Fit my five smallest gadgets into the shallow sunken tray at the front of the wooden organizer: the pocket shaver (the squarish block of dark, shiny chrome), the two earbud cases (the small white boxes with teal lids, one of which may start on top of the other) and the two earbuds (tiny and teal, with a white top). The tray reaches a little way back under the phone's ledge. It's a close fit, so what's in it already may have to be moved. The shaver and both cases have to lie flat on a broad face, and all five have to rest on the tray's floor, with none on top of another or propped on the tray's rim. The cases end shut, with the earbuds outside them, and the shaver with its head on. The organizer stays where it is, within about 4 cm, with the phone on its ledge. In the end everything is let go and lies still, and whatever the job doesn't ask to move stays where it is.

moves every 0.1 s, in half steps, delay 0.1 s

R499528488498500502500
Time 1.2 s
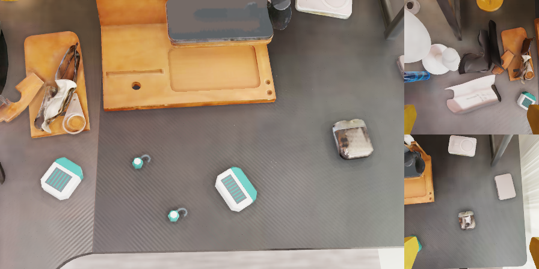C567 R578603326501585552600498502094 L419604317498588547600500505094

R499558474496500502500
R496590469500498502500
R493602471508494503500
R493620473512492503500
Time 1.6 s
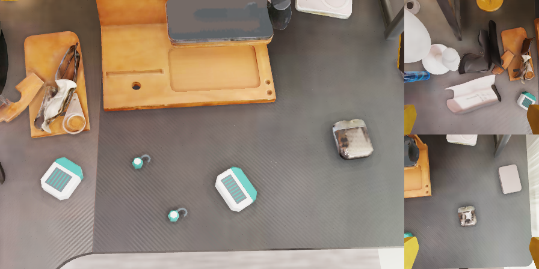C567 R578615323501586550600498503094 L419604317498588547600500505094

R489634477513490506500
R487644476513488506500
R485646476513486508500
R482642478513484508500
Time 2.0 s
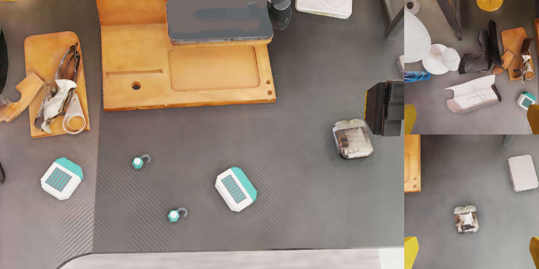C567 R577639320498582558600498506094 L419604317498588547600500505094

R482636480515484508500
R482614486515484506500
R481594490515484506500
R484556500516486504500
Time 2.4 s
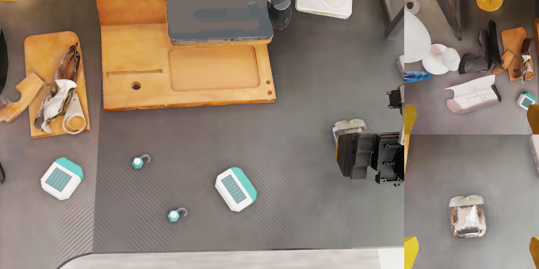C567 R576661317494576565599499511094 L419604317498588547600500505094

R485530504514488504500
R489508505510490503500
R494502503505494505500
R496498502504496502500
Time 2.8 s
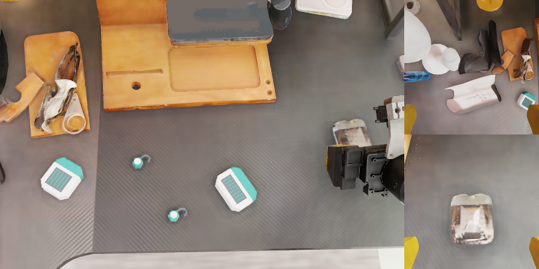C567 R575667318490572569599498516094 L419604317498588547600500505094

R496498502
R496498502
R496500502
hold
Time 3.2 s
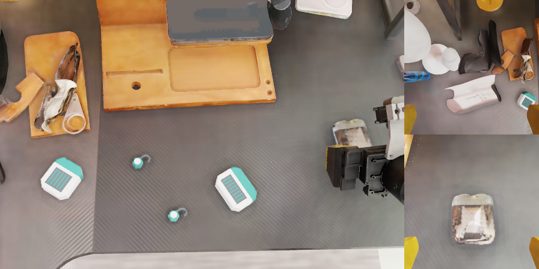C567 R574667318490571569599499516094 L419604317498588547600500505094

hold
hold
hold
R494522497496500504500
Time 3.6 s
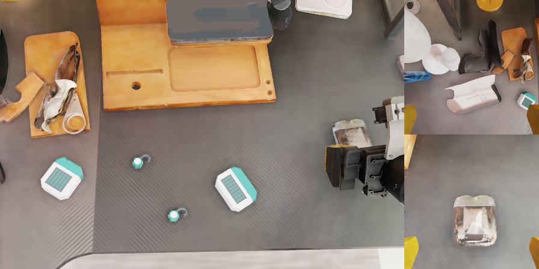C567 R574667318488571570599499517094 L419604317498588547600500505094

R489544495489498505500
R488556501487500505500
R491558511492502503500
R495544522498504500500
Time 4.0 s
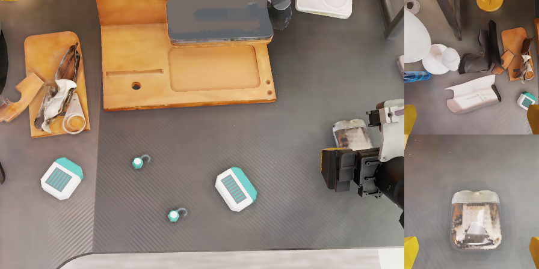C567 R574672319487571569598500518094 L419604317498588547600500505094

R500536520498508500500
R502522514498508500500
R505510513500508500500
R504506504498506500500
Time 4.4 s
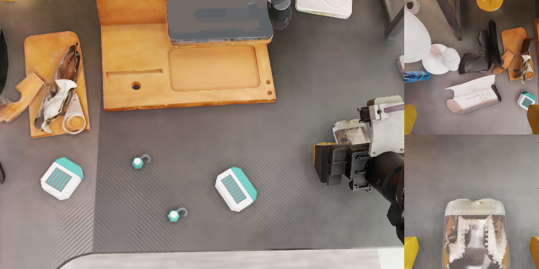C567 R573677323488570570598500518094 L419604317498588547600500505094

R502506500498506500500
R500506500
R500506498
R500506498
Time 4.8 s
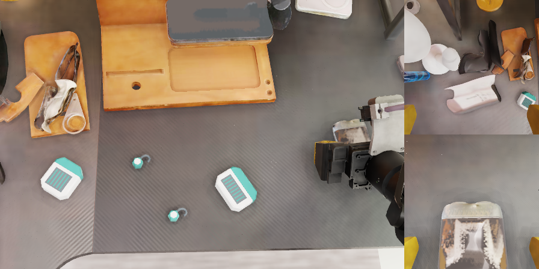C567 R574677323488570571599500517094 L419604317498588547600500505094

R500504500
hold
hold
hold
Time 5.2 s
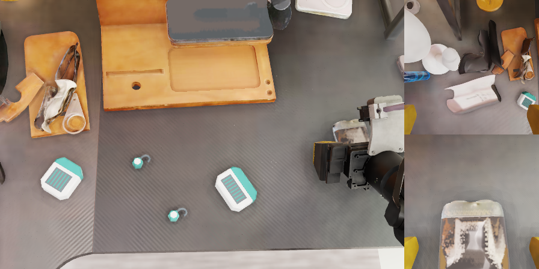C567 R574678323489570570599500515094 L419604317498588547600500505094

hold
hold
R500498500500498500460
R500498500500498500460
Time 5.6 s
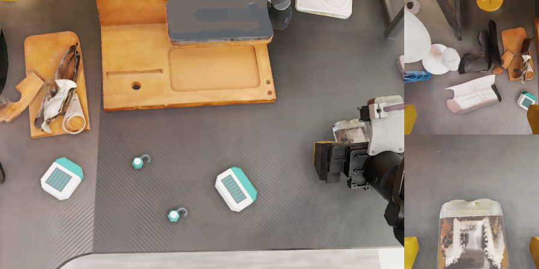C567 R574678323490571570599500514083 L419604317498588547600500505094

R500498502500498500472
R500498502500498500490
R500498502500498500491
R500498502500498500491
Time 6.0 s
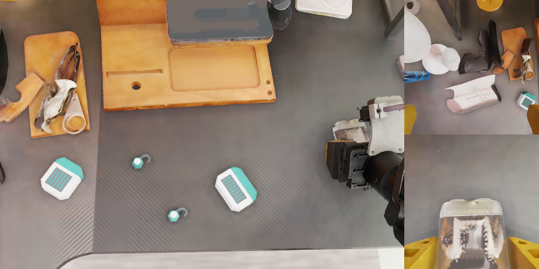C567 R574678323490571570599500514054 L419604317498588547600500505094

hold
R493478509504496498490
R484458518510492497490
R457448521510488499490
R438436529510488499490
R413440536506496499490
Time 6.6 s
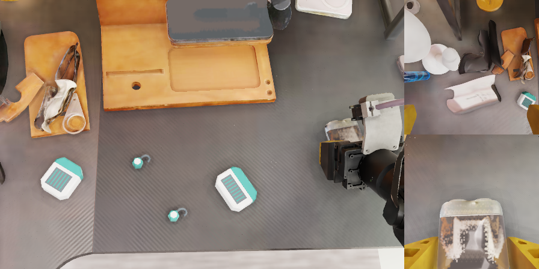C567 R568675323485572568598500521054 L419604317498588547600500505094

R401448541502506498490
R392456548504520500490
R391464554504530500490
R402468559508538501490
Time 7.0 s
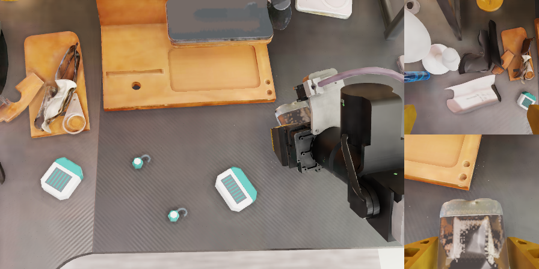C567 R547670326479574564595499532054 L419604317498588547600500505094

R413464568512542501490
R440466567514540504490
R456470563514534504490
R484478548512526503490
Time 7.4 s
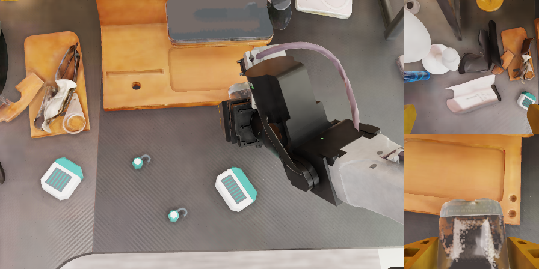C567 R530668334486575565597498522054 L419604317498588547600500505094

R495480540512520503490
R503480529512514503490
R501478524512512503490
R502478520510510503490
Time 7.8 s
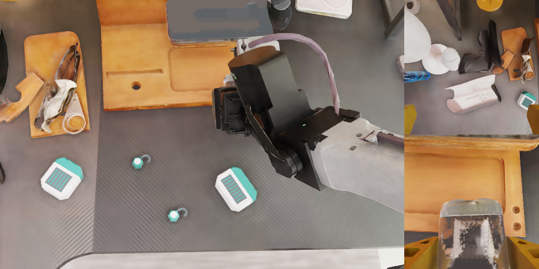C567 R529669337490574566599498517054 L419604317498588547600500505094

R500478520510508503490
R500478520510508503490
R500480518510508501490
R500482516508506501490
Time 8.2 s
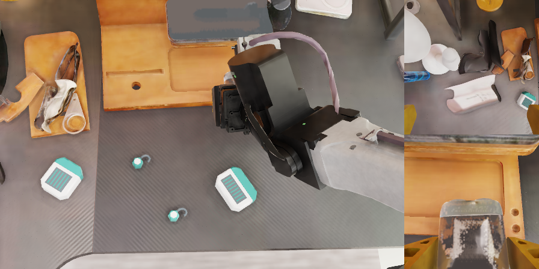C567 R529668338491573568599498515054 L419604317498588547600500505094

R501490508506504501490
R500496504
hold
hold
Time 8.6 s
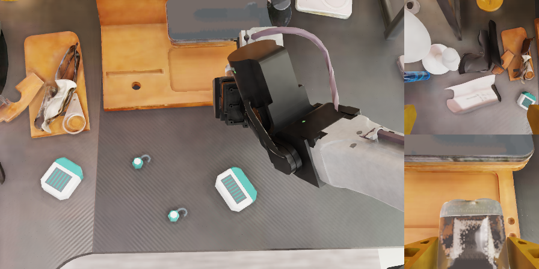C567 R529666340492571570599499512054 L419604317498588547600500505094

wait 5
R500502496
R500502498
hold
R501512508498502498490
R502520520496502498490
R500528536496502496490
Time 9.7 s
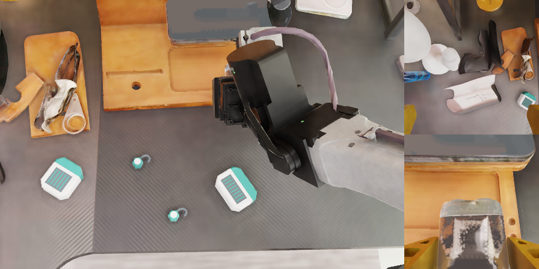C567 R529667340493571570599498512054 L419604317498588547600500505094

R496524554
R495518564504500498490
R497520562
R496518548
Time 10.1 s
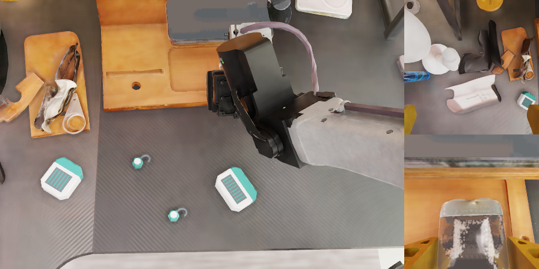C567 R527673347495572570599497511054 L419604317498588547600500505094

R498514538
R499510522
R500508514
R501502510
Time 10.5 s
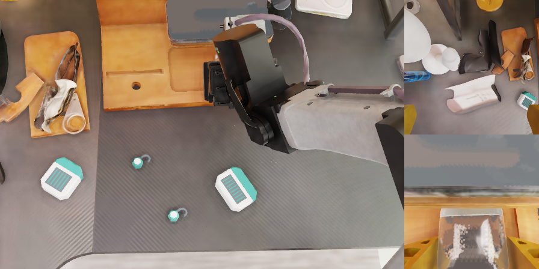C567 R526675352495571570599496511054 L419604317498588547600500505094

R503502508
R503502508
R503502508
R503502508
R503502506
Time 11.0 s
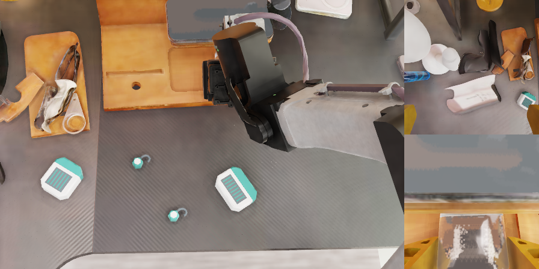C567 R526675353494571570599496512054 L419604317498588547600500505094

R504502502
hold
R506504503
R512504503
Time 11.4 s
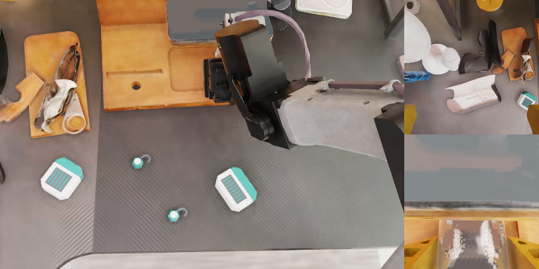C567 R526675353494571570599497512054 L419604317498588547600500505094

R515506508
R517506508
R517506508
R515506506
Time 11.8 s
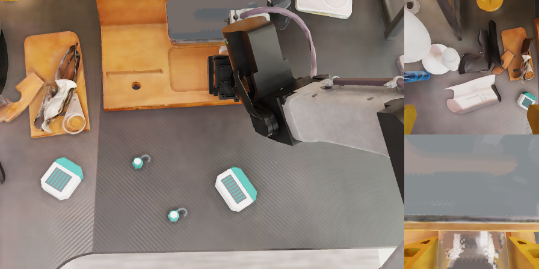C567 R528675355493571570599497512054 L419604317498588547600500505094

R510504503
R506504499
R502504498
R502504498
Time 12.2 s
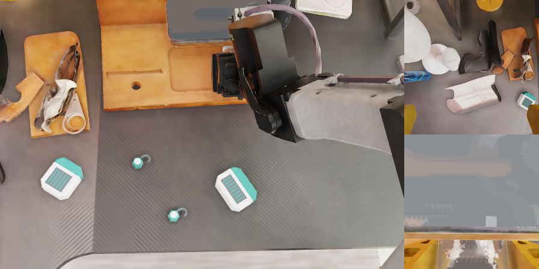C567 R529675356493571570599497513054 L419604317498588547600500505094

R504504498
R504504498
R502504498
R502504498
R502504498
R502504498
R502504498
R502504498
R502504498
R502504498
R502504498
R502504496500500498534
R502502498500500498534
R502500498500500500520
hold
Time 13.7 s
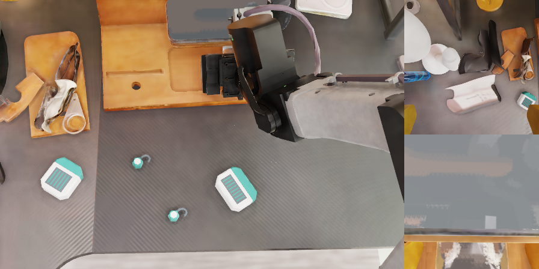C567 R529676356494571570599496513086 L419604317498588547600500505094

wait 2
R499490490502498500500
R498480484
R500466466504498502500
R499452456506498503500
R500442452508498503500
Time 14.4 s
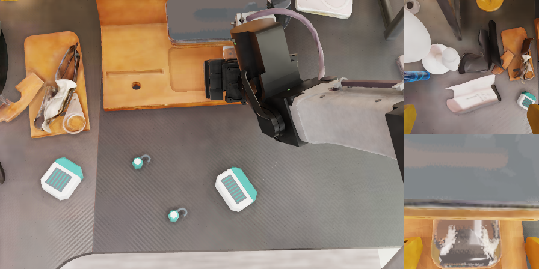C567 R531675352495573569599495513086 L419604317498588547600500505094

R494438449507500505500
R493452457505500505500
R496464469505502505500
R494474463504498504500
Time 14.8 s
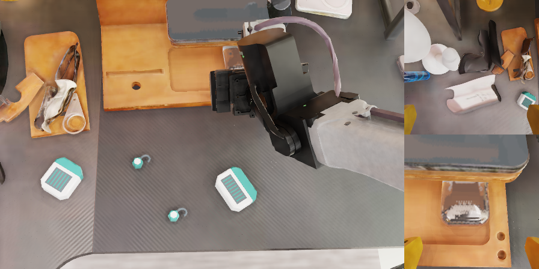C567 R533669345495572569599494513086 L419604317498588547600500505094

R492478449504492504500
R487476426505482509500
R482476411505472509500
R475480388501462508500
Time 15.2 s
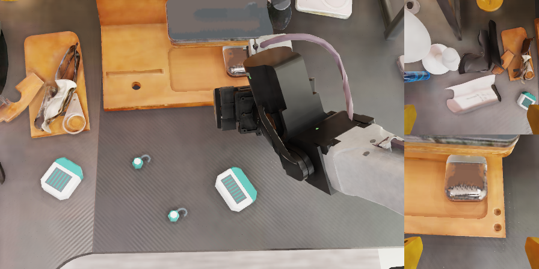C567 R534667336492572569598495517086 L419604317498588547600500505094

R468484375499452508500
R467488369497448508500
R469492368495448507500
R474498380493454505500
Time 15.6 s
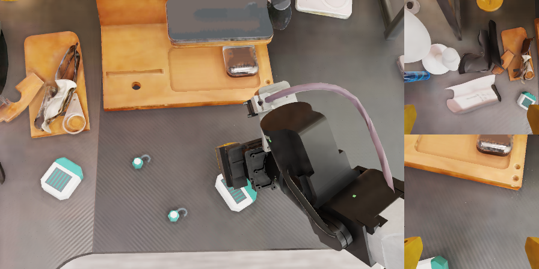C567 R533666315478574564593496537086 L419604317498588547600500505094

R480502395494460503500
R485504426496472504500
R490502450496482504500
R489500473498490504500
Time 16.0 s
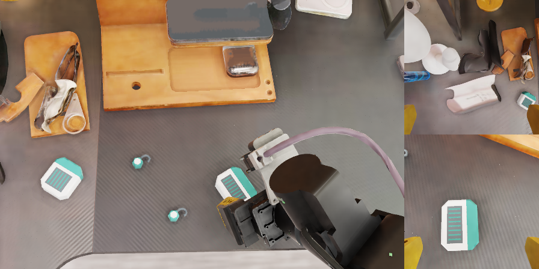C567 R532666299467576556584497554086 L419604317498588547600500505094

R490500483498494504500
R489498489499496506500
R493498491499496506500
R493498493499496506500
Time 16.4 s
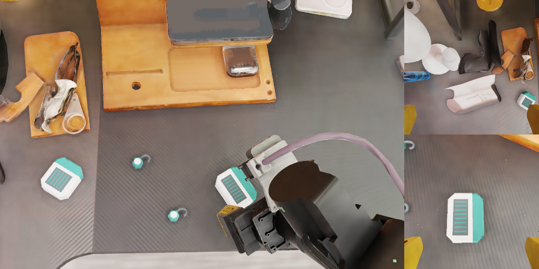C567 R531666298466577555583497556086 L419604317498588547600500505094

R493500491497496506500
R493502493
R493500493
R496500496
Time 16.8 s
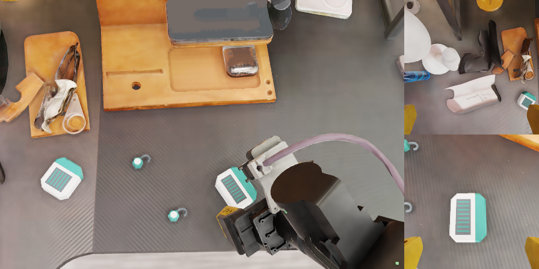C567 R531666297464576554582498557086 L419604317498588547600500505094

hold
hold
hold
hold
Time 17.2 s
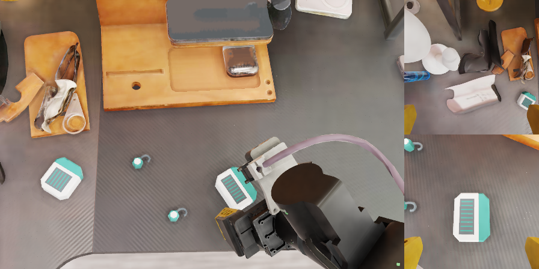C567 R530666296463576553582500557086 L419604317498588547600500505094

R504522500497502494500
R508544499493502489500
R501556506495502491500
R492556513
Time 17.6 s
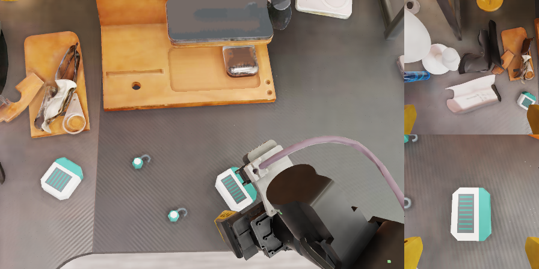C567 R530670296465578551582499557086 L419604317498588547600500505094

R488542521502502500500
R488534521504502500500
R488516517
R492506513504500500500
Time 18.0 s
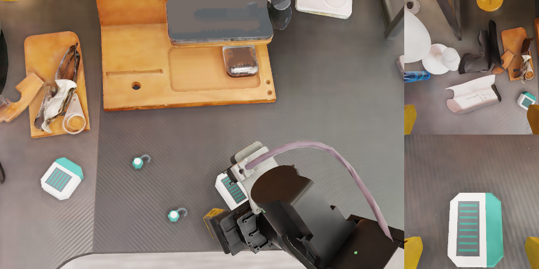C567 R527677299464577552582500557086 L419604317498588547600500505094

R497500510
R497496510
R501500506
R501498506
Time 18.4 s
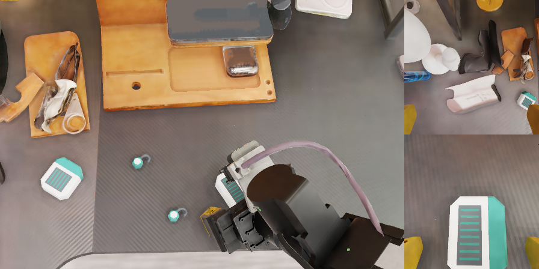C567 R526678300464577552582500557086 L419604317498588547600500505094

R502498504
R499498506
R500498504
R502500504
R502498504
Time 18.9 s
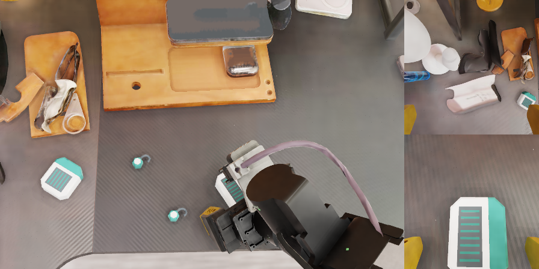C567 R526678300464577553582500557086 L419604317498588547600500505094

hold
hold
hold
hold
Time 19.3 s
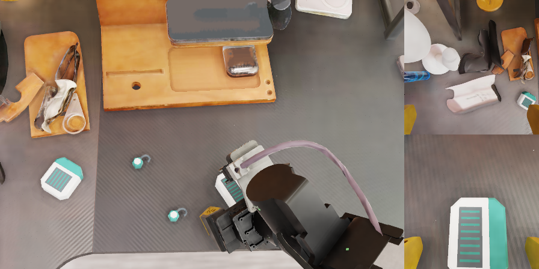C567 R526678300464577553582499558086 L419604317498588547600500505094

hold
R502498502500502500460
R500498502500500500460
R500498502500500500468
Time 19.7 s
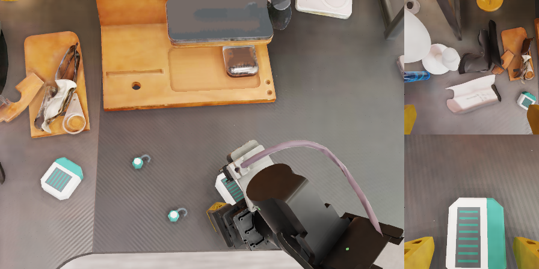C567 R527678300464577553582499557057 L419604317498588547600500505094

R498498500500500500487
R498498500500500500492
R498498500500500500492
R498498500500500500492
R491484505
R484468512502500502490
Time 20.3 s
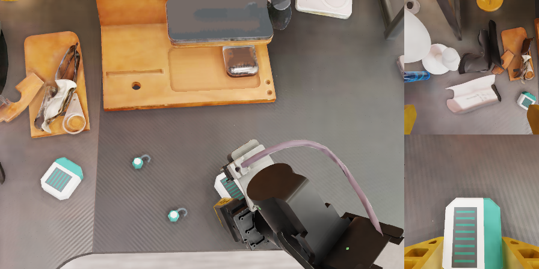C567 R527678300465577553582498557043 L419604317498588547600500505094

R474454533502508502490
R459442556502516502490
R443438592504534504490
R436444619503548506490
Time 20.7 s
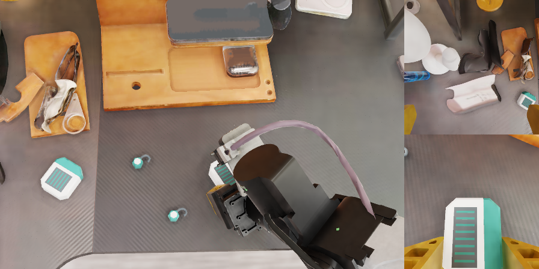C567 R523673305469579553584497554043 L419604317498588547600500505094

R436454635505560509490
R443464642507566509490
R464478621505560507490
R478484600505552507490
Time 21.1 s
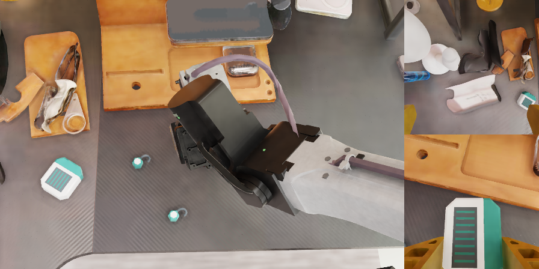C567 R511667326483579560595496532043 L419604317498588547600500505094

R490488565505536505490
R495488544505522505490
R499490524504514504490
R500490516504510504490
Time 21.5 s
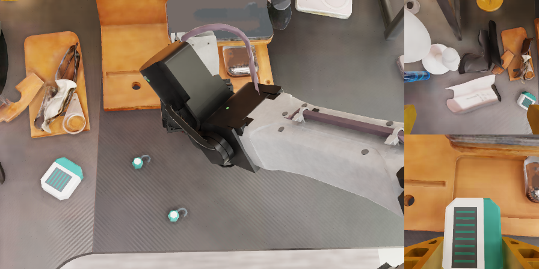C567 R509667335492578562599497516043 L419604317498588547600500505094

R501492512504508504490
R501492512504506502490
R499492510504506502490
R499492510504504502490
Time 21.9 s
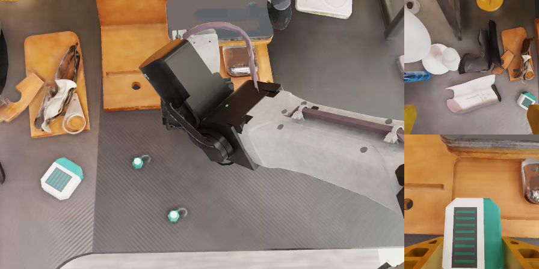C567 R509667336493578563599497515043 L419604317498588547600500505094

R499494510
R499496508
R497496506
R498496504
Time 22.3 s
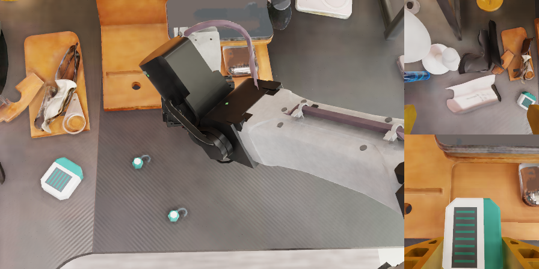C567 R509666337494577563599497513043 L419604317498588547600500505094

hold
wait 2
R503510510498502500490
R505518523
R504528539
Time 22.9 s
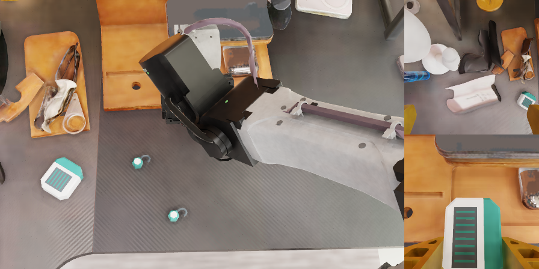C567 R509666339494577564599498512043 L419604317498588547600500505094

R499534544
R491536545496496498490
R487538543496492498490
R486532531494490499490
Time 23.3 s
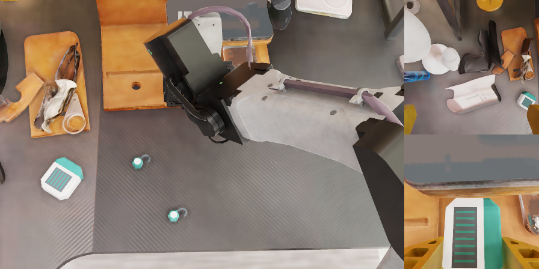C567 R510671347497576565600498508043 L419604317498588547600500505094

R489526521494490499490
R489518507494490499490
R488512499496490502490
R489508495496490502490
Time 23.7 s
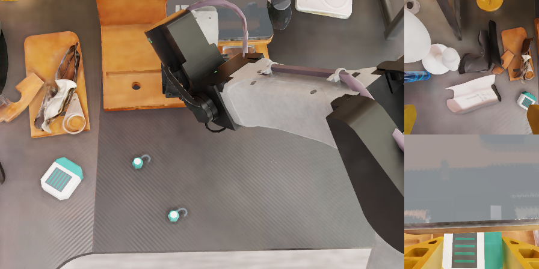C567 R509675352496577564600498508043 L419604317498588547600500505094

R491508493496492500490
R493508493496492500490
R495508493496492500490
R495508493496492500490
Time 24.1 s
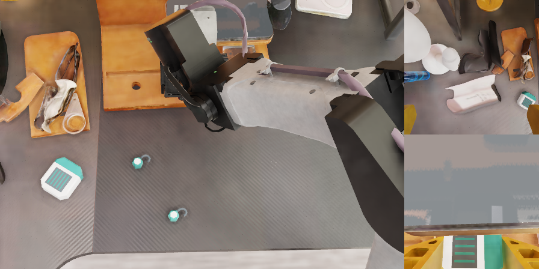C567 R509675352495577564600498509043 L419604317498588547600500505094

R495506493496494500490
R497506494
R498506496
R500504496
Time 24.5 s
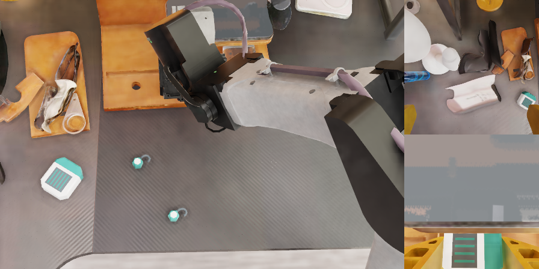C567 R508675351493577563599499512043 L419604317498588547600500505094

R502504498
R502504498
R502502498
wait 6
R494502499
R490502503
R483502506
R479502508
R477502507
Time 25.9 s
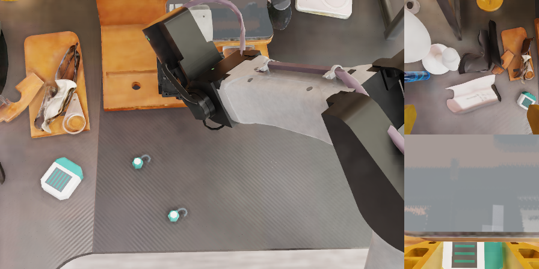C567 R507675352493578563599499512043 L419604317498588547600500505094

R479504508
R485504504
R490502503
R490502501
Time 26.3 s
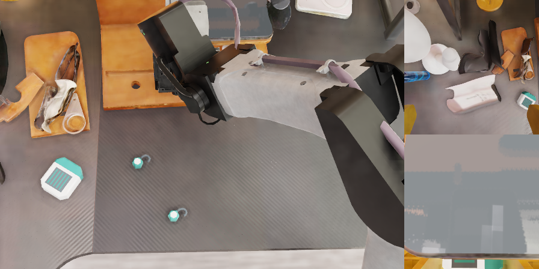C567 R506675354494578562599498512043 L419604317498588547600500505094

R490502501
R490504501
R490504501
R490504501
R490502499
R492504497
R492504497
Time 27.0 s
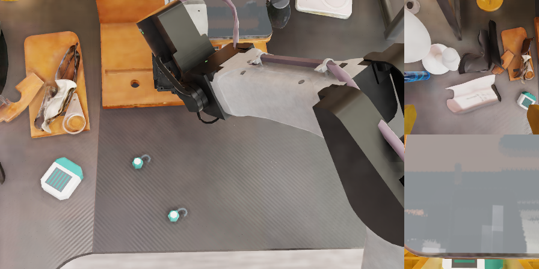C567 R505675354494578563599498512043 L419604317498588547600500505094

R494502497
R494502497
R494502497
R496502498
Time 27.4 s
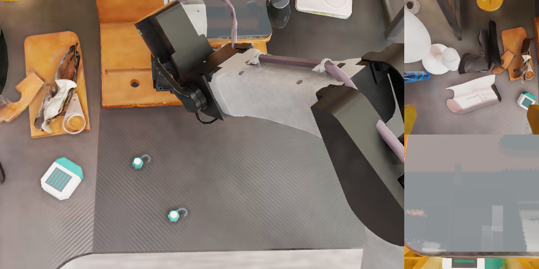C567 R505675354495578563599498511043 L419604317498588547600500505094

R496502498
R498502498
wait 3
R498502498500500500527
R498502498500500500527
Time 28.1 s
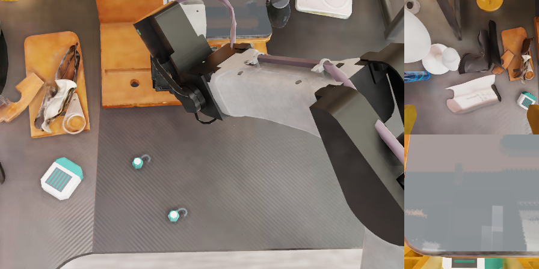C567 R505676354495577563599498511047 L419604317498588547600500505094

R500502498498500500516
R504502498
R504500498
R506500499
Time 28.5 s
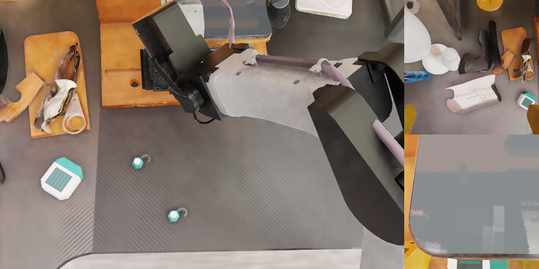C567 R504676354494578563599499512068 L419604317498588547600500505094

R503492490500500498500
R502484482502498500500
R502470466
R504458450
R511446443
R514436447506504503500
R516438464507506505500
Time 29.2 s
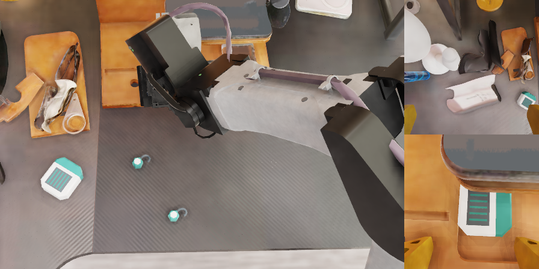C567 R504674345493580559599497515068 L419604317498588547600500505094

R516446480510508503500
R498452480512506503513
R477452471514500504513
R451450452515496506506
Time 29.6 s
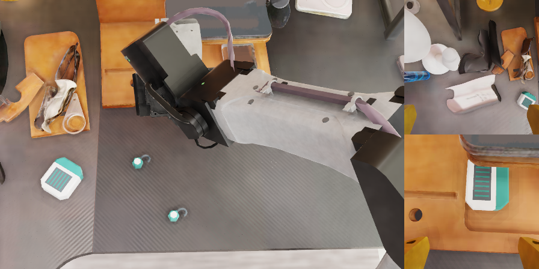C567 R502670339492581559599498516077 L419604317498588547600500505094

R443448439516496504500
R432446428516500504500
R424440425519502506500
R412440429523504513500
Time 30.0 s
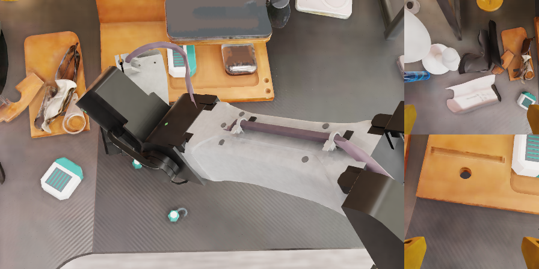C567 R491669324489581558597495526080 L419604317498588547600500505094

R414456429523506511500
R419480432521508509500
R423494433519508508500
R434492446519510510500
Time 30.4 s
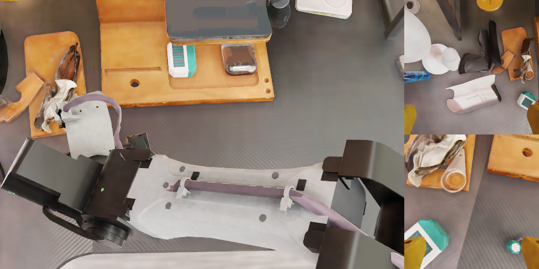C567 R475667308484578561595496531080 L419604317498588547600500505094

R443486457519510512500
R462478481517512512500
R476476497517512510500
R490472513515512510500
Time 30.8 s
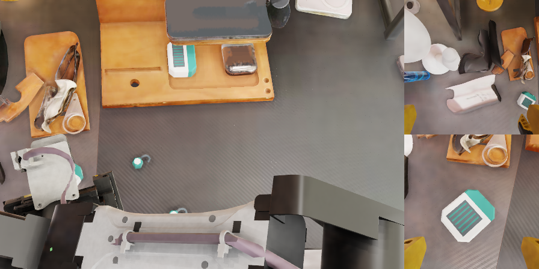C567 R466670297482575563595496532080 L419604317498588547600500505094

R496472518513510508500
R498470518511508507500
R498472518511508505500
R498472518511506505500
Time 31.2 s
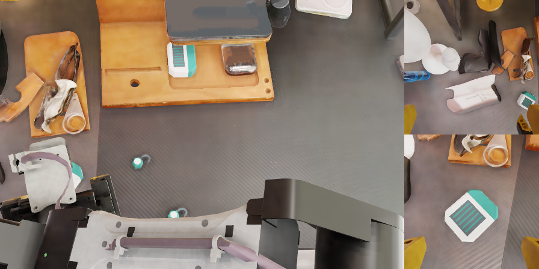C567 R465670297482574565595497530080 L419604317498588547600500505094

R498472518511506505500
R498476514509506505500
R497480512505504505500
R497484508
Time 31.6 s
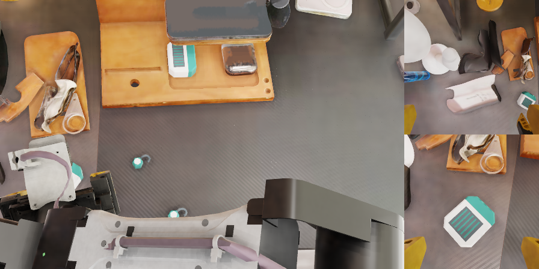C567 R465668299483572568596496528080 L419604317498588547600500505094

R500490504
R500492502
R500494502
R500494502
R500494500
R498494500
R498494498
R498494498
R500496500
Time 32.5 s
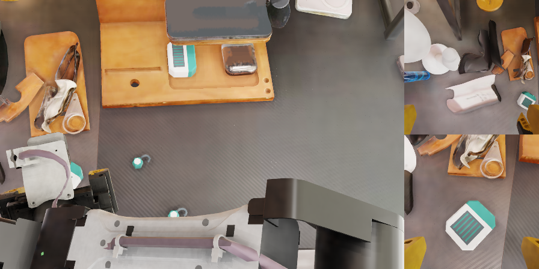C567 R465667299483571569596497527080 L419604317498588547600500505094

hold
hold
hold
hold
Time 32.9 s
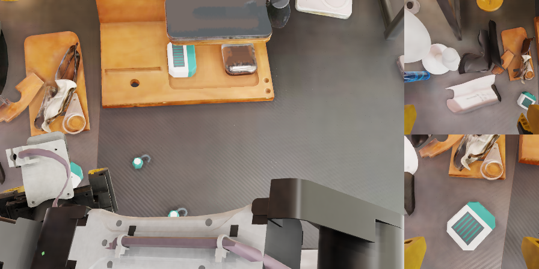C567 R464666299483571569596498527080 L419604317498588547600500505094

R504512502500500498500
R505524507498502496500
R505536513
R502550518
R501562522499502494500
R505578523497500488500
R508580517498498486500
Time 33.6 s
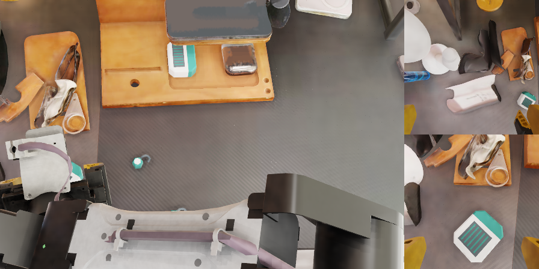C567 R462667302480569570597503525080 L419604317498588547600500505094

R508572515498498486500
R511560509498496486500
R509552505497496488500
R512546501497496488500
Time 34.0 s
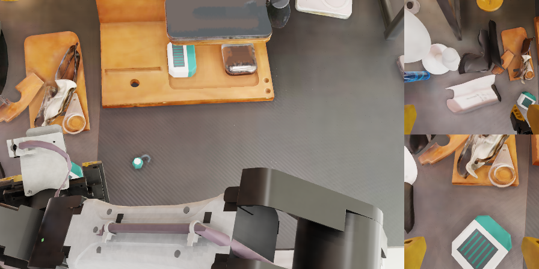C567 R461671304480569570597503525080 L419604317498588547600500505094

R514546502498496486500
R516546500498498486500
R516546500497498488500
R516546502497498488500
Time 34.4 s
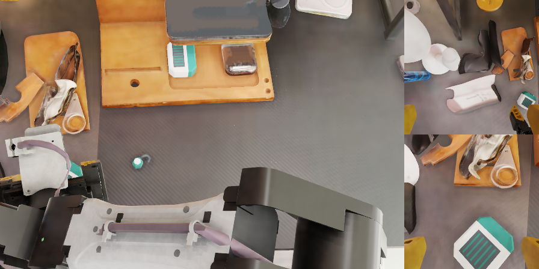C567 R460671304479569570597503526080 L419604317498588547600500505094

R516546502497498488500
R516542500497498488500
R514530500499498490500
R506514499
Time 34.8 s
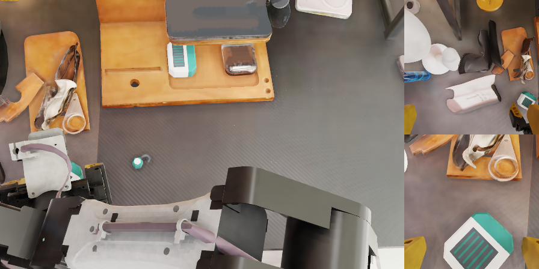C567 R462676304482570569596499526080 L419604317498588547600500505094

hold
hold
hold
R502500500500500500460
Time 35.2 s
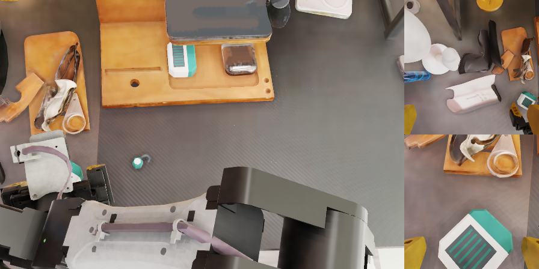C567 R462677304483570569596498527080 L419604317498588547600500505094

R502500500500500500460
R500500500500502500475
R500500500500502500479
R500498500500500500479
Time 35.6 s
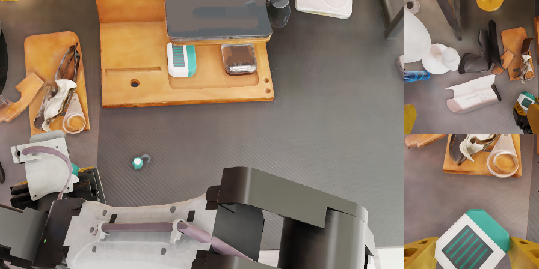C567 R462677304483570569596497527056 L419604317498588547600500505094

R500498500500500500479
R506486503
R511474505500502502490
R538460504
R562446505500500500490
R594436509500496502490
R607432511501492506490
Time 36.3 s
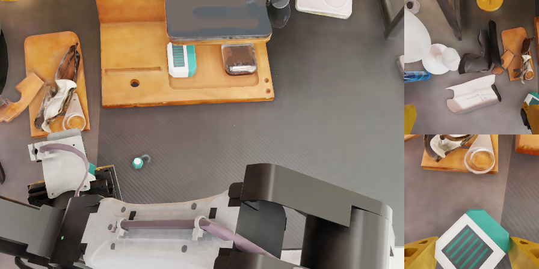C567 R471675304486572568596494526056 L419604317498588547600500505094

R623442518501488508490
R628456525501486506490
R631478534500484502490
R628492539500480500490
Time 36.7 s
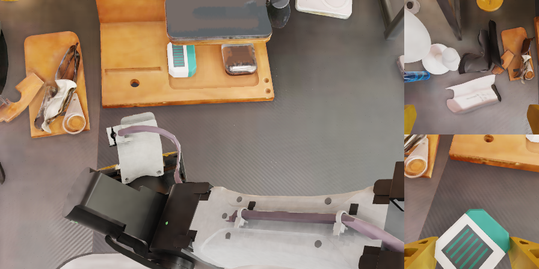C567 R493669309483571568596497527056 L419604317498588547600500505094

R610506539498474498490
R595516535498468496490
R558526523496464498490
R533534514496462498490
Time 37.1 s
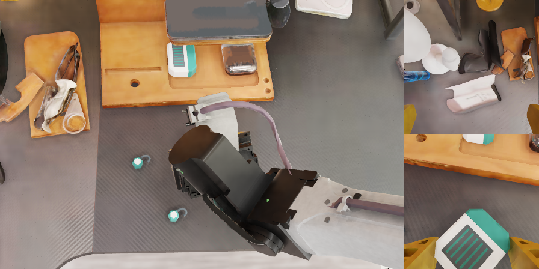C567 R515672317480572567595497531056 L419604317498588547600500505094

R502528504498468502490
R488522501500474502490
R480512496500482502490
R482500496502488504490
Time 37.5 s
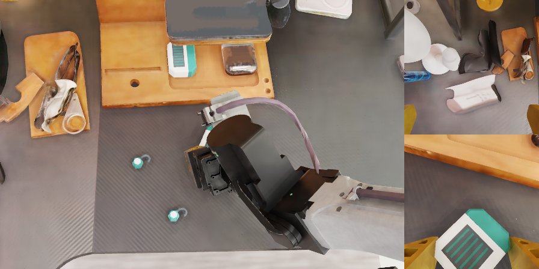C567 R518677320473572564591497541056 L419604317498588547600500505094

R487500494500490504490
R489500493500492504490
R491500493500492504490
R491500493500494502490
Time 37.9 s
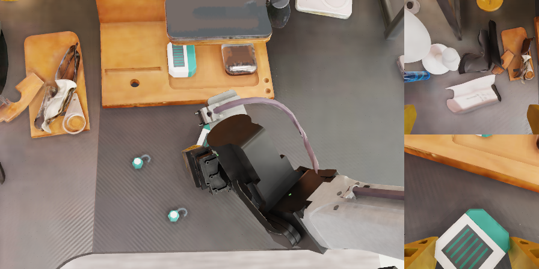C567 R518677320472571565590497543056 L419604317498588547600500505094

R491500493498494502490
R493500495
R493500495
R493498495
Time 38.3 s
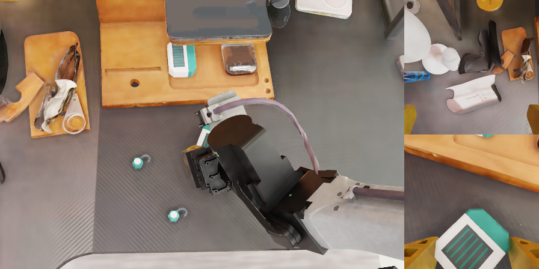C567 R517677320471571565590497544056 L419604317498588547600500505094

R495500495
R496500498
hold
R498498498500500502533
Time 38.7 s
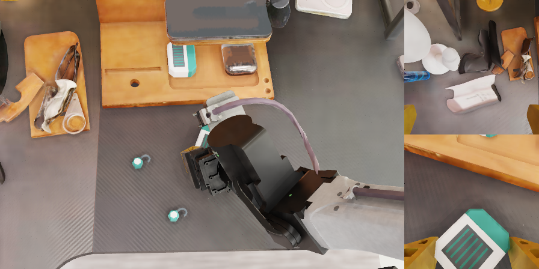C567 R517677320470571564590498544056 L419604317498588547600500505094

R498498498500500502533
R500498500500500500523
R505496505
R505494507
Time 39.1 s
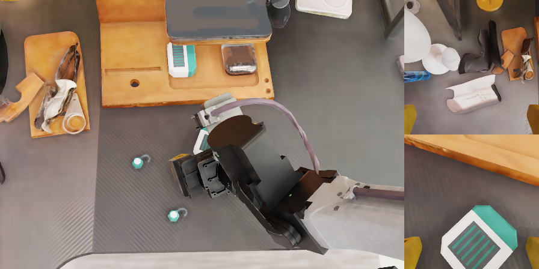C567 R516677319468572561588500547088 L419604317498588547600500505094

R503494506
R499480508508502503500
R495466509509502505500
R497454506509502505500
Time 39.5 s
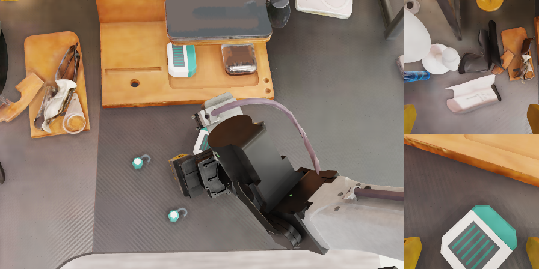C567 R516676319467571562588500547088 L419604317498588547600500505094

R500450500506502503500
R502448496
R498442496506502503500
R498450500504502502500
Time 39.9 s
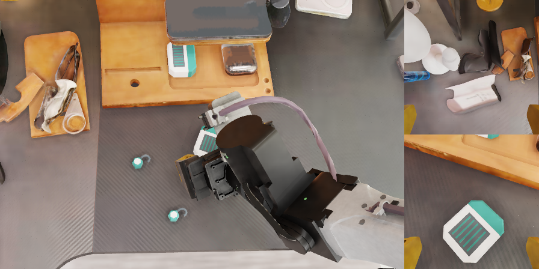C567 R518672316468572562588499547088 L419604317498588547600500505094

R498460504504504502500
R479470504504508502500
R463472504506512503500
R455470509507536505500
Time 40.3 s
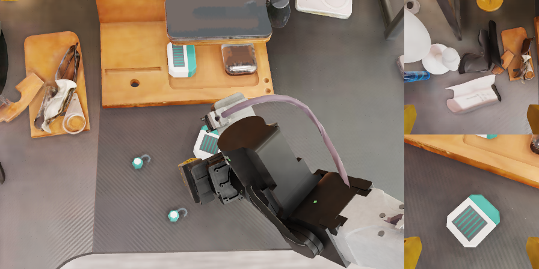C567 R518669314469573561588498547088 L419604317498588547600500505094

R464476514505558505500
R480480518507586507500
R489476521513604512500
R500474520518608514500
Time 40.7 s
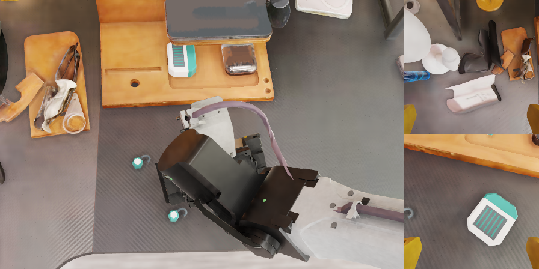C567 R513669312489577563596492527088 L419604317498588547600500505094

R502472518524604519500
R502474518526584521500
R498478518525564523500
R496480516520540518500
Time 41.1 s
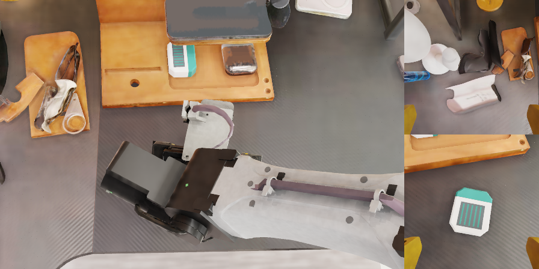C567 R516668312520574564598489482088 L419604317498588547600500505094

R492484513516524514500
R489488511513512508500
R491490511510508503500
R489490509510504501500
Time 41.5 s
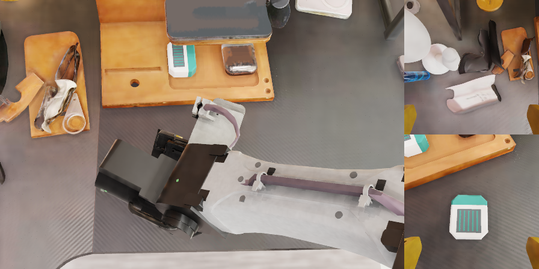C567 R517667313523573565595496470088 L419604317498588547600500505094

R489490509508502501500
R493492507508502501500
R497494506
hold
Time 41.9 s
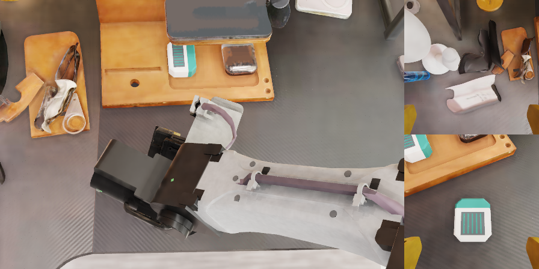C567 R516666314524571567595498468088 L419604317498588547600500505094

hold
hold
R508516503496500498500
R519532506495502493500
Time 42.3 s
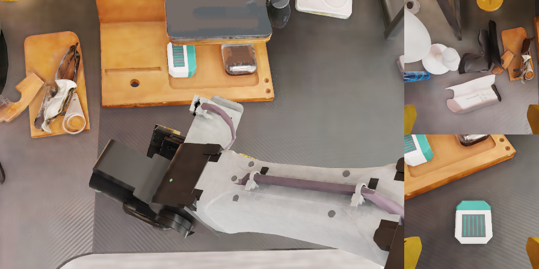C567 R516666314524570567595498468088 L419604317498588547600500505094

R521550512495500493500
R524560517495500493500
R528560519495498493500
R528554517495496493500
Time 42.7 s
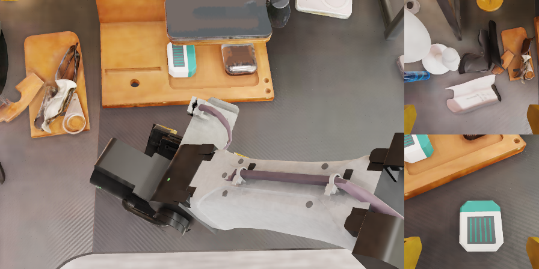C567 R515671317523569568594501467088 L419604317498588547600500505094

R523538511493494493500
R520526502493494491500
R516520498493496493500
R517518496493498493500
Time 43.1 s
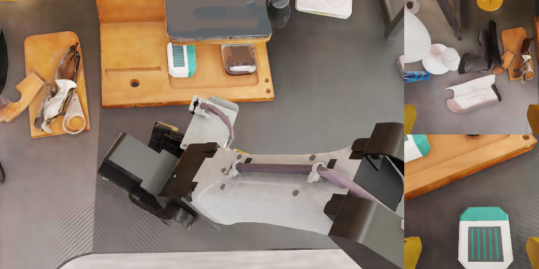C567 R515675320522569569595501469088 L419604317498588547600500505094

R519518496493498495500
R517516496493498495500
R517514496493498495500
R517514496495498495500
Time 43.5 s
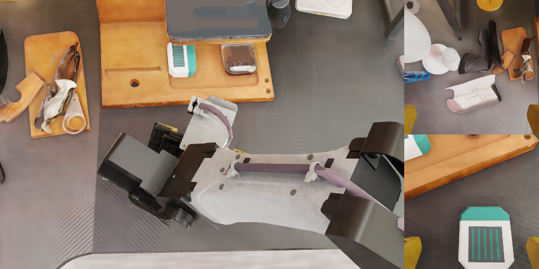C567 R515675320522569569595500469088 L419604317498588547600500505094

R515514496494500497500
R509510495
R504504498
hold
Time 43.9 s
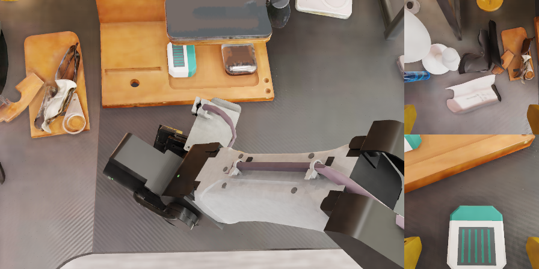C567 R517677319523570567595498469088 L419604317498588547600500505094

hold
hold
hold
R500498500500500500460
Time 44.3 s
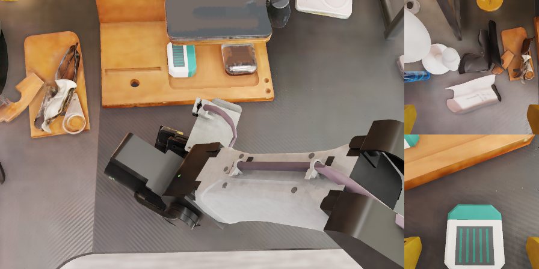C567 R517677319523571567595498469088 L419604317498588547600500505094

R500498500500500500460
R500498500500500500467
R500498500500500500486
R500498500500500500491
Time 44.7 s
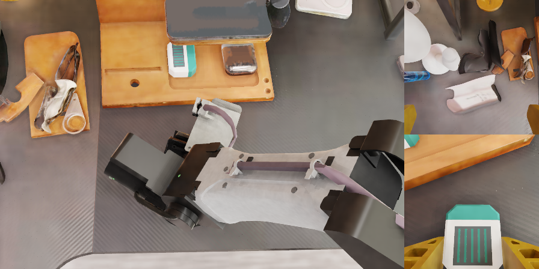C567 R517677319523571567595498469044 L419604317498588547600500505094

R500498500500500500492
R500498500500500500492
R505484505502502502490
R511470509504504504490
R518452522499494506490
R518438536497484508490
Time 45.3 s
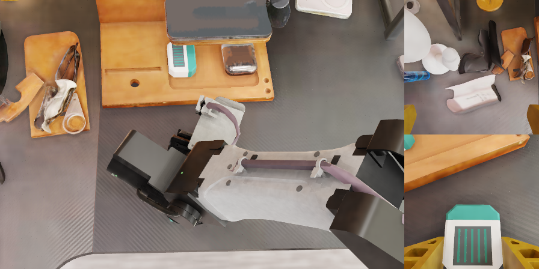C567 R519676320524571566595498468044 L419604317498588547600500505094

R510438554489460505490
R497444564484438500490
R489470555477428493490
R481492544475424489490
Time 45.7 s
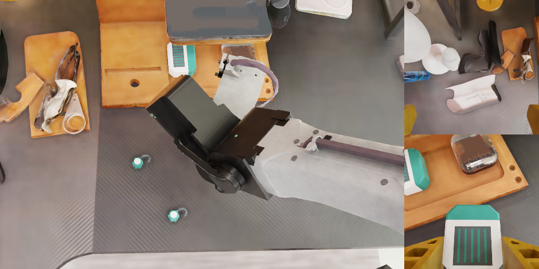C567 R523666330511575566598502481044 L419604317498588547600500505094

R468500529483438494490
R461492522492454499490
R462488516498472502490
R470486515500484504490
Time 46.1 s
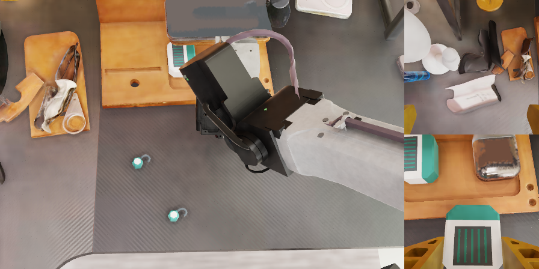C567 R522668333499581559600497506044 L419604317498588547600500505094

R476486515504492504490
R480484516503494506490
R480484514503496506490
R480484514503498506490
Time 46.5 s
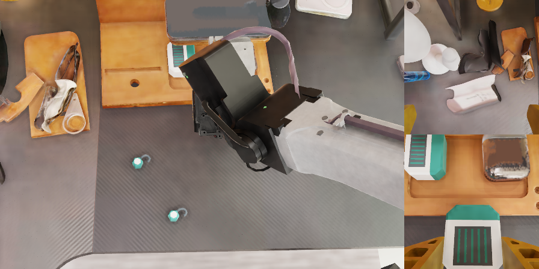C567 R521668333497582558599496511044 L419604317498588547600500505094

R484488512504498504490
R489492507
R496498502
hold
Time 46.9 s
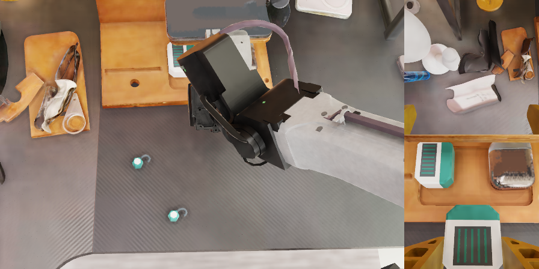C567 R519666335494581559599498512044 L419604317498588547600500505094

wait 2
R499508510
R502516520498502498490
R500526532
R501528540
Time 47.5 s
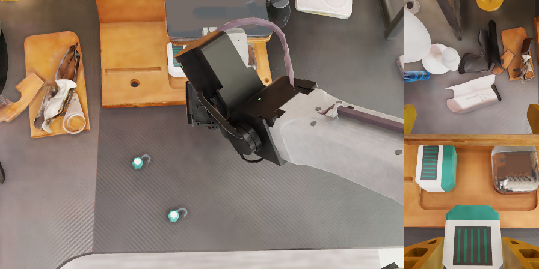C567 R518668337495581559599498512044 L419604317498588547600500505094

R499528542
R497526540500500500490
R498520530
R499514522
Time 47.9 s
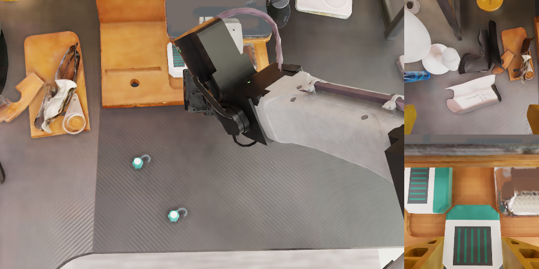C567 R517672344495581559599498511044 L419604317498588547600500505094

R501506512500498500490
R501502506
hold
hold
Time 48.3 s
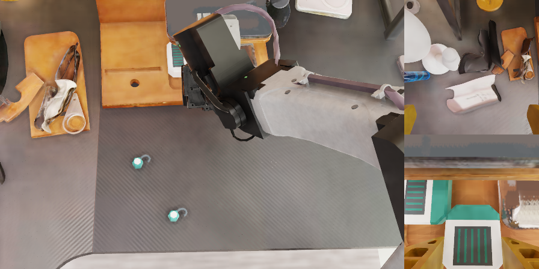C567 R517674346495581559599498512044 L419604317498588547600500505094

R504502500
R504502500
hold
hold
hold
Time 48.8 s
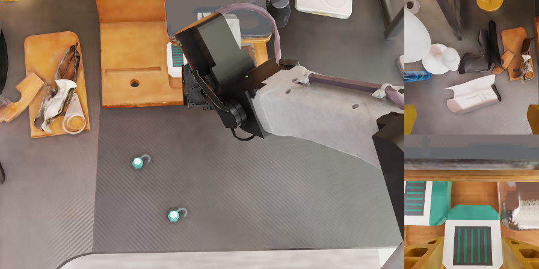C567 R517674346494581559599498512044 L419604317498588547600500505094

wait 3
R500502498500500500519
R500502498500500500519
R502504498500500500512
R502504496
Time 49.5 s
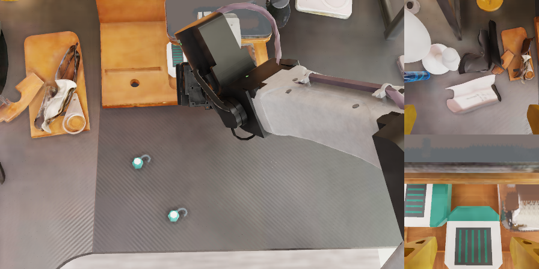C567 R517673346494580559599499512061 L419604317498588547600500505094

R502504496
R503506494
R501500492490500499500
R497494492482500500500
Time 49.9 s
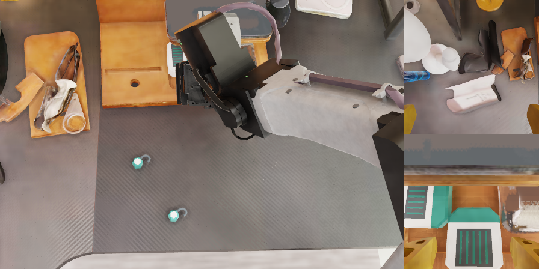C567 R517673346494581559599499512061 L419604317498588547600500505094

R495494477468500500500
R489490471462502502500
R488496462463502504500
R486500464467502506500
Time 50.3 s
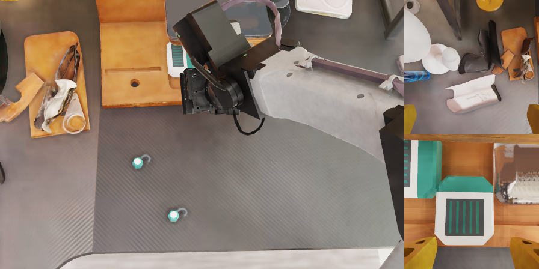C567 R519675340499591541599495514061 L419604317498588547600500505094

R486496480481504508500
R484492498493504507500
R487492507499504506460
R489492507500504504460
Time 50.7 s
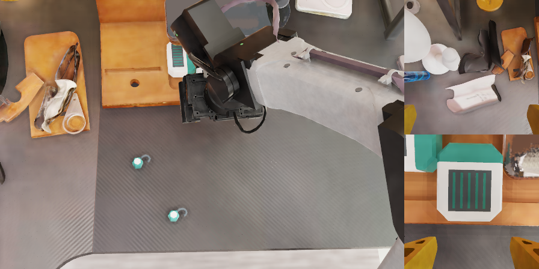C567 R519675335499595531599497514051 L419604317498588547600500505094

R491494505500504504466
R491492505500504504484
R493494505500504504494
R496496504
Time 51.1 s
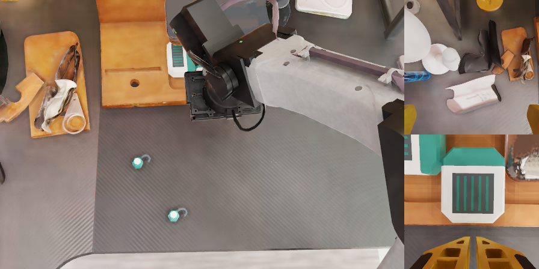C567 R518675336498595531599498513003 L419604317498588547600500505094

hold
hold
R501502508
R502502514
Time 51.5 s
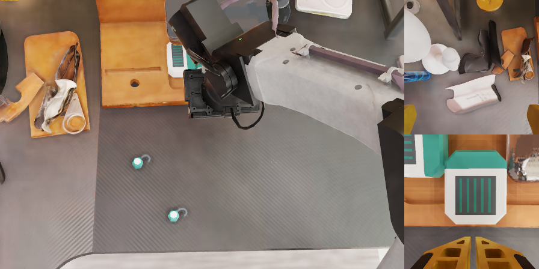C567 R517674336497595531599499512003 L419604317498588547600500505094

R501502522504500498500
R499502528
R496502536508498499500
R497502544510498499500
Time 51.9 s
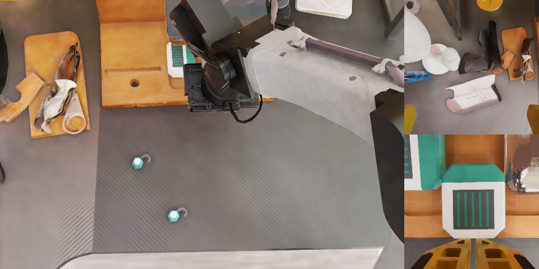C567 R517675339497595531599500511003 L419604317498588547600500505094

R499500544510498499500
R499498542510496497500
R500498538510496497500
R500496536512494497500
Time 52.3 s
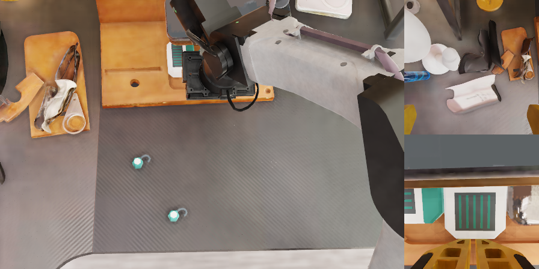C567 R516676345496594534600501509003 L419604317498588547600500505094

R501496526511494495500
R502496518509494495500
R503496512507496495500
R503496510507496495500
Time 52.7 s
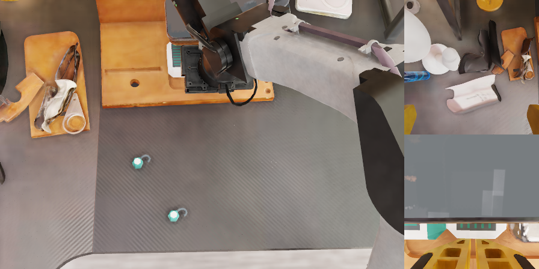C567 R516676348495593536599501510003 L419604317498588547600500505094

R503496510507496495500
R503496510507496495500
R503498506504496496500
R504500504
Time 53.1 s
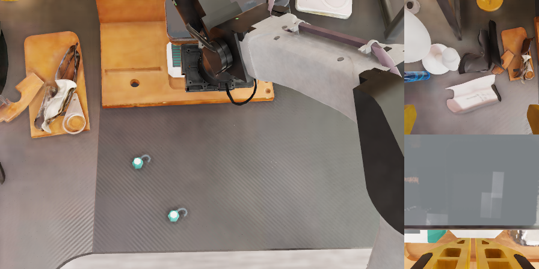C567 R516675349496592538599500511003 L419604317498588547600500505094

hold
hold
hold
R498490498
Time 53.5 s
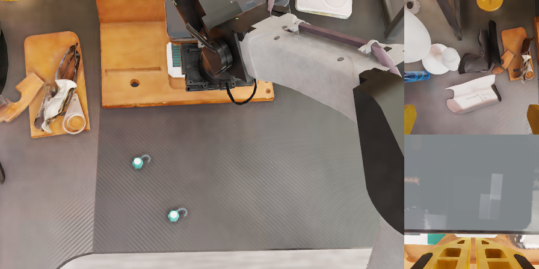C567 R516675349496592539599499513003 L419604317498588547600500505094

R496480496502500500500
R498466486
R497454475
R498440468
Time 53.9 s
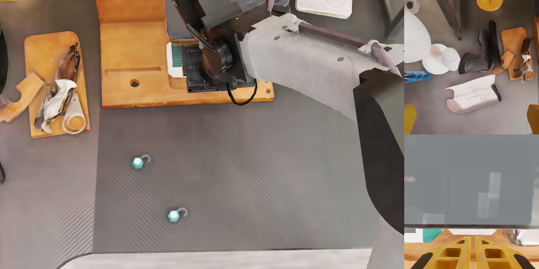C567 R517675348498593537599497513003 L419604317498588547600500505094

R496434461504500504500
R496448461
R500466466
R486484448498496502540
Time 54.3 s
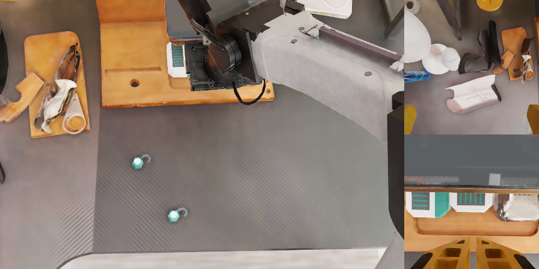C567 R517667346497592539599498513003 L419604317498588547600500505094

R470494426498488502540
R446498395498474502531
R434498379500466504513
R423496368503458506506
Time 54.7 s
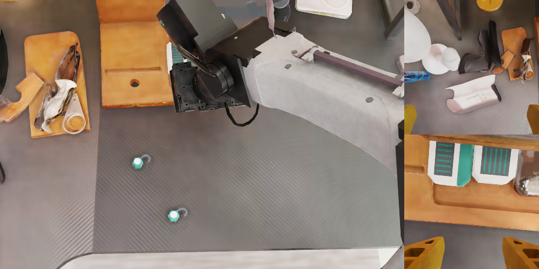C567 R512667335494592538597497523051 L419604317498588547600500505094

R418496361503454506500
R428498373502458504500
R439498388502464504500
R461498423502476502500
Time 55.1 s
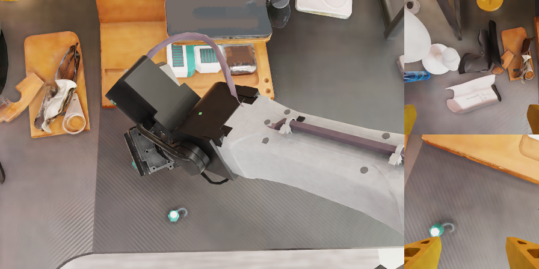C567 R497668314482591537588498547054 L419604317498588547600500505094

R476496447502486502500
R493496471502494502500
R500496480
R506496483
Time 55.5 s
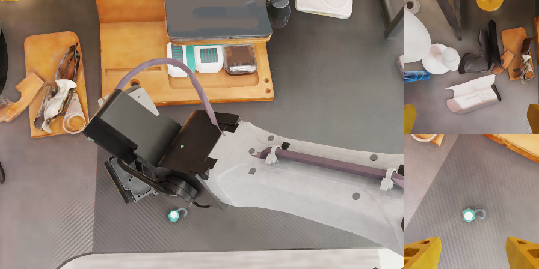C567 R492668308479591536584498555054 L419604317498588547600500505094

R506496483
R506496483
R504496482
R502496486
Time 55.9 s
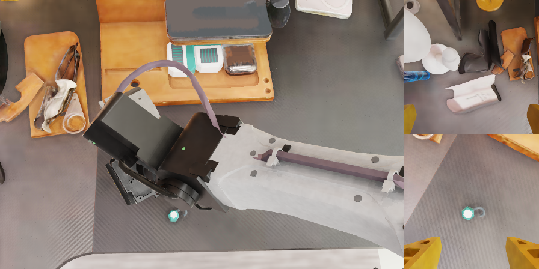C567 R493668307479591536583497555054 L419604317498588547600500505094

R501496492
R502500496
hold
hold
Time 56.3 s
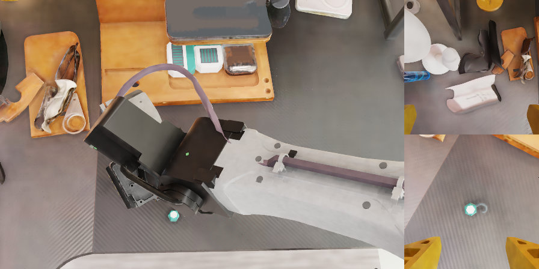C567 R493667306478591536583498555054 L419604317498588547600500505094

R504518502496500498500
R505534505495498495500
R499550512496492496500
R490566515495486495500
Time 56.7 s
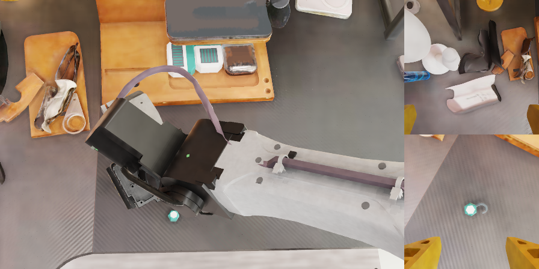C567 R493668306477590537583499555054 L419604317498588547600500505094

R490568517495484493500
R490560517495482495500
R493540511496486496500
R495530505496488496500
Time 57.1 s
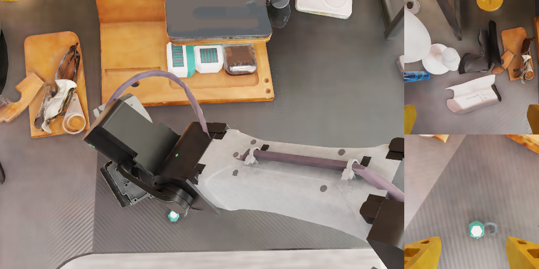C567 R489675309474590536580499559054 L419604317498588547600500505094

R500524502496492496500
R502522502495494495500
R504522502495496495500
R504522502495496495500
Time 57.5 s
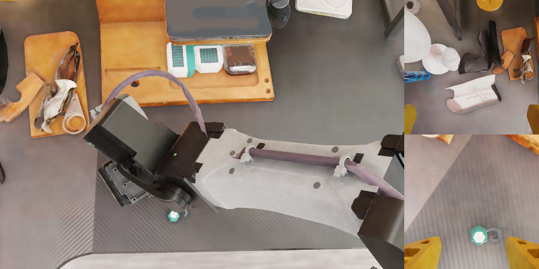C567 R488676309473590535579499561054 L419604317498588547600500505094

R504520502495496495500
R504520502495496495500
R502514502
R500506504
R498500504
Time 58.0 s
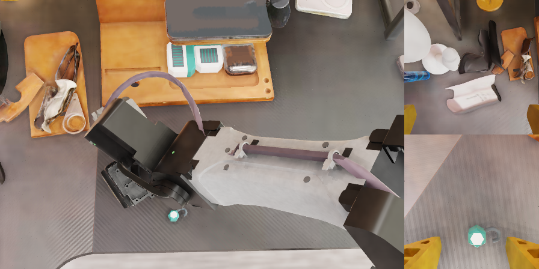C567 R489679309475591533578499563054 L419604317498588547600500505094

R498498504
R496496502
R496496502
R496496504
R496496502
R496496502
R496496502
R498498502
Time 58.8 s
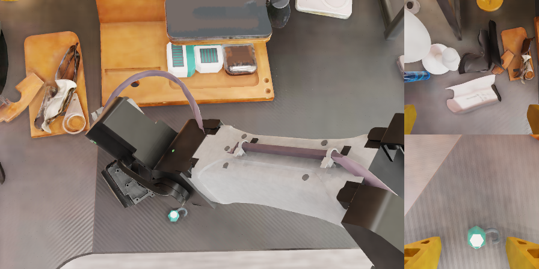C567 R489679309475591532578499563054 L419604317498588547600500505094

hold
hold
hold
R500500500502500500460
R500500500502500500460
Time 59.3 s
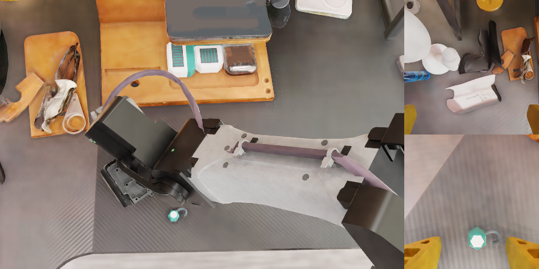C567 R489679309474591532578499563043 L419604317498588547600500505094

R500500500500500500475
R502500500500500500493
R500500500500500500495
hold
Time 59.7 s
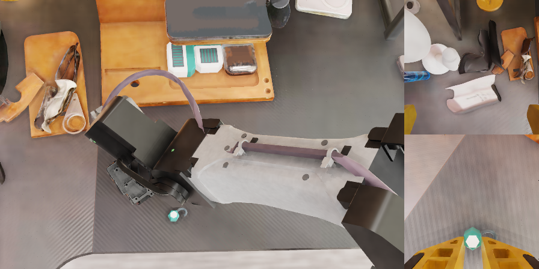C567 R489678309474591533578499563012 L419604317498588547600500505094

hold
R499484506502502502504
R499468512504504504500
R515454524504510504500
R530440536504518504500
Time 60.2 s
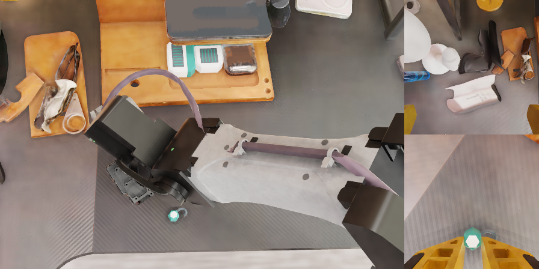C567 R489678309474591532578499563012 L419604317498588547600500505094

R558434557505532505500
R576436571505542507500
R597446586505552505500
R606454593505558505500
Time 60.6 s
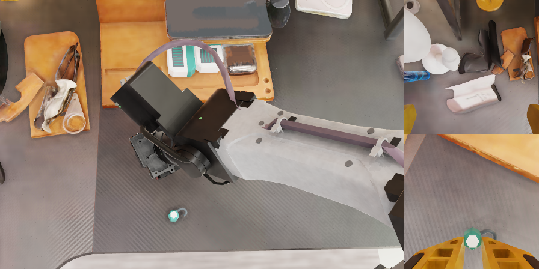C567 R500672318481592535587499550012 L419604317498588547600500505094

R602464591506558503500
R597470586506554503500
R572476573506542503500
R553482561504532500500
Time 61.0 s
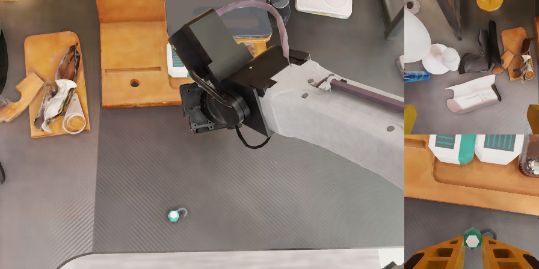C567 R515669331491592539597499525012 L419604317498588547600500505094

R528492538502520500500
R516502522500510498500
R507502511500506498500
R505498509
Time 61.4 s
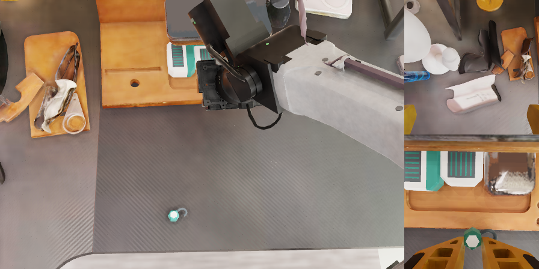C567 R521667339495591541599499514012 L419604317498588547600500505094

R505496507
R505496507
R507496507
R507496507
R505496505
R504498502
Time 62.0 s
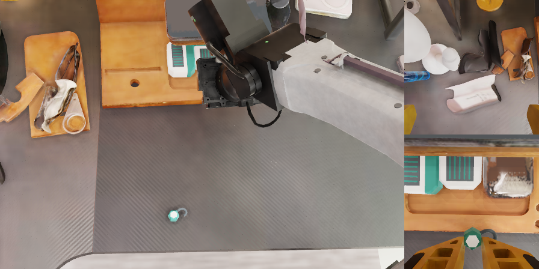C567 R521667340495591542599499513012 L419604317498588547600500505094

hold
hold
hold
hold
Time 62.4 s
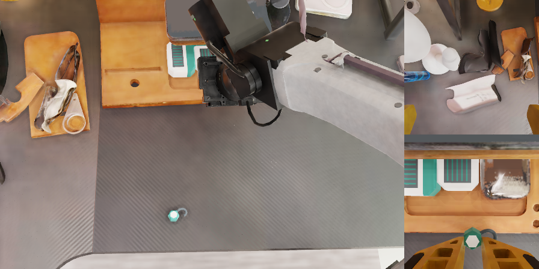C567 R522667340496591542599499512012 L419604317498588547600500505094

hold
R504512502498500500500
R509524505496502498500
R507534513
R501536522
R497534526
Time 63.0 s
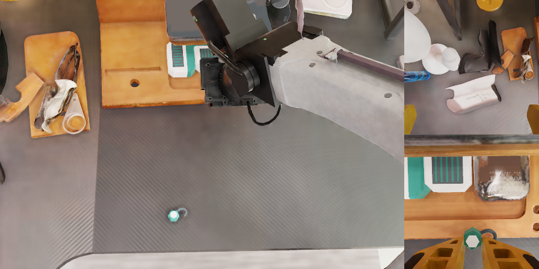C567 R523671341498591540599498510012 L419604317498588547600500505094

R495530526502496502500
R494522519504496502500
R492516513502494502500
R491512505500494502500
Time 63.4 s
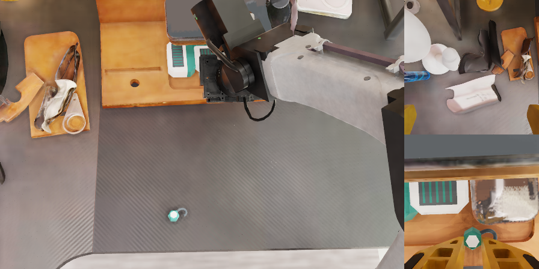C567 R523675345498591542600498508012 L419604317498588547600500505094

R492508503500492502500
R492504501500492502500
R492504499500492502500
R492504499500494502500
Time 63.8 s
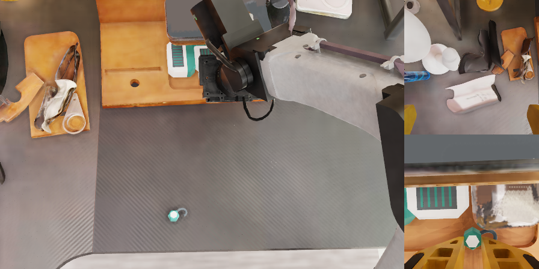C567 R523676346498591542600498508012 L419604317498588547600500505094

R492504499500494502500
R494504497
R495504495
R496504496
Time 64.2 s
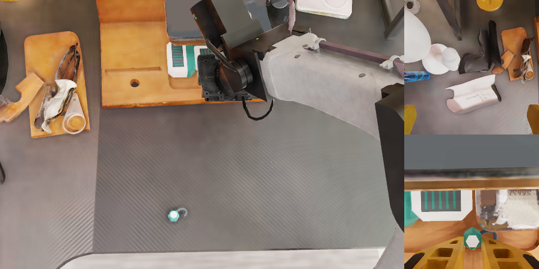C567 R522676346497591542600499510012 L419604317498588547600500505094

R498504496
R498504496
R500504496
R500504496
R500504496
R500502496
R500502496
R500502496
R500502496
R500502496498500500524
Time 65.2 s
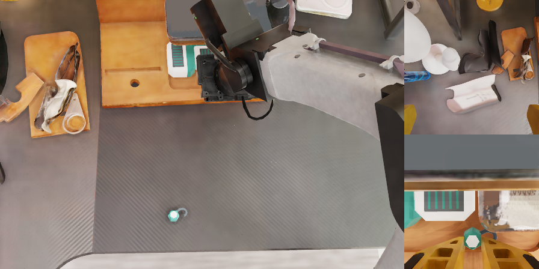C567 R522676346496591542599499511012 L419604317498588547600500505094

R502502496498500500524
R502502498500500500513
hold
hold
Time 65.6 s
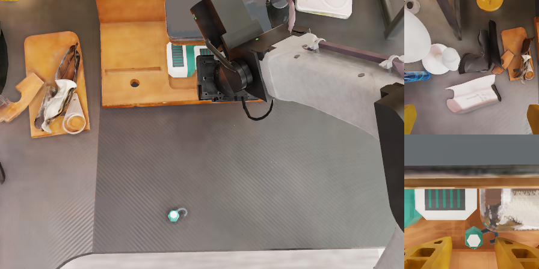C567 R522677346496591542599500511035 L419604317498588547600500505094

hold
R498488502
R496476504504500500500
R494462499
R496448496
R497436492506500503500
R493428493509500505500
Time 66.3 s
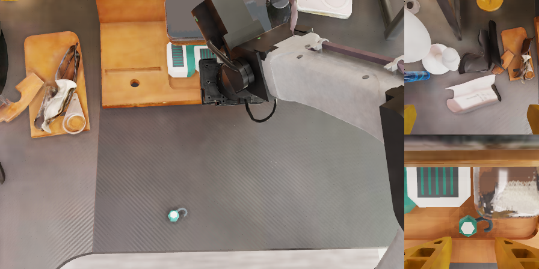C567 R523676343498592538599498511035 L419604317498588547600500505094

R493432495511500505500
R492444497509502505500
R485460474508498503520
R476470451506492503520
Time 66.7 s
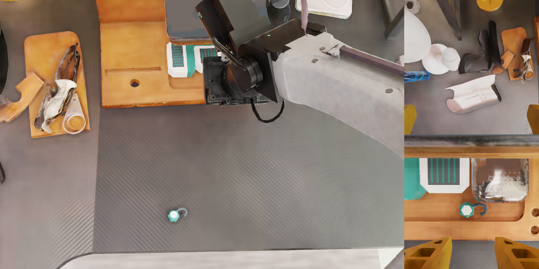C567 R524670341497592539599498512040 L419604317498588547600500505094

R464472413508484503509
R460476391508480503500
R455478368508476503500
R454480358507476505500
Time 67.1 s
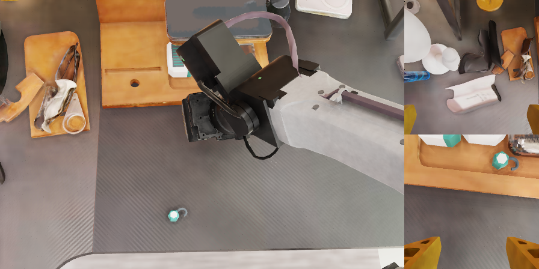C567 R518669325492592538597498525054 L419604317498588547600500505094

R457484356507480505500
R462486359507484505500
R472488380507492505500
R480488399507498505500
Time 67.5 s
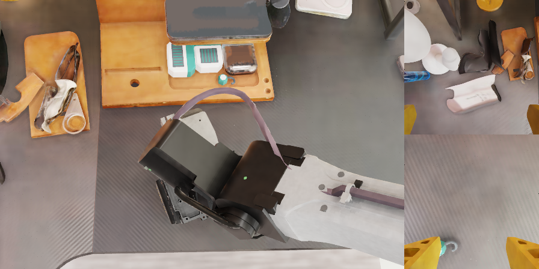C567 R510669298485592535590498543054 L419604317498588547600500505094

R487486438507506505500
R490484465507510505500
R495484491507512507500
R496482502507510507500
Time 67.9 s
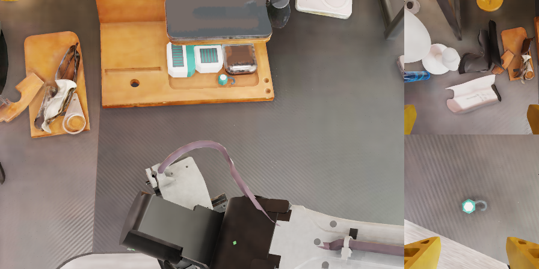C567 R507670285484592535589498546054 L419604317498588547600500505094

R497484508507508507500
R497484506507506505500
R497484506507504505500
R497484506505504505500
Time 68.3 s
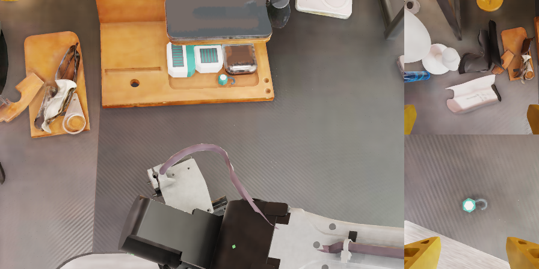C567 R507669285484592536590498544054 L419604317498588547600500505094

R497486506505504505500
R498490504
R498494502
R498496502
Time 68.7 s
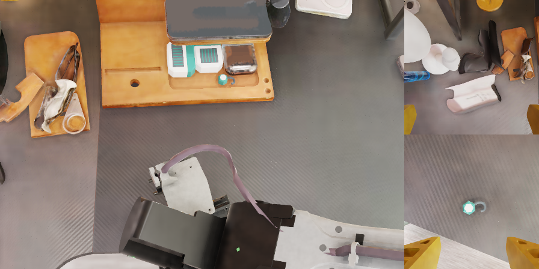C567 R507668286483591539591499542054 L419604317498588547600500505094

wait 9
R502514504498498496500
R507532509497496494500
R500548514497492494500
R498564516497486492500
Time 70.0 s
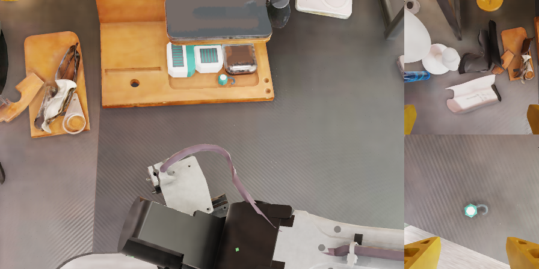C567 R506668287482590540590500543054 L419604317498588547600500505094

R505572513495484489500
R505566511495482489500
R507550505495486491500
R508538499495488491500
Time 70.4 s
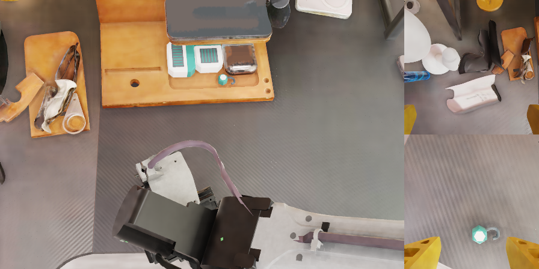C567 R502674290478589540588500548054 L419604317498588547600500505094

R513530495495492493500
R515528496495496493500
R519528496493498491500
R519528496493498491500
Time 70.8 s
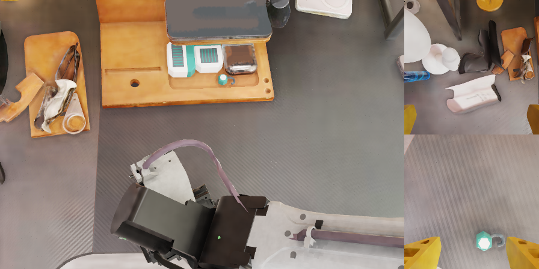C567 R501675291477589539587501550054 L419604317498588547600500505094

R519528496493498491500
R519528494495498491500
R517524494495498493500
R510514497
R502504500
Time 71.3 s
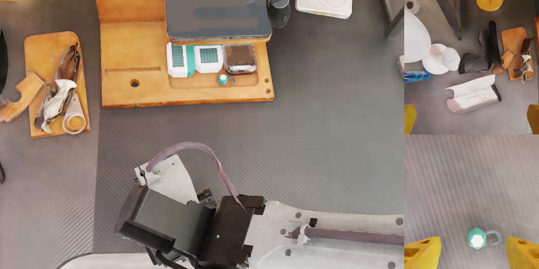C567 R503678290480591537586499551054 L419604317498588547600500505094

hold
hold
hold
R500502500500500500460
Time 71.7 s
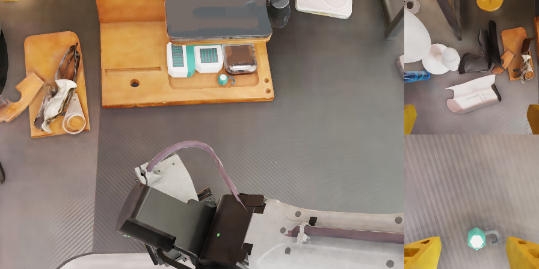C567 R503678290479591536586499551054 L419604317498588547600500505094

R500502500500500500460
R502500500500500500474
R502500500500500500492
hold
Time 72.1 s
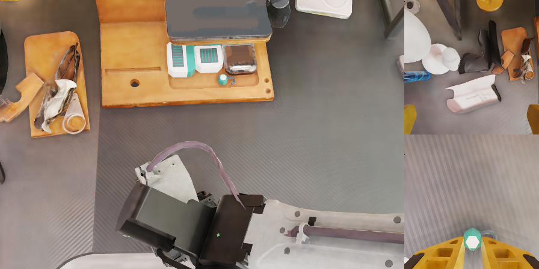C567 R503679290480591536586499551012 L419604317498588547600500505094

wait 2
R497484508502502502504
R492468515503504506500
R498456536502512504500
R498444554502516504500
R495436590505524507500
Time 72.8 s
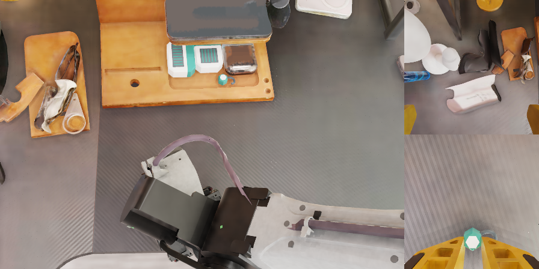C567 R506678293484592536588497547012 L419604317498588547600500505094

R497436614505528509500
R504446635505532507500
R509462644504532504500
R510474638502530502500
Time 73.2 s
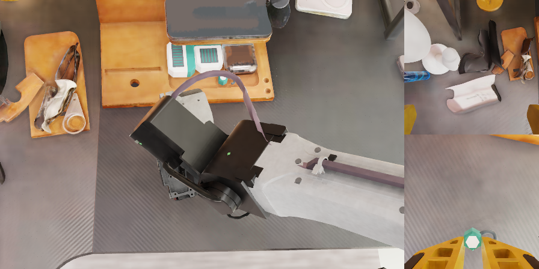C567 R509670312489591540596499529012 L419604317498588547600500505094

R511476632502528502500
R503480609502520502500
R499484591502514502500
R491486557
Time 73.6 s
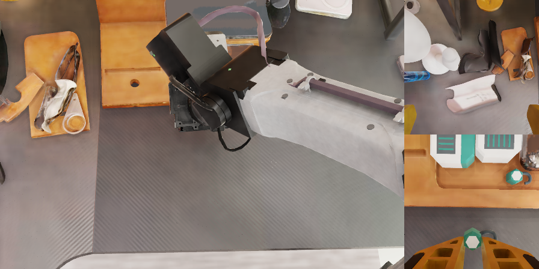C567 R513669333496591541599498512012 L419604317498588547600500505094

R486488537
R484486518
R486486514
R488486513
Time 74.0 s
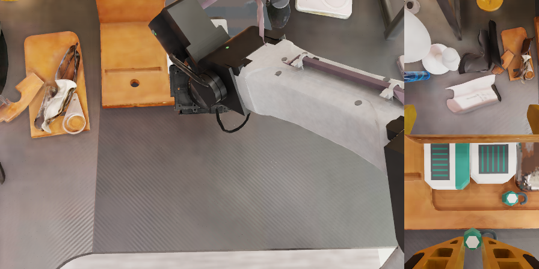C567 R513669337497591541599498511012 L419604317498588547600500505094

R488486513
R489486511
R487486511
R489490509
R493494505
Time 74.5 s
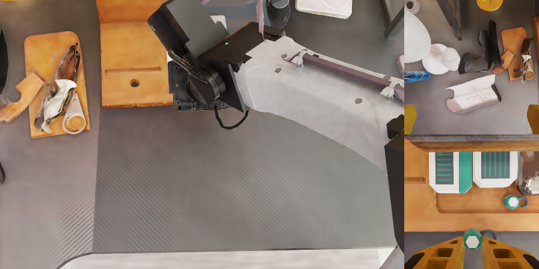C567 R512668338497591542599499511012 L419604317498588547600500505094

hold
hold
hold
R502508504498500498500
R505518511
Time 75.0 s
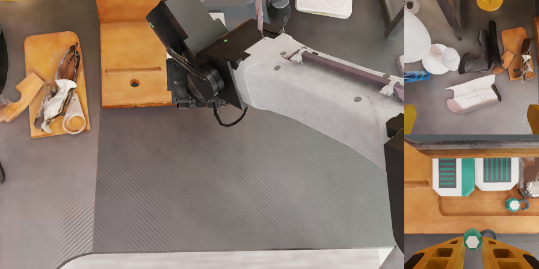C567 R511667339496591542599499511012 L419604317498588547600500505094

R504528519
R503532527
R498530530
R497526528
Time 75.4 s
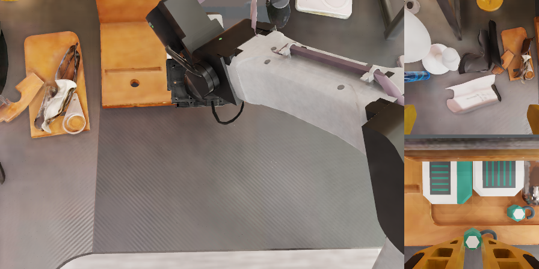C567 R512672341498591540599498511012 L419604317498588547600500505094

R497520522
R498514516502498502500
R499508512
R497504508502498502500
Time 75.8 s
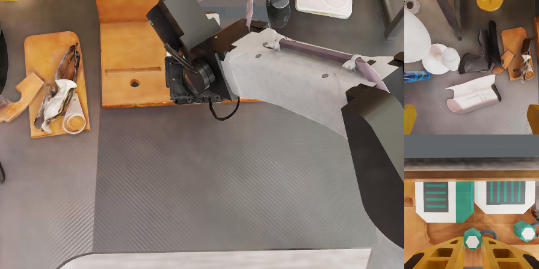C567 R511676344497591540599498511012 L419604317498588547600500505094

R497500506
R497500506
R500500504
hold
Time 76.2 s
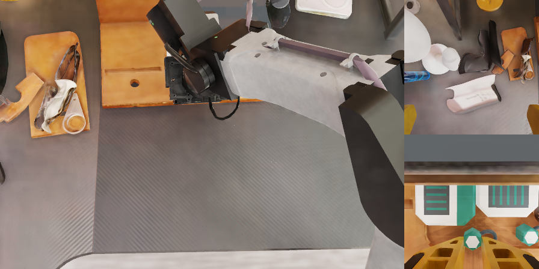C567 R511676345497591541599498512012 L419604317498588547600500505094

hold
hold
hold
hold
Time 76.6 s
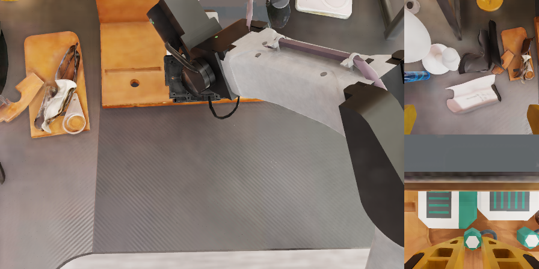C567 R510676345496591541599499512012 L419604317498588547600500505094

R502502498
hold
R502502498
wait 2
R502502498500500500524
R502502498500500500524
R502502496500500500513
R503504494
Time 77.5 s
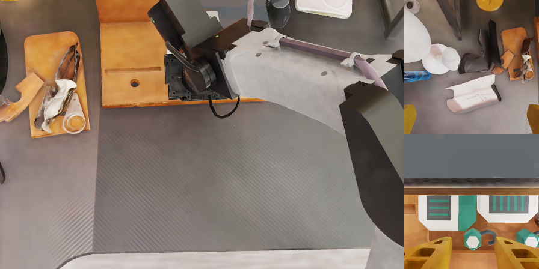C567 R510676346496591542599499512035 L419604317498588547600500505094

R502502496
hold
R494484499
R490470501504498502500
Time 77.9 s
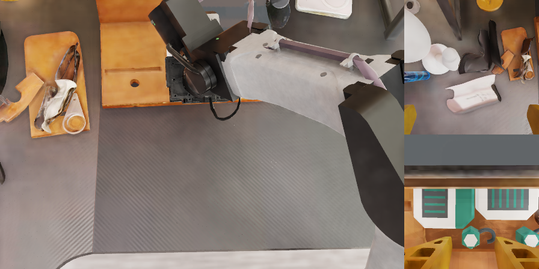C567 R511677345496591541599499512035 L419604317498588547600500505094

R497454488
R503438476506498503500
R521416460511500505500
R537408446518500504500
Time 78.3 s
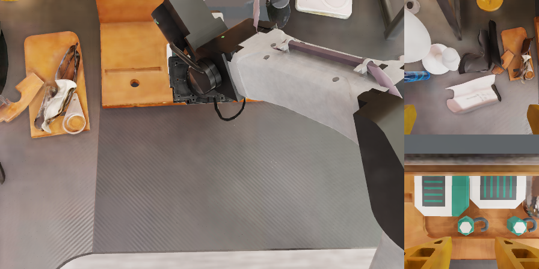C567 R513672343496591541599499512035 L419604317498588547600500505094

R558406438526502503500
R571406442532502502500
R572418450534502500500
R567428462534502500500
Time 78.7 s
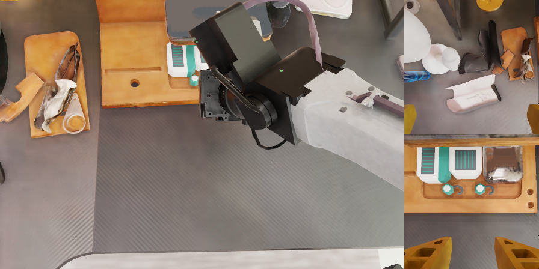C567 R522658332493586551599501511035 L419604317498588547600500505094

R549450476527502497540
R534464484519500494540
R519480496511500493537
R510488499507500495519
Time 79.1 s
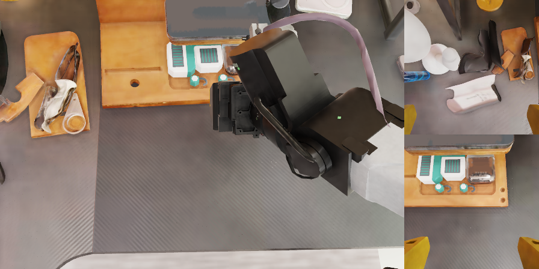C567 R529650328492578561599501512079 L419604317498588547600500505094

R506492501505502495509
R506492499504502496500
R506492501
R506494499
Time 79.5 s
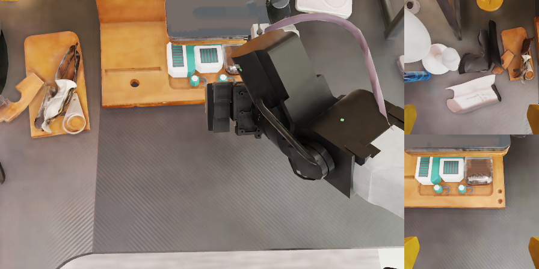C567 R530650328493578562599500512092 L419604317498588547600500505094

R504494498
R504496498
hold
hold
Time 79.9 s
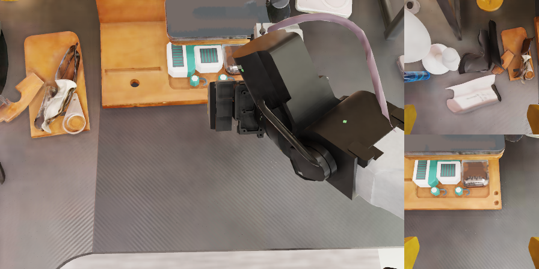C567 R531649328494577564599499511092 L419604317498588547600500505094

hold
hold
hold
hold
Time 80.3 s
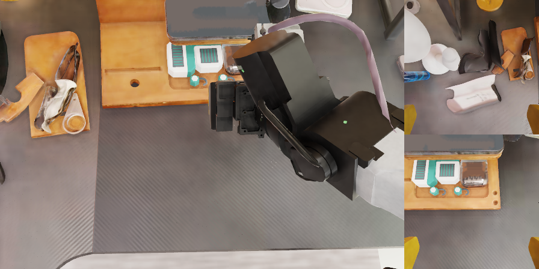C567 R531649328494577564599499511092 L419604317498588547600500505094

hold
hold
hold
hold
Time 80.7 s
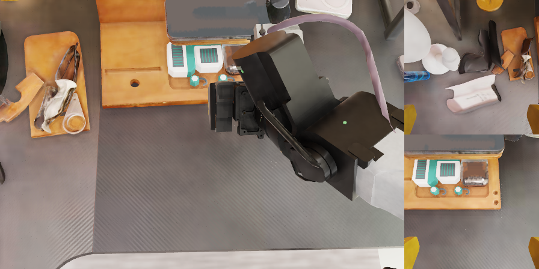C567 R531649328494577564599499511092 L419604317498588547600500505094

hold
hold
hold
hold
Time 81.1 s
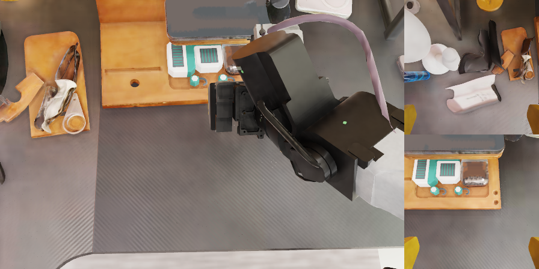C567 R531649328494577564599499511092 L419604317498588547600500505094

done
